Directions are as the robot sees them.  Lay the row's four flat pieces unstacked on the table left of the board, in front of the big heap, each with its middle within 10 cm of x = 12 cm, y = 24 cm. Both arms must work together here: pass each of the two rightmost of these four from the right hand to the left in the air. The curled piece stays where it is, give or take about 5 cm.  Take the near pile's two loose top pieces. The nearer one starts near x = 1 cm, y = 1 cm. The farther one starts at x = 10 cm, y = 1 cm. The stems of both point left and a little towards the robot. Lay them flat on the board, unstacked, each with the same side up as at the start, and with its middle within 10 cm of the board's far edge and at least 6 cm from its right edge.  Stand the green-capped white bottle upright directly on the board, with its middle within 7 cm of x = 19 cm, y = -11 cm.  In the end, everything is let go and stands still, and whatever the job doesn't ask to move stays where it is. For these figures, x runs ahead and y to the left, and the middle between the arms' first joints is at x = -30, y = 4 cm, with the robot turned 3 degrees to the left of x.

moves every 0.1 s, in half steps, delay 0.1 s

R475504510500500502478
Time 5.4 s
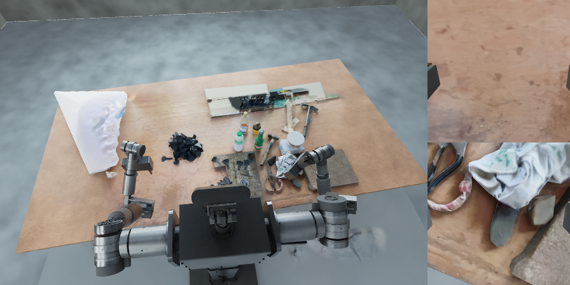C556 R601794402498595530570479569080e637785351 L389806403501600501600499509080e387784345

R450508519500498502478 L504502500
R413512528498496504493 L504502500
R386514540497496506500e439496549
R374514543499496508500e435492548
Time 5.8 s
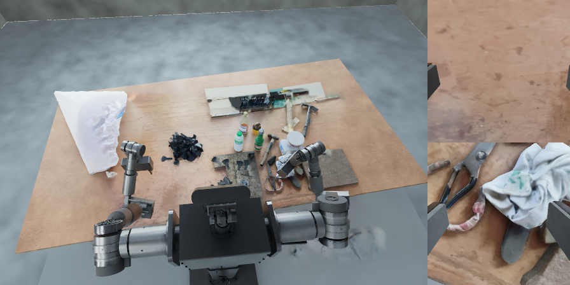C556 R589796407496596529570483569059e629786355 L389806403501600501600499509080e387784345

R378514543499496506500
R374516541497494506500
R372516540497494508500
R374514541499496508500
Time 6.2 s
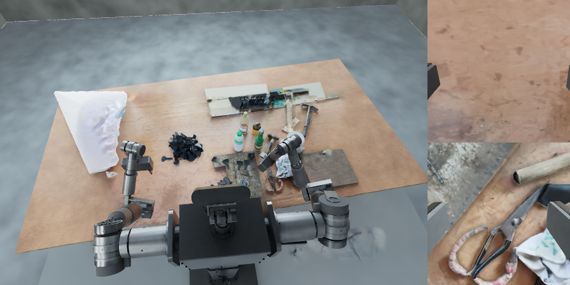C556 R563799416490596527570488570059e613785364 L389806403501600501600499509080e387784345

R374516541497496506500
R372516538497494506500
R374514541497496506500
R372514540497496508500
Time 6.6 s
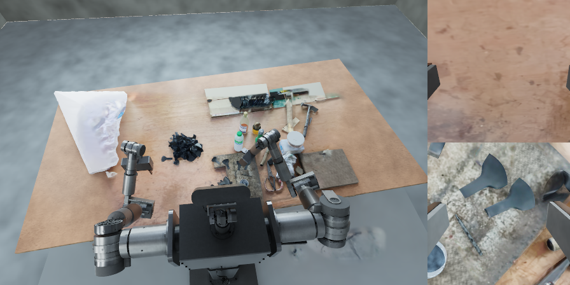C556 R537803426484595525569493572059e596782369 L389806403501600501600499509080e387784345

R374514541499496508500
R374516539499496506500
R374514539497496506500
R382524537497496506500
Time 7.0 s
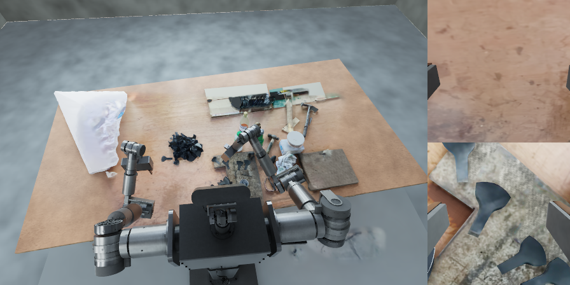C556 R511807435478595523568498573059e579776372 L389806403501600501600499509080e387784345

R386536536499496506500
R434548520
R478560502
R496538500
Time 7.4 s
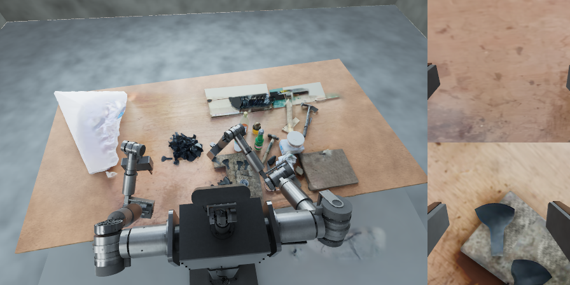C556 R492814441473594522567502574059e567770373 L389806403501600501600499509080e387784345

R502514498
hold
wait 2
R498520500
R492536497
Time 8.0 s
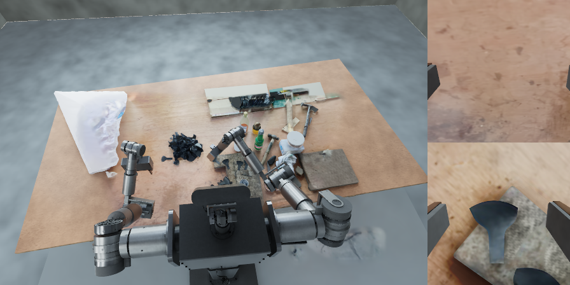C556 R492818441474594522567502574059e567771372 L389806403501600501600499509080e387784345

R494540495
R498538498
R500530498
R502522498
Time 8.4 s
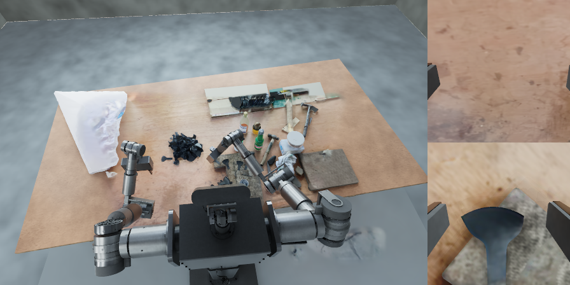C556 R491825441474594523567501574059e567773370 L389806403501600501600499509080e387784345

R500512500
R500504500
hold
hold
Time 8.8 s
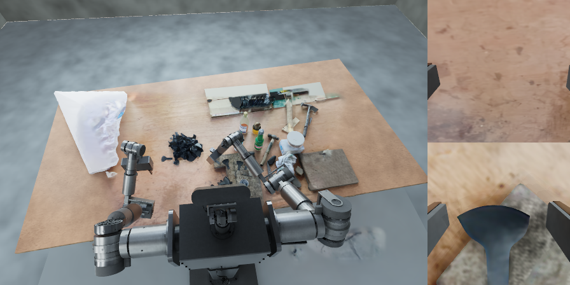C556 R491827441474594522567501574059e567773370 L389806403501600501600499509080e387784345

R502502500500498498477
R502500500500498498477
R500500500500500500492
R500500500500500500495
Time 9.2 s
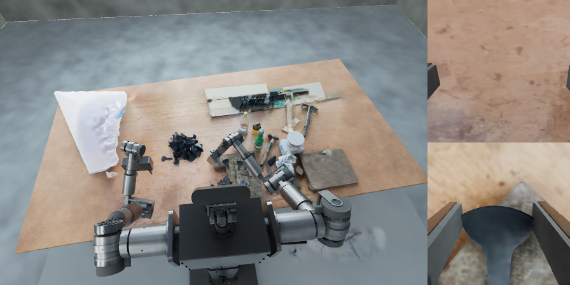C556 R491828441474594522567501574041e567773370 L389806403501600501600499509080e387784345

R500500500500500500495
R500500500500500500495
R498472500500500500506
R498442498
R456438472500494500500
R417446444502488500500
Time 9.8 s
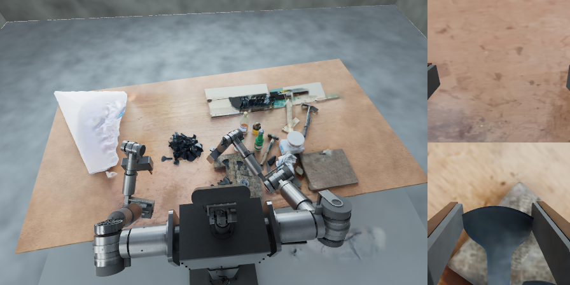C556 R490822439475594521566501575040e565772370 L389806403501600501600499509080e387784345

R393472424502486500500
R383492417500484502500
R385514415500484500500
R391526420500486500500
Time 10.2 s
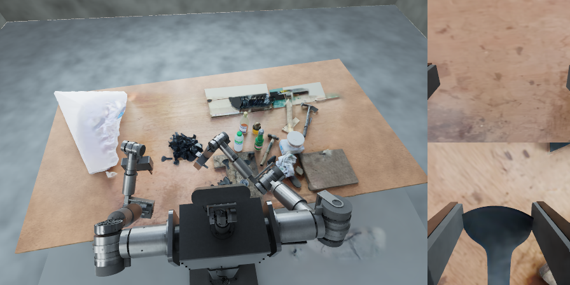C556 R469817424472594519559501581040e554768367 L389806403501600501600499509080e387784345

R433550446498490500500
R485568493504496496500
R498554500
R502534498
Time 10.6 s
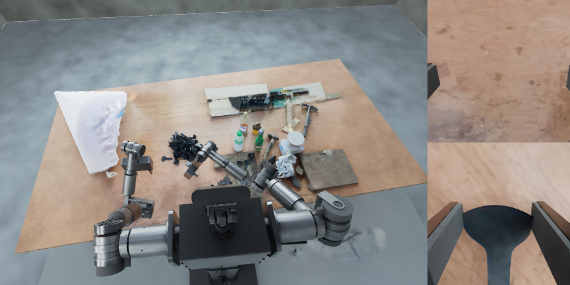C556 R456827415471594518554500584040e550764367 L389806403501600501600499509080e387784345

R502516500
R502504500
hold
hold
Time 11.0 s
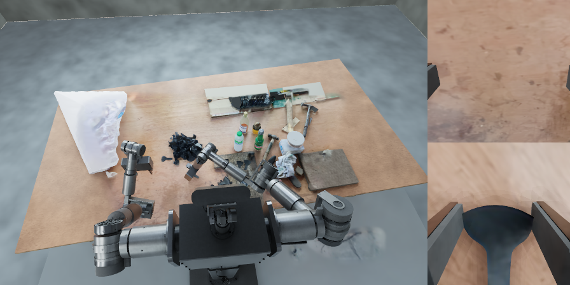C556 R456830415471594518554500584040e550765367 L389806403501600501600499509080e387784345

R500500500500500500522
R500500500500500500522
R500500500500500500507
hold
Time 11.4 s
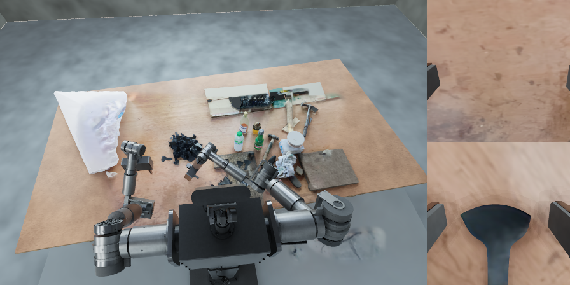C556 R456830415471594518554500584062e550765367 L389806403501600501600499509080e387784345

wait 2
R500476500
R500452500
R531438515500510500500
R562430530500522500500
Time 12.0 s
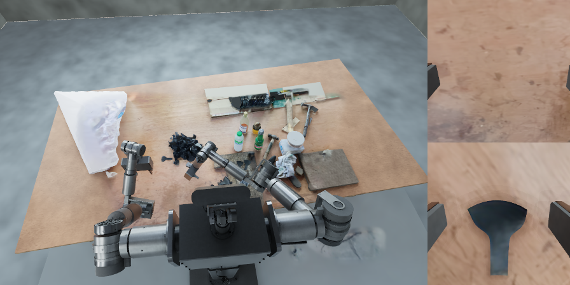C556 R457824415472594518555501583062e551764369 L389806403501600501600499509080e387784345

R586452544502528500500
R604476550502532500500
R612486551502534502500
R616490549500534500500
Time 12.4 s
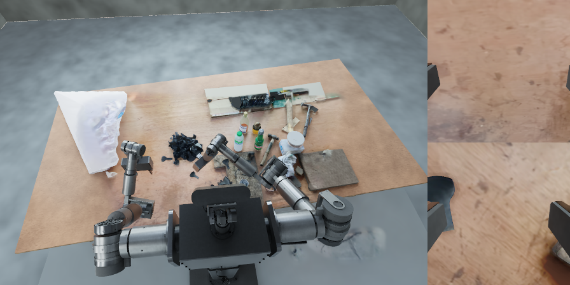C556 R476815423477594524572500569062e563767374 L389806403501600501600499509080e387784345

R616488551500536500500e556528501
R614488551500536500500e551526497
R605508542500534500500
R599526541500532500500
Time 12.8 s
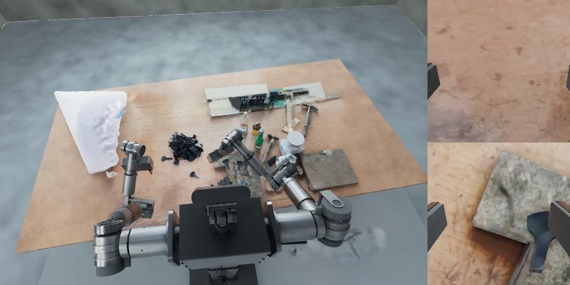C556 R499812434484594530588500548062e574772375 L389806403501600501600499509080e387784345

R560544524500516500500
R518556506
R502536496e498518482
R502510496e493508489
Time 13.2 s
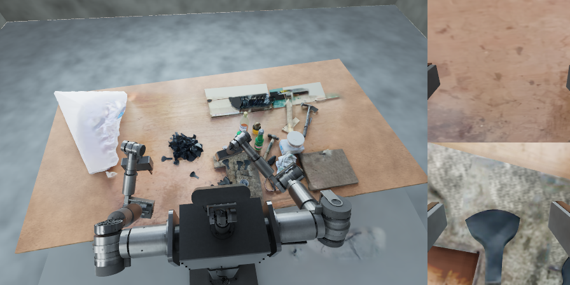C556 R510820439487594532593500538062e582777373 L389806403501600501600499509080e387784345

hold
hold
hold
R496518496500498500500
R495536491500494500500
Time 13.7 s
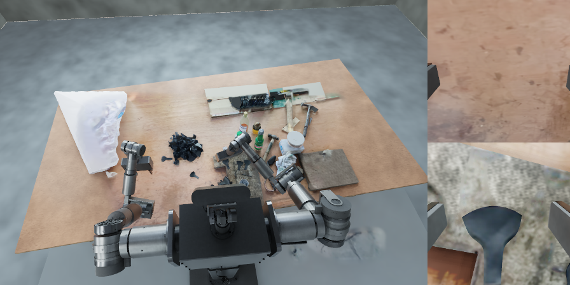C556 R510822438487594531593500538062e581778371 L389806403501600501600499509080e387784345

R499534492
R502526496
R500514498
R500506498
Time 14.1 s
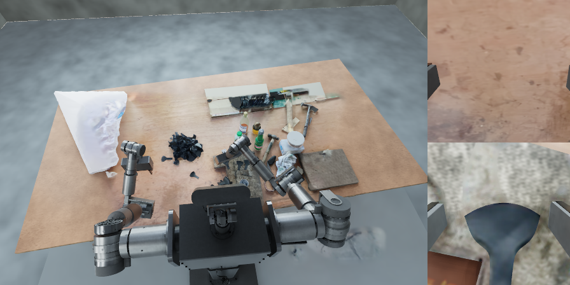C556 R509827437486594531592500540062e581780369 L389806403501600501600499509080e387784345

hold
hold
hold
R500500500500500500476
R500500500500500500476
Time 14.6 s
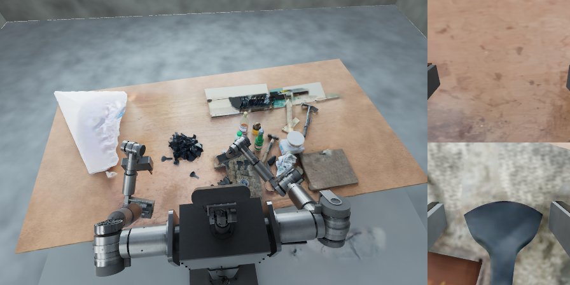C556 R509827437486594531592501540054e581780369 L389806403501600501600499509080e387784345

R500500500500500500492
R500500500498500500495
R500500500500500500495
R500500502500500500495
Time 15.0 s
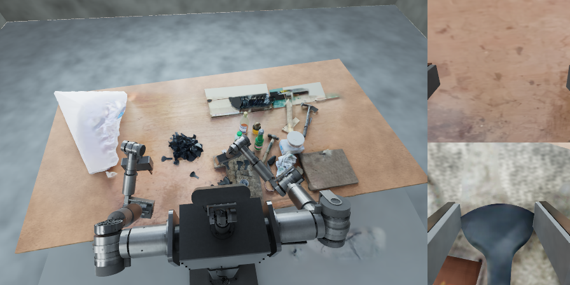C556 R509828437486594531592501540043e581780369 L389806403501600501600499509080e387784345

R498472500500500500506
R498444500
R460438474500488500500
R424444449500478500500
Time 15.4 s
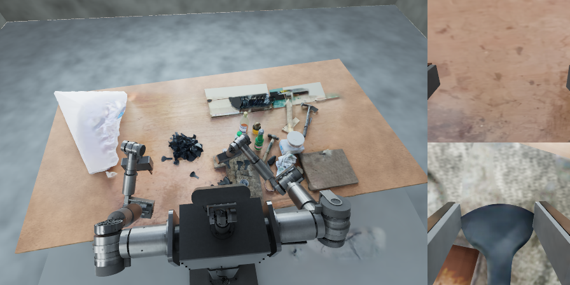C556 R509822436487594530591500541043e580779370 L389806403501600501600499509080e387784345

R402466433502472502500
R392490426500468502500
R391498422500466500500
R391498420500468500500
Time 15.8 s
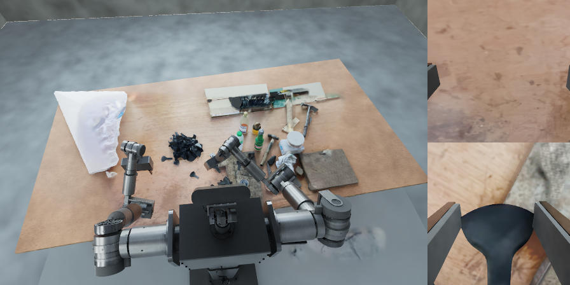C556 R489816422480594527580500560043e570776369 L389806403501600501600499509080e387784345

R391500418500468500500
R391500420500466500500
R397516424498468500500
R402534427498470500500
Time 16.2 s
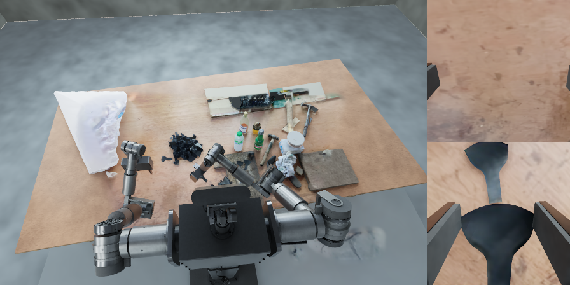C556 R466817405474594521563500578043e557773364 L389806403501600501600499509080e387784345

R442550452500484500500
R480564480
R499552494
R502532496
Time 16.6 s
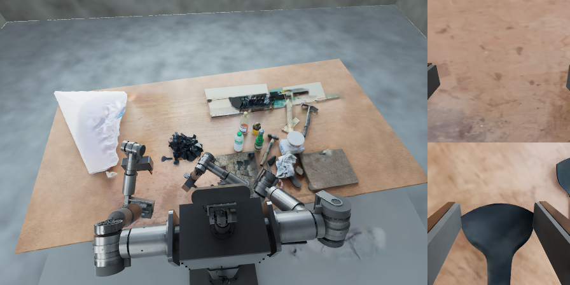C556 R455827397471594518554501584043e551773359 L389806403501600501600499509080e387784345

R502514500
hold
hold
hold
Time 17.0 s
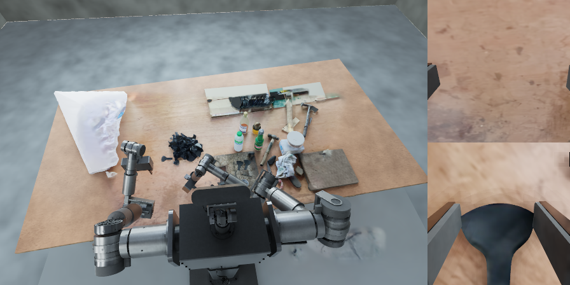C556 R455830397471594518554501584043e551774358 L389806403501600501600499509080e387784345

R500500500500500500514
R500500500500500500512
hold
hold
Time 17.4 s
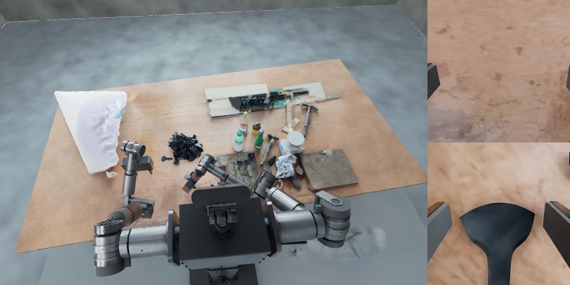C556 R455830396471594518554501584055e551774358 L389806403501600501600499509080e387784345

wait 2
R500472500
R502442500
R542432524500518502500
R582438542500536502500
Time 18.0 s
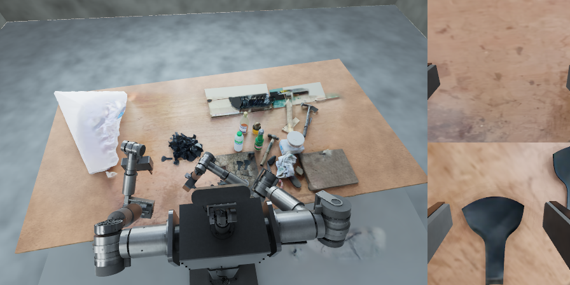C556 R457823397472594518556501583055e552773360 L389806403501600501600499509080e387784345

R609464554502542500500
R621486557502546500500
R625492556500548500500
R627494558500550500500
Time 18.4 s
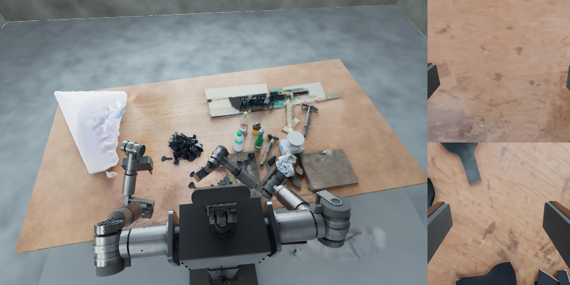C556 R480816407480594526580500560055e563777364 L389806403501600501600499509080e387784345

R625494558500550500500
R627494556500548500500e567510518
R625492556500548500500e565508518
R629492560502548498500
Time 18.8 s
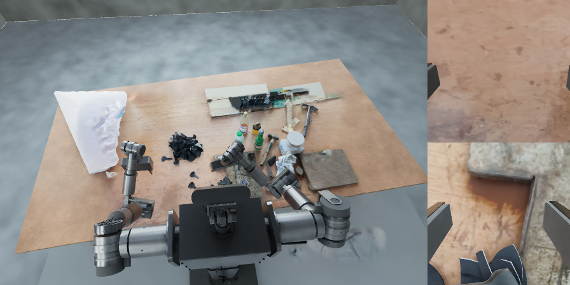C556 R506814419491594532596501526055e576781366 L389806403501600501600499509080e387784345

R625492556502548500500
R626492554500548500500
R624506554500550500500
R620518553500550500500
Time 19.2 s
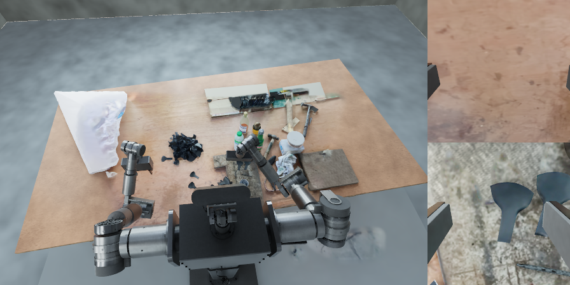C556 R533813431503594534599500490055e587782368 L389806403501600501600499509080e387784345

R570540529500526500500
R523560508
R506542497
R504514496
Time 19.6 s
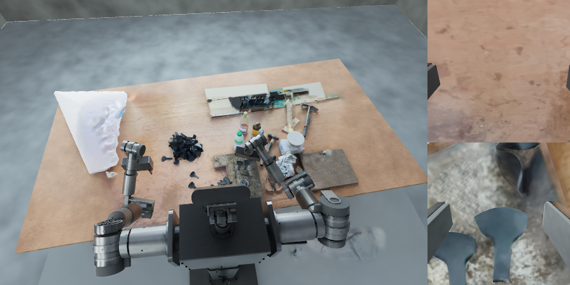C556 R546821437509594533596501473055e593784366 L389806403501600501600499509080e387784345

hold
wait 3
R502516500500496500500
R506534499498494500500
R508534499
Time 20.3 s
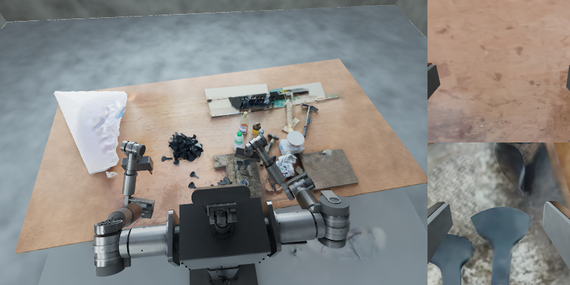C556 R546823437508594533597501474055e594785365 L389806403501600501600499509080e387784345

R504526498
R500512498
R500504498
hold
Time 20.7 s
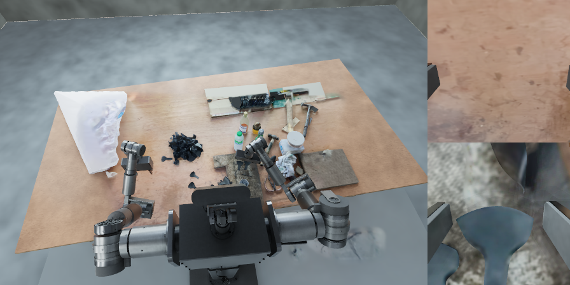C556 R546827436508594532597500475055e595786364 L389806403501600501600499509080e387784345

hold
R500500500500500500482 L500500500500500500460
R500500500500500500482 L500500500500500500460
R500500500500500500493 L500500500500500500476
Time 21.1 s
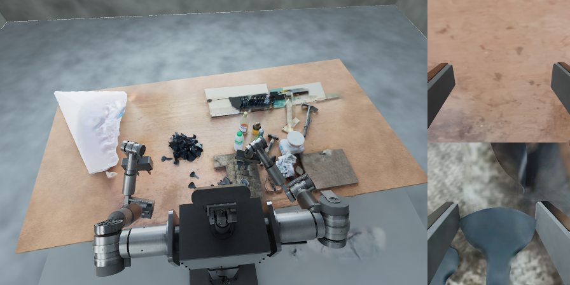C556 R546828436508594532597500475044e595786364 L389806403501600501600499509052e387784345

R500502500500500500494 L500500500500500500491
R500500500500500500495
R500500500500500500495
R500500500502500500505
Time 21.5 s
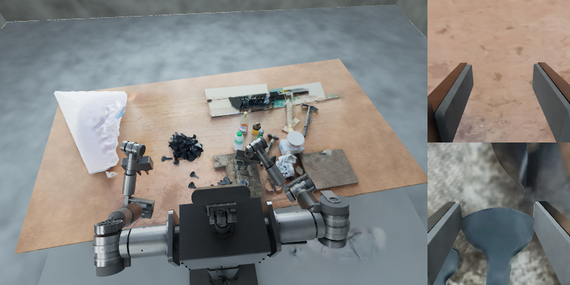C556 R546828437508594532597500475043e595787363 L389806403501600501600499509037e387784346

hold
R500476500 L528494505498490498500
R498450500 L555488509496478498500
R473436491497520506500 L595480519492466495500
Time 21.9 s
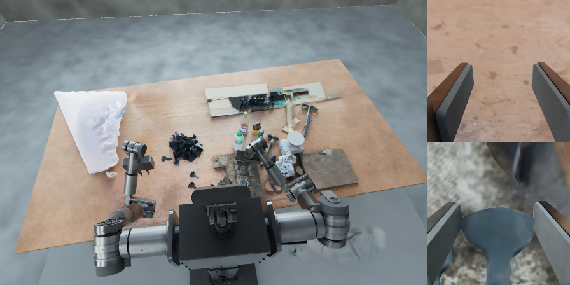C556 R547826436509594532597499475043e594786364 L392805403501600500599499515036e391783347

R449432485495540512500 L622474525491456493500
R416450474490554517500 L636468529491454491500e599466541
R398466468488568521500 L638468527491454491500e589462536
R393474462488570521500 L632468526493454493500
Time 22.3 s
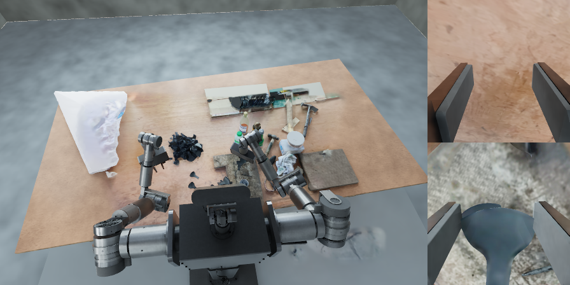C556 R536815432510597523581505442042e580780368 L416800408506600494587498549036e410778355

R393478460486570521500 L634468525491454493500
R391478460486570523500 L638466523491454491500
R395478462486570523500 L638466523491452491500e532458527
R395478460488568521500e437464488 L632468524491452493500
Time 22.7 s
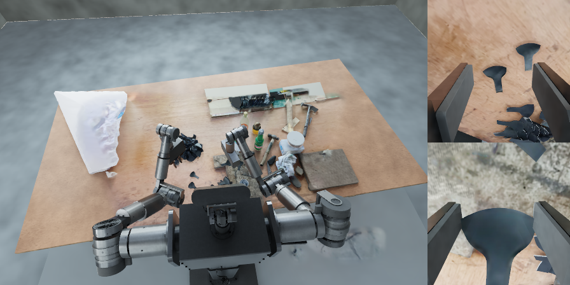C556 R515810424504600508536506407042e559772365 L445794413514599490562499579036e428769360

R399478463488566521500e451468489 L622470525490454495500
R426482473491550515500 L622480525490452495500e495458534
R446486479493536511500 L623490521490452495500e493458531
R471492489497518506500 L575520509496476498500
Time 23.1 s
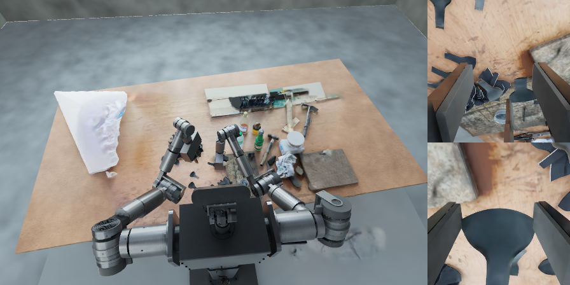C556 R498807417493600501491500400042e549767363 L473789418523597490527503596036e429761366

R492498497 L532548501
Re515500515 L512534497
Re515500515 L502512496e486500505
R505500507 Le485494509
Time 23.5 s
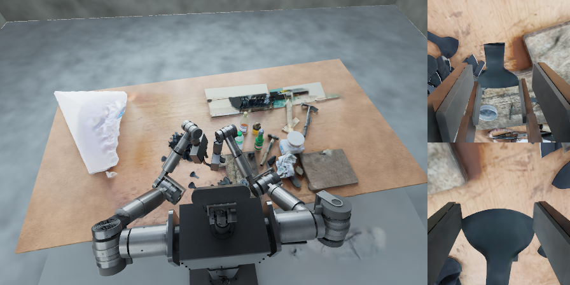C556 R494806415491600500488499401042e548766363 L481795419525596490522504598036e429761367

R502498504 L496500502
hold
hold
hold
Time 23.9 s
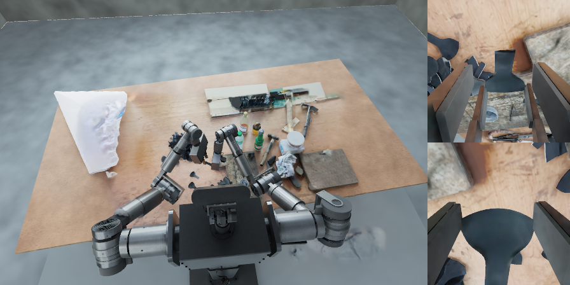C556 R495806416492600500487499401042e549766364 L481796419524597491522504598036e427761367

hold
hold
hold
L504520498
L510542497498502502500
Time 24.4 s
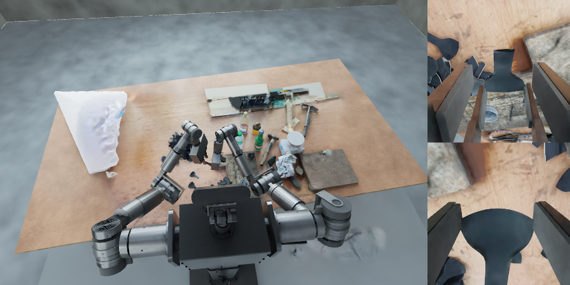C556 R495806416491600501487499401042e549766364 L481796419525597491522503598036e427761367

L510538497e475502506
L507530495e465500509
L496516500
L496506502
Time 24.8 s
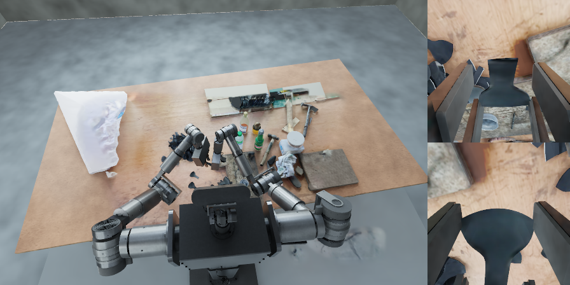C556 R495806416491600501487499401042e549766364 L483803418524597490523505597036e423762368

hold
hold
hold
L500500500500500500464
L500500500500500500464
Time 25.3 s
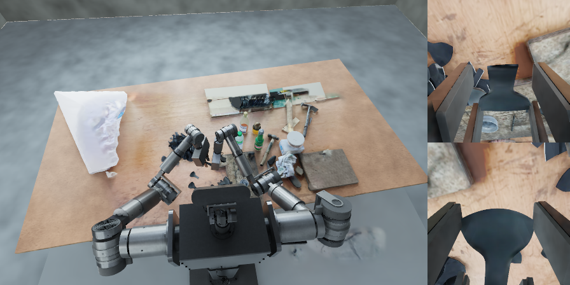C556 R495806416491600500487499401042e549766364 L483803419524597490523505597030e423762368

L500500500500500500478
L500500500500500500479
L500500500500500500480
L500500500500500500480
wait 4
R500502500500500500520
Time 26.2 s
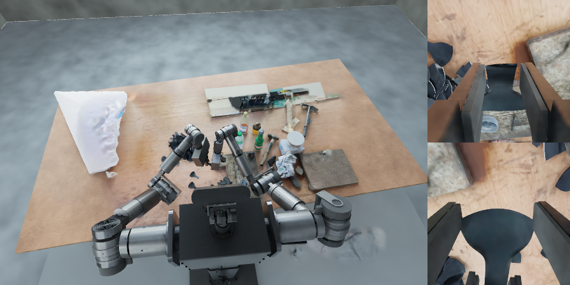C556 R495806416491600500487499401042e549766364 L483803419524597490523505597021e423762368

R500500500500500500520
R500500500500500500506
hold
hold
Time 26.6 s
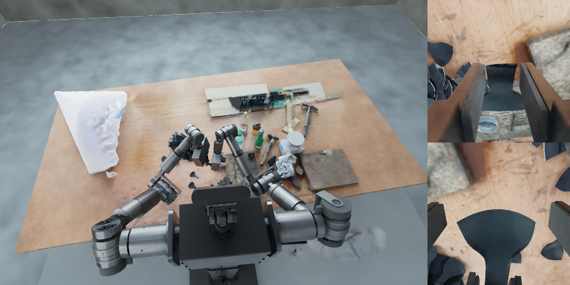C556 R495806416491600500487499401062e550766364 L483803419523597490523505597021e422762368

hold
R526488496 L474500498
R551474495 L448500495
R563482512507472493500 L417512480500496496490e413536484
R570496523511444485500e562508542 L395522464501494492490e389556466
R573508535514434481500e570506547 L382538449501494492490
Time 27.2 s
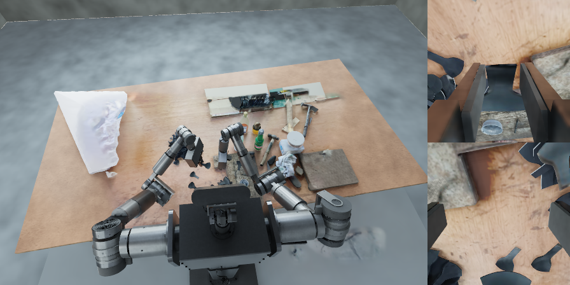C556 R505802416494600502503502400062e555768367 L471803416526596491522503598021e412767365

R574518547516426477500 L391544436501492490490
R568522544516424477500 L394542432501492488490
R564522542516424477500 L394544428499492488490
R566526544516424475500 L403558437499492490490
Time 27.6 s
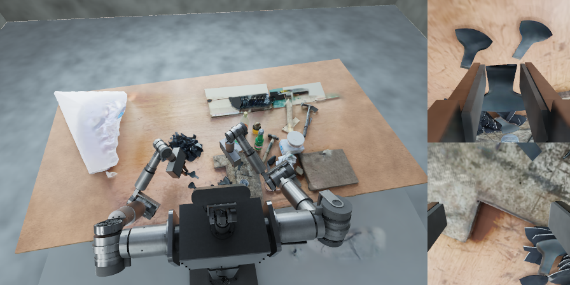C556 R519806424505599513559507419062e570770374 L449810404535594494517500599021e392782350

R568528544516424475500 L413576444499492492490
R561536538514428479500 L447576463498496496490
R553544533514432479500e572534485 L478572482e498526452
R536558519507464487500e539538471 L495550489e511518471
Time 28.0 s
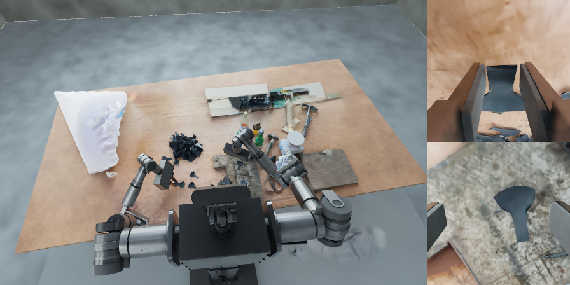C556 R530812434508595530594502467062e585774376 L434825394540592495514500599021e380791332

R516570501 L503530494
R506542497 L500514498
R504512496 L500504498
hold
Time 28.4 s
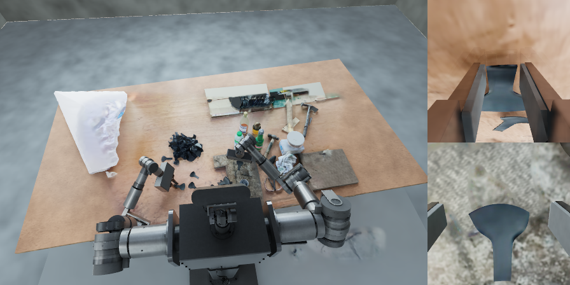C556 R533822434508594532597499476062e590779372 L434830394540591495514500599021e381792330

hold
hold
R500516498 L500500500500500500514
R502534498500498502500 L500500500500498500514
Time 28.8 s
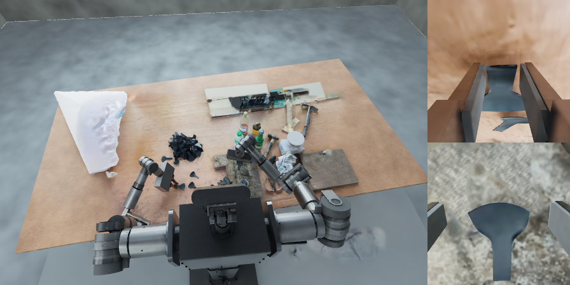C556 R533822435508594532597500476062e591780372 L434830394540591494514500599024e381792329

R502532498 L500500500500498500507
R506526497500498500500
R502512498
R502504498
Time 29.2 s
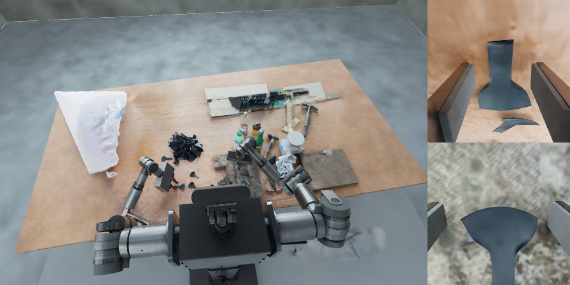C556 R534828435507594533597501477062e592781370 L434830394540592495513500599035e381792329

hold
hold
R500500500500500500476
R500500500500500500476
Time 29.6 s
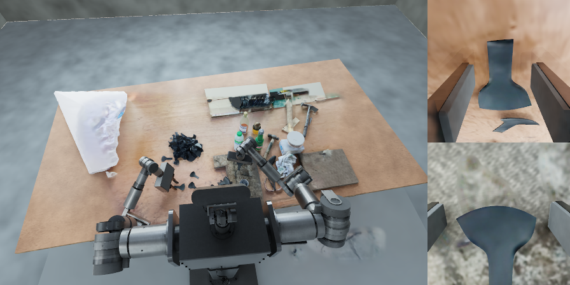C556 R534828435507594533597501477054e592782370 L434830394540592495513500599035e381792329

R500502500500500500492
R500502500500500500494
R500500500500500500495
R500500500500500500495
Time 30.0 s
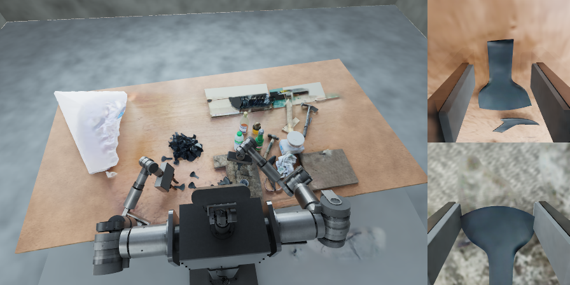C556 R534828435507594533597501477042e592781370 L434830394540592495513500599035e381792330

R500474500500500500506 L500480500
R498448500 L500460500
R479438492497520506500 L517438514502502502500
R459436486493542511500 L534422523
R438450476488558517500 L557422535502502504500
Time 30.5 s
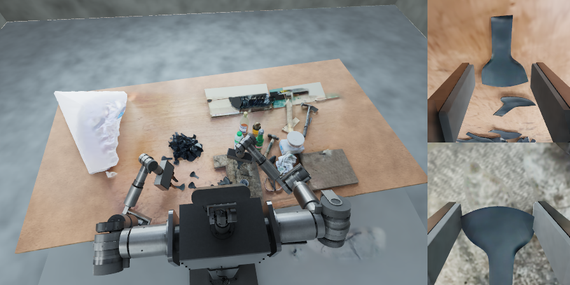C556 R533819433509595530594502466042e587779372 L436822394539592494513501599035e384790335

R422464471488568521500e393476486 L574432547503502506500
R419474466486570521500e395476480 L582434548503504506500e579458578
R415478460484572523500 L584436546501504508500e579452576
R417480460486572521500 L588436546501502506500
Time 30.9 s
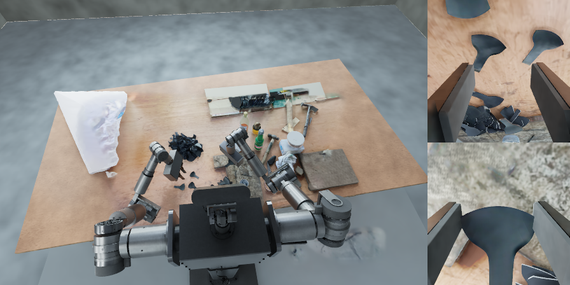C556 R518812427507598516562508422042e568773370 L451808402534594494514502599035e396782350

R419478464486570521500 L584434548503502506500
R421478465486568521500 L582436546501504506500
R425478465486568521500 L582436546501504506500
R440484472488552517500e475486492 L582456544503502506500e539420558
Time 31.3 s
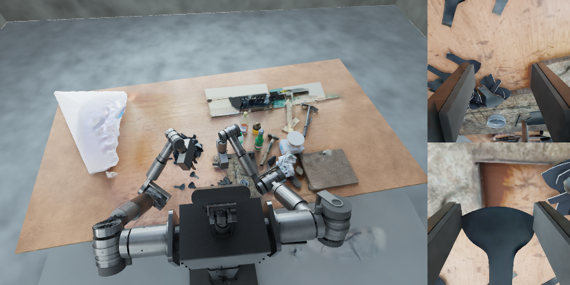C556 R503808420498600504510504401042e554768367 L468795412529596493515502599035e410769364

R456490480491536511500e492492501 L581476540501502508500e532424549
R483494492498518504500 L546508520501502506500
R496498498 L522532504
L508526497e486502501
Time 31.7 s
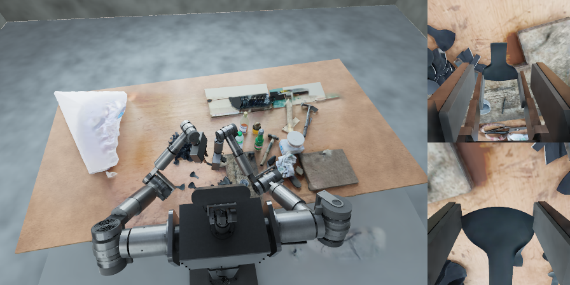C556 R496806416492600500486499401042e551766366 L482792419526597495516500599035e417758371

Re507500507 L500508498e483494506
Re507500507 L494502499
hold
hold
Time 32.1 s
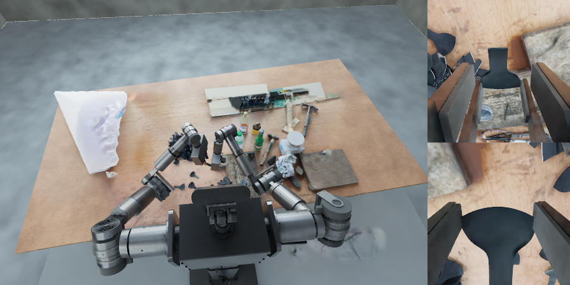C556 R495806415492600500487499401042e551766366 L482795418525597494516501599035e415759371

hold
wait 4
L504524498
L509546495498502500500
L507544493
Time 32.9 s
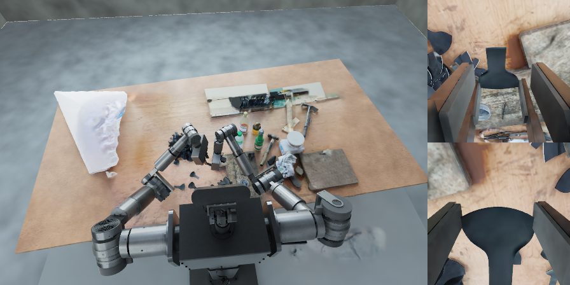C556 R495806416492600500487499401042e551766366 L483797418525597495516501599035e415759371

L507530495e480498504
L504516498e479492508
L492506501
hold
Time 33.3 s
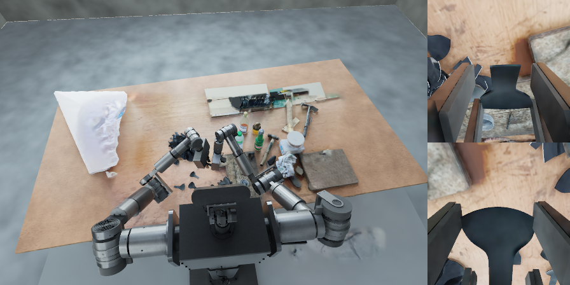C556 R495806416492600500487499401042e551766366 L484804417525597493517502599035e413760371

hold
hold
hold
L500500500500500500466
L500500500500500500466
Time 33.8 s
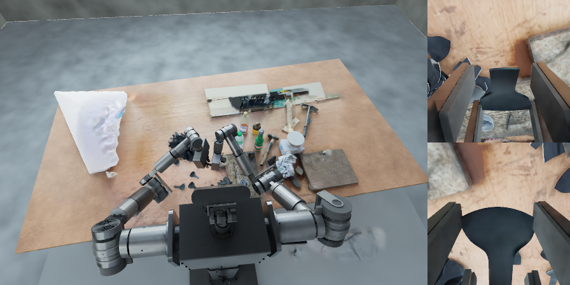C556 R495806416492600500487499401042e551766366 L484804417525597493517502599029e413760371

L500500500500500500477
L500500500500500500479
L500500500500500500479
L500500500500500500479
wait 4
R500500500500500500519
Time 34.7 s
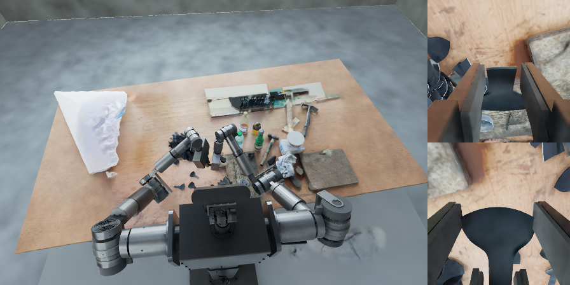C556 R495806416491600500487499401042e551766366 L484804417525597494517502598021e413760371

R500500500500500500519
R500500500500500500505
hold
hold
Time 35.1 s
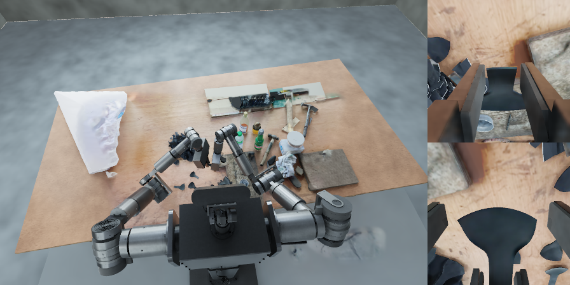C556 R495806416491600500487499401061e552766366 L484804417525597493517502598021e412760370

hold
R525486494 L476500500
R549472489 L454500498
R561486447503478486500 L422510495500498498490
R565506404507456470500 L396518492501498494490
R551522380507448463500e526542478 L381534489499496492490e393542458
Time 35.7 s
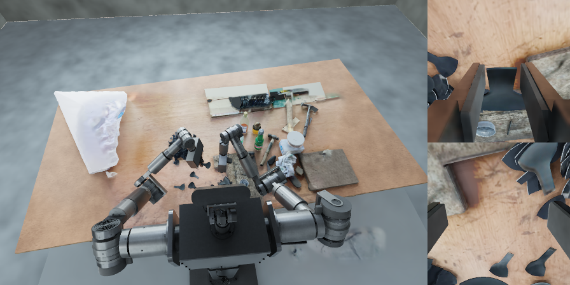C556 R506802408499600501498501400060e556771365 L472804417527596495517501599021e403763368

R538532377508446461500e520536476 L383540487499496490490
R535542383510444461500 L381544485499496490490
R531550384508444461500 L381544485499494490490
R519560429504468478500 L397560486499494490490
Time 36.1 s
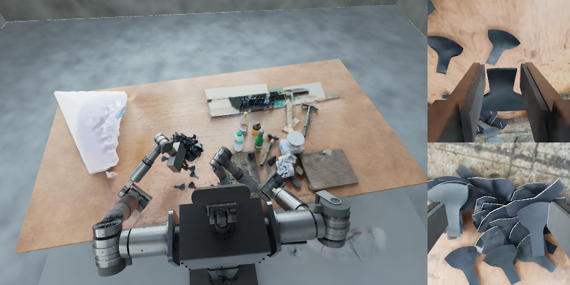C556 R515809382526596512539501408060e559779359 L448811414534594495516500599021e383771358

R505568472502492496500 L415578488499496492490
R505540488 L451574489e482532454
R505510494 L483564492e509528473
Re504492516 L500542496
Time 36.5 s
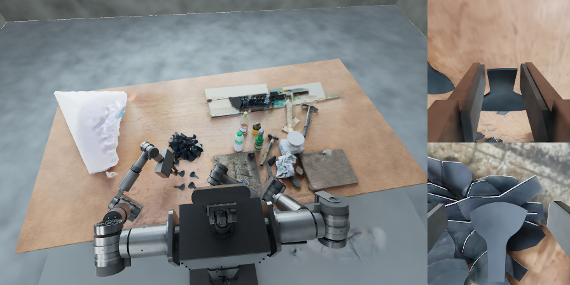C556 R516819375530594516548500412060e562784353 L434825413539592495513499599021e372777347

Re506490521 L500526496
R501500506 L500512498
L500504498
hold
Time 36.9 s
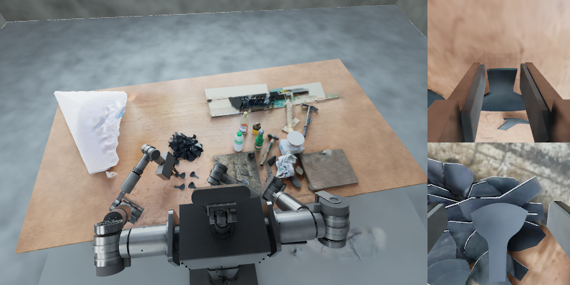C556 R516819375530594516547500412060e562784355 L434829412540592495513500599021e373779346

hold
R500518498498498500500 L500500500500500500514
R502536500 L500500500500500500514
R502534498500498498500 L502500500500500500507
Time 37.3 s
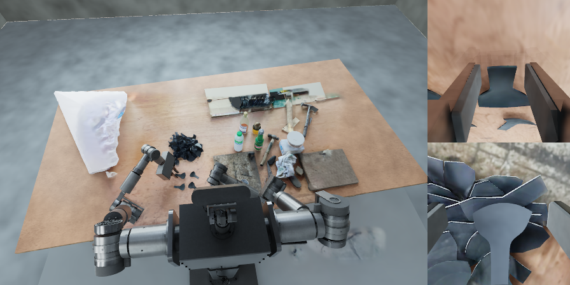C556 R516821376529594516548500412060e563784355 L434829412540592495513500599031e373779346

R502524496
R502512498
R502504498
hold
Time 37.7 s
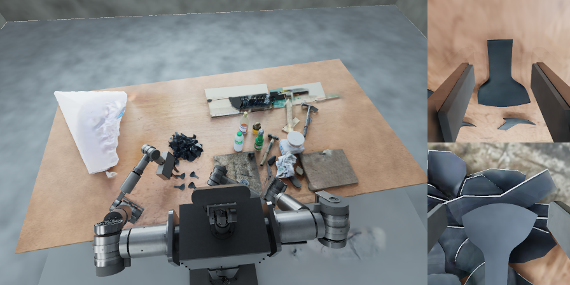C556 R516825375530594516549500413060e565785354 L434829412540592495513500599035e374780346

hold
hold
R500500500500498500477
R500500500500498500477
R498500500500500500492
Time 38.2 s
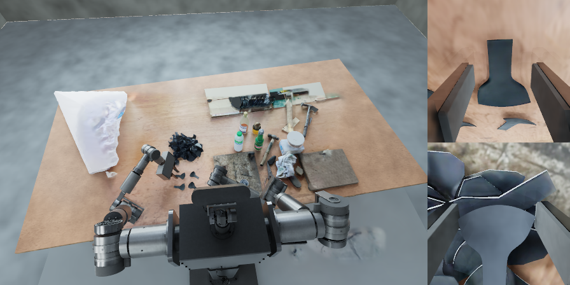C556 R516825375530594516549499413044e565785354 L434829412540592495513500599035e374780346

R500500500500500500495
R500500500500500500495
R500500500500500500495
R500472502500500500506 L498478498
R500444504 L498454498
R487442551500480502500 L479430490501500506500
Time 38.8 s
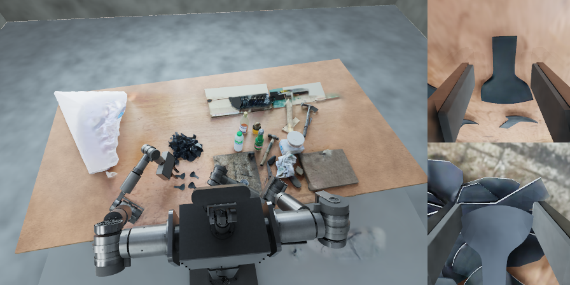C556 R517823375531594516548499413042e565784356 L434828411539592494513500599035e373779346

R477448596500460502500 L458412478503500510500
R477470622502456500500 L441418468505500514500
R475492634504452500500 L427430459504500518500
R479498639504452500500 L441448466503500514500e474490494
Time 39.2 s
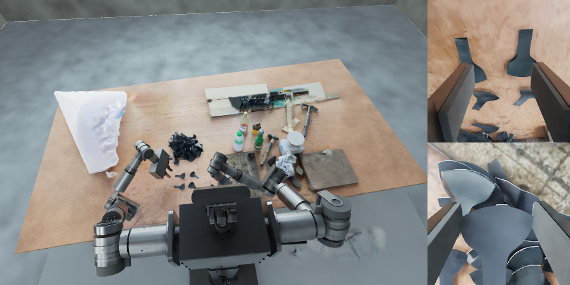C556 R511814394523595523573499432042e565775368 L425811405531595495513501599035e368775347

R481498637502454500500 L456464478503500510500e486494495
R481498635502454498500 L481482490
R479498635502452498500e504470524 L496496498
R480510631500450500500e499480514
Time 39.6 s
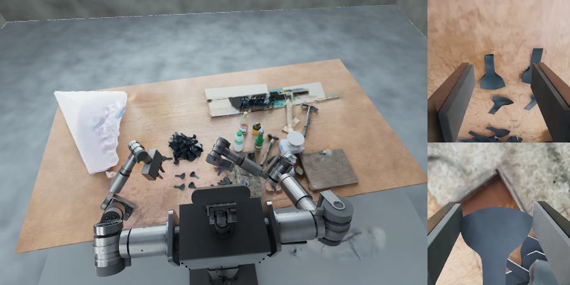C556 R505815423512594531594500465041e569766379 L417805400525597496514500599035e364774346

R477524620498450502500
R489542575500474500500
R501560536
R501552508e484524474
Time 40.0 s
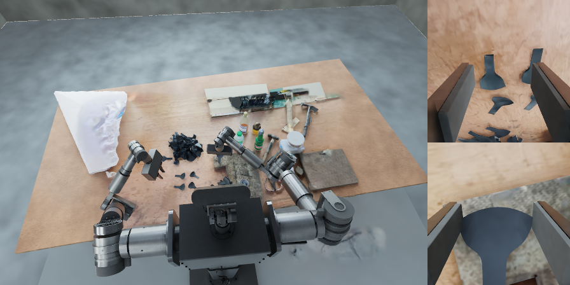C556 R502821445502594534600501491041e569762381 L417805400525597496513500599035e364774346

R500532498e486524475
R497518494
R498506496
hold
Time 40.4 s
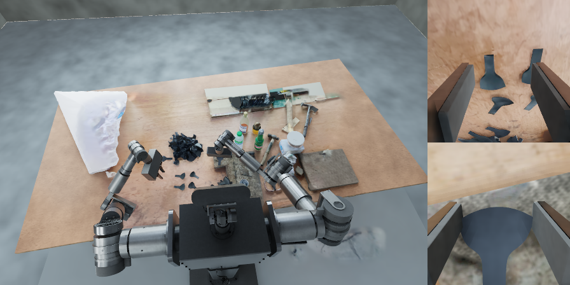C556 R502828445503594533600500491041e567765378 L417805400525597496513500599035e364774346

hold
R500500500500498500523
R500500500500498500523
R500500500500500500508
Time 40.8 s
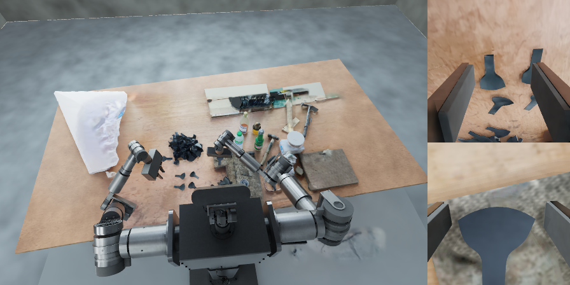C556 R502828445503594533600500491060e567765378 L417805400525597496513500599035e364774346

hold
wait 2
R500476500
R500452500
R507436472502520500500
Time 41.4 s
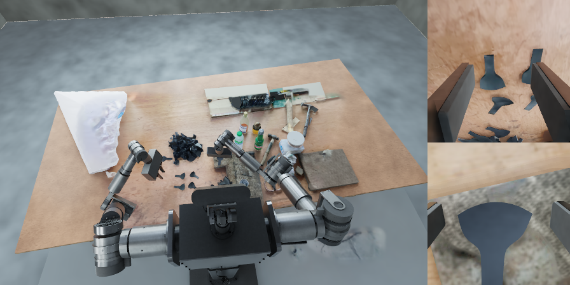C556 R502825444503594533600499491064e567765378 L417805400525597496513500599035e364774346

R515430443502542500500
R518452409500556500500e467522463
R520474389500568500500e457536446
R514488375498570504500
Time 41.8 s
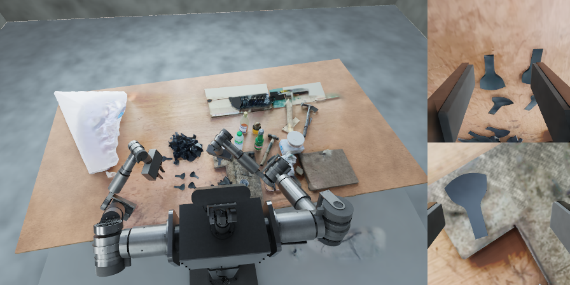C556 R507813431516594531590499456064e563766375 L417805400525597496513500599035e364774346

R516486375500570502500
R515500387500566502500
R513516399498560502500
R508538440498532502500
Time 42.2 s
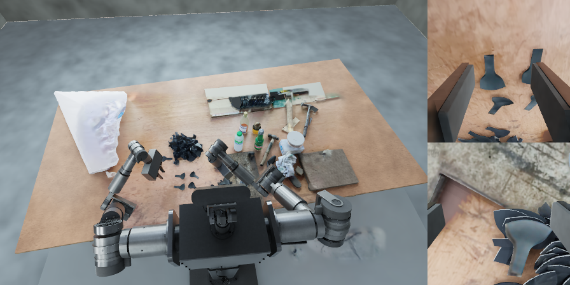C556 R512811406529594519554500416064e556772364 L417805400525597496513500599035e364774346

R498554478
R503534492
R502510496e506500505
hold
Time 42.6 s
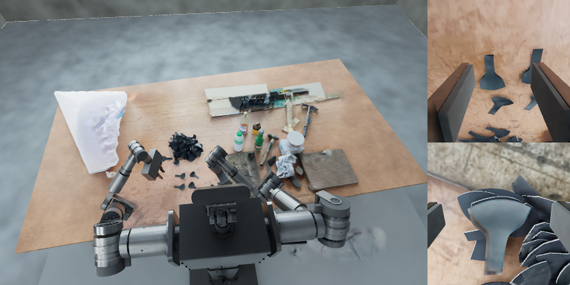C556 R512819400529594515547499412064e556777358 L417805400525597496513500599035e364774346

hold
hold
hold
R504516498
R506532499500498498500
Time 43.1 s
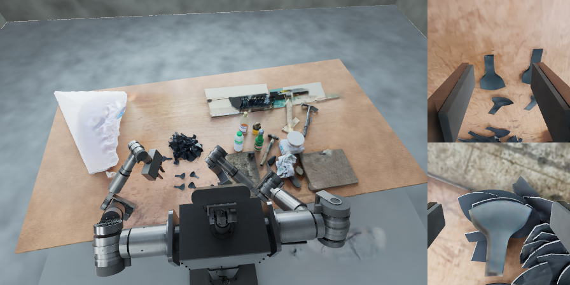C556 R512819401529594516547500412064e556777359 L417805400525597496513500599035e364774346

R506532499
R502526498
R500514498e511502507
R502504498e509498511
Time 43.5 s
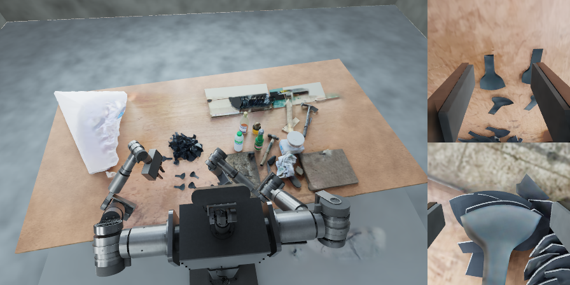C556 R512824400530594516548499412064e558779358 L417805400525597496513500599035e364774346

R504498502
hold
hold
hold
R500500500500500500476
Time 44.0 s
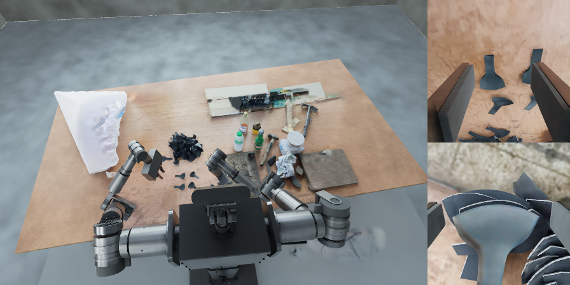C556 R513825400530594516548499412064e558779359 L417805400525597496513500599035e364774346

R500500500500500500476
R500500500500500500492
R500500500500500500494
R500500500500500500495
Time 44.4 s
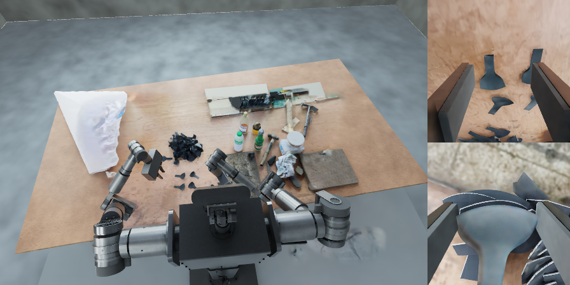C556 R513825400530594516548499412045e559778359 L417805400525597496513500599035e364774346

R500500500500500500495
R500476502500500500505
R500450502
R502444538500476502500
R505446573500454502500
R516472604502444500500
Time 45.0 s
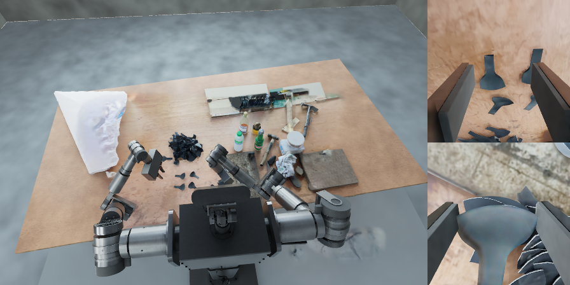C556 R513816404528594518559498419045e560775364 L417805400525597496513500599035e364774346

R521498622504434500500
R526506627502432500500
R526508627500432500500
R527522615502438498500
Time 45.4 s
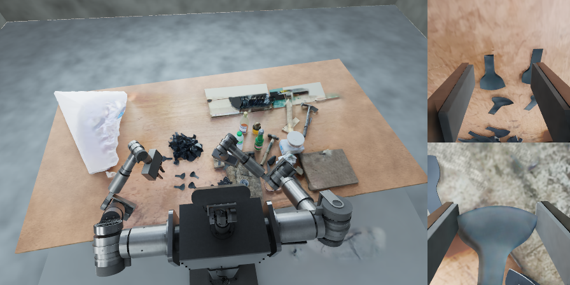C556 R515815429513595530592500460045e572771375 L417805400525597496513500599035e364774346

R525538603502442498500e547504512
R519552558500470498500e519518490
R509558515
R504546498
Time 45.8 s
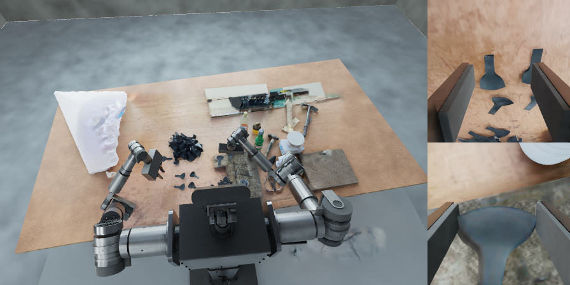C556 R520823447503594534600500491045e581771378 L417805400525597496513500599035e364774346

R502530498
R500514498e495512487
R500506498e495510489
R496502496
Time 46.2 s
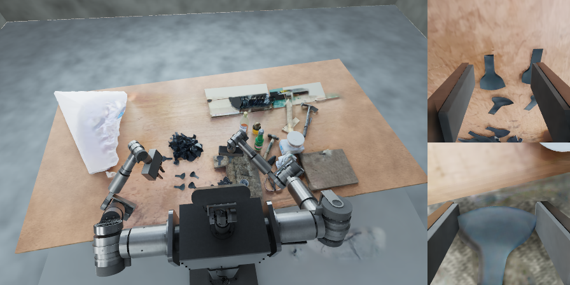C556 R520828447503594534600500491045e580773376 L417805400525597496513500599035e364774346

hold
hold
R500502500500500500516
R500500500500500502516
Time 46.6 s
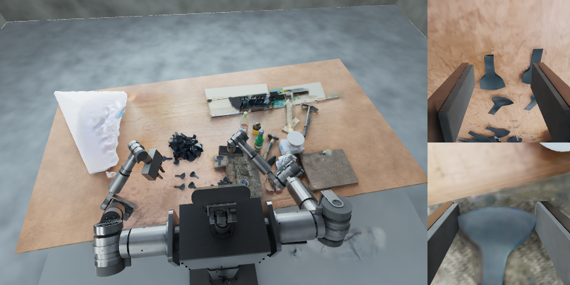C556 R520828447503594534600500491050e580773376 L417805400525597496513500599035e364774346

R500500498500500500505
hold
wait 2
R500470500
R500442500
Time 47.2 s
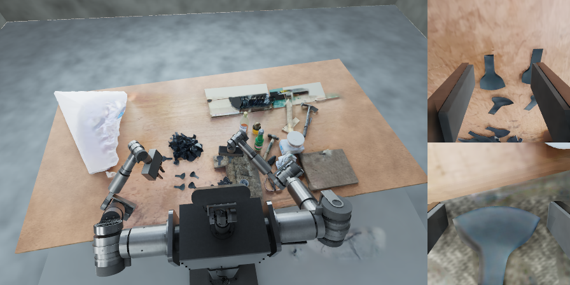C556 R520828446504594533600499491060e580773376 L417805400525597496513500599035e364774346

R498402502502494502500
R496372502502488502500
R494360503502484500500e478458526
R496360504502482500500e472454523
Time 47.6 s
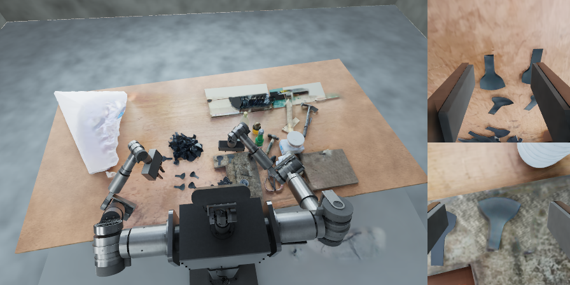C556 R520807446502594533600499497060e580766381 L417805400525597496513500599035e364774346

R503370516500482504500
R519376538502480502500
R549410575502482500500
R571448603502484500500e510464519
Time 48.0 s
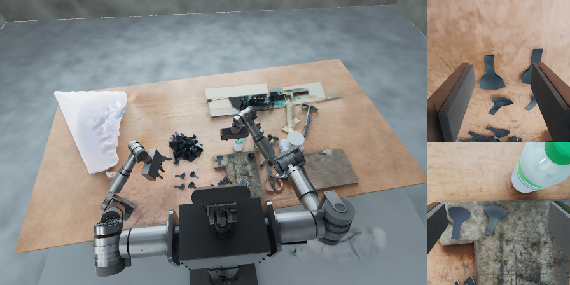C556 R521781451495594533599500514060e578756388 L417805400525597496513500599035e364774346

R555494575502490502500e502496500
R527530537500494502500
R513526513
R502506502
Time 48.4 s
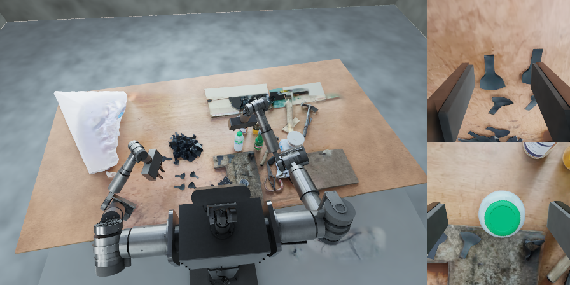C556 R531780464492594533598501521060e580753390 L417805400525597496513500599035e364774346

hold
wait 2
R500518498
R500538496
R503546494
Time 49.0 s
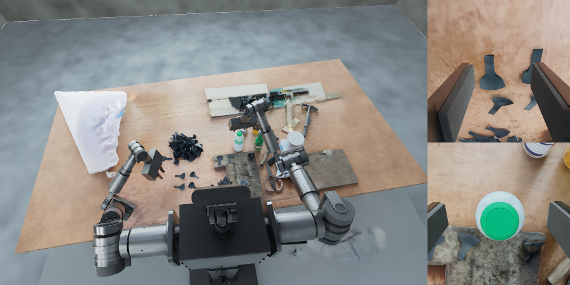C556 R531782465492594533598501522060e580754389 L417805400525597496513500599035e364774346

R503546494e488534477
R500536496e482528478
R495526493
R498512496
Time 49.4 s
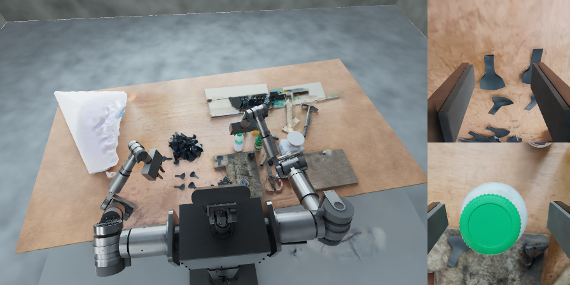C556 R532791464493594533598500521060e580760385 L417805400525597496513500599035e364774346

R500504498
hold
hold
R500500500500500500460
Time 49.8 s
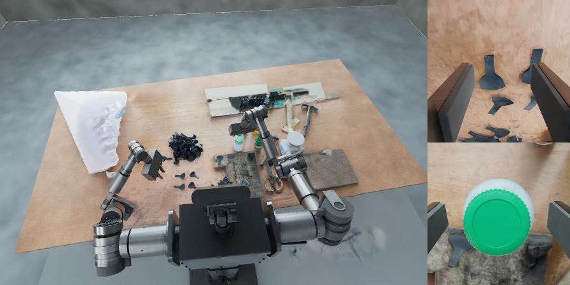C556 R532792464493594532598500521060e579761385 L417805400525597496513500599035e364774346

R500500500500500500460
R500500500500500500460
R500500500500500500465
R500500500500500500465
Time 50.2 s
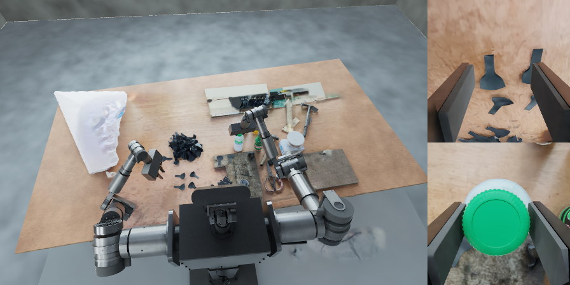C556 R532792464493594532598500521035e579760385 L417805400525597496513500599035e364774346

R500500500500500500465
R500482500
R500466500
R504456480
R508450459
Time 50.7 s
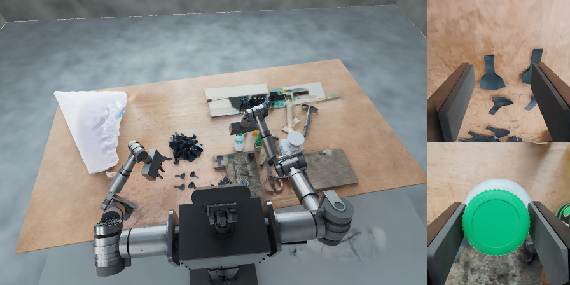C556 R533788462493595532598500521035e579760385 L417805400525597496513500599035e364774346

R512472439e492528477
R517492425e493546465
R516504415
R514502417
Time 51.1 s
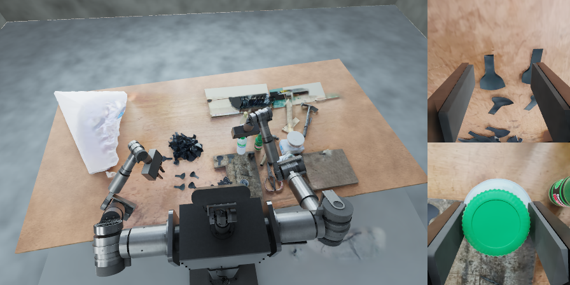C556 R535782449493594533598500521035e579765382 L417805400525597496513500599035e364774346

R515506423
R515508427
R511514449
R507526469
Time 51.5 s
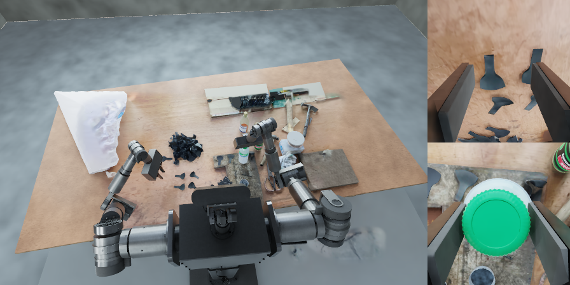C556 R538783433493594533598500522035e580772376 L417805400525597496513500599035e364774346

R503522484
R503516494
R500514498
R500514500e493510487
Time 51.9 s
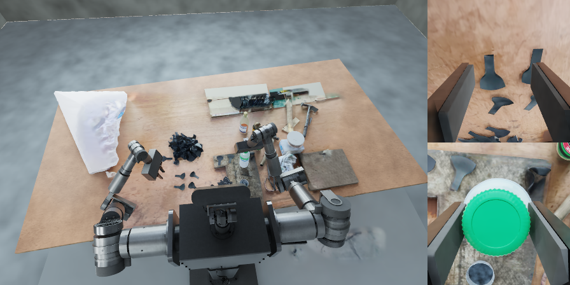C556 R539787430493594533598500522035e582776372 L417805400525597496513500599035e364774346

R500508500e493508489
R498504498
hold
hold
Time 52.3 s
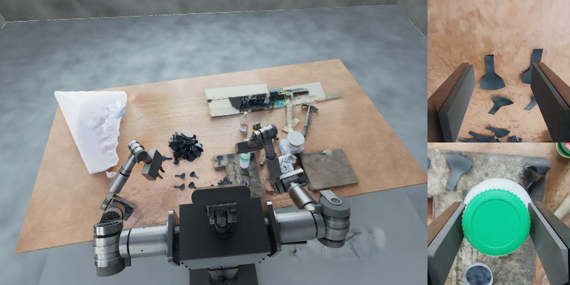C556 R539789430493594532598500521035e581778371 L417805400525597496513500599035e364774346

hold
R500500500500500500535
R500500500500500500535
R500500500500500500526
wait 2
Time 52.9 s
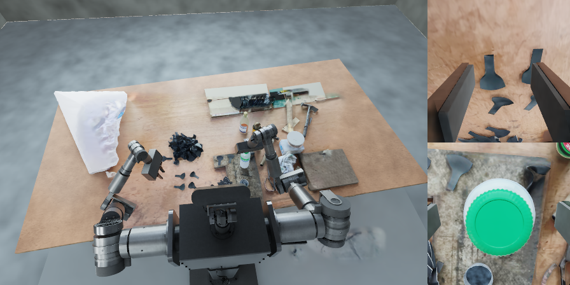C556 R539789430493594532598500521070e581777371 L417805400525597496513500599035e364774346

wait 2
R500478500
R500456500
R519434486
R539424469
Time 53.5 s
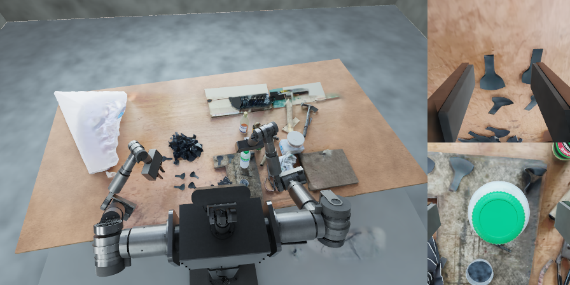C556 R540783429493595532598500521070e581775374 L417805400525597496513500599035e364774346

R560448457
R575476447
R567494454
R549498468
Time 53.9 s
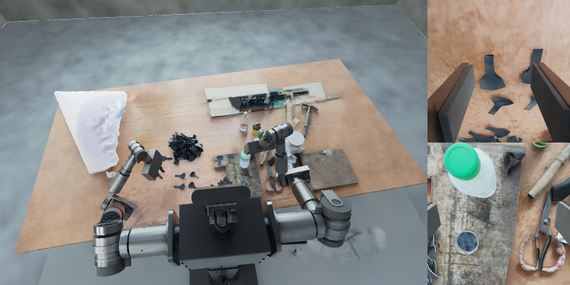C556 R551773418492594532598501522070e586772377 L417805400525597496513500599035e364774346

R533500487
R516498503
hold
hold
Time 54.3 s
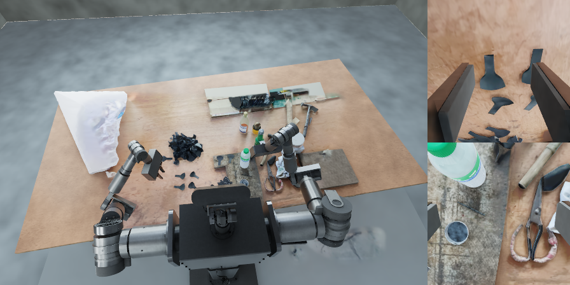C556 R557773416493594533598500521070e598771380 L417805400525597496513500599035e364774346

hold
hold
hold
hold
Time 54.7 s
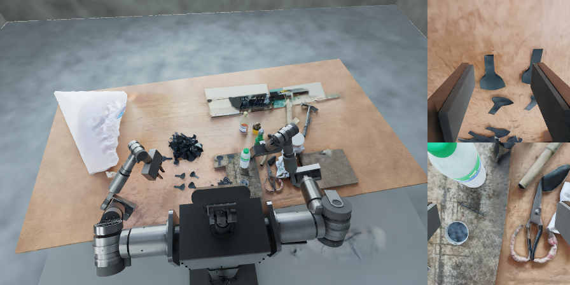C556 R557773416493594533598500521070e598771380 L417805400525597496513500599035e364774346

hold
hold
hold
hold
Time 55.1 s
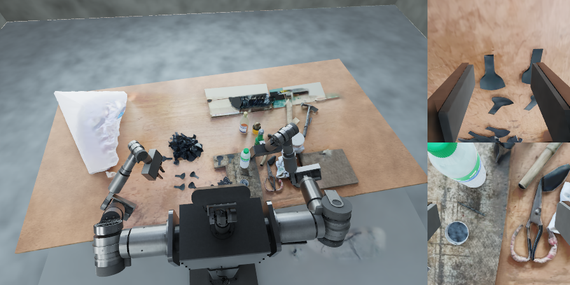C556 R557773416493594533598500521070e598771380 L417805400525597496513500599035e364774346

hold
hold
hold
hold
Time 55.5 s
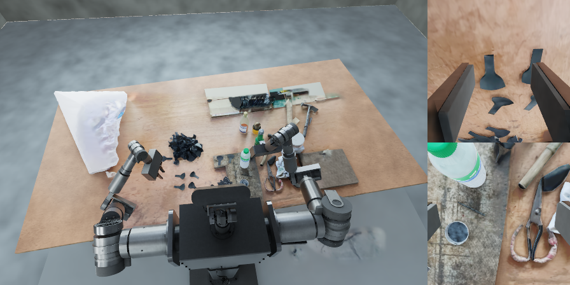C556 R557773416493594533598500521070e598771380 L417805400525597496513500599035e364774346

done
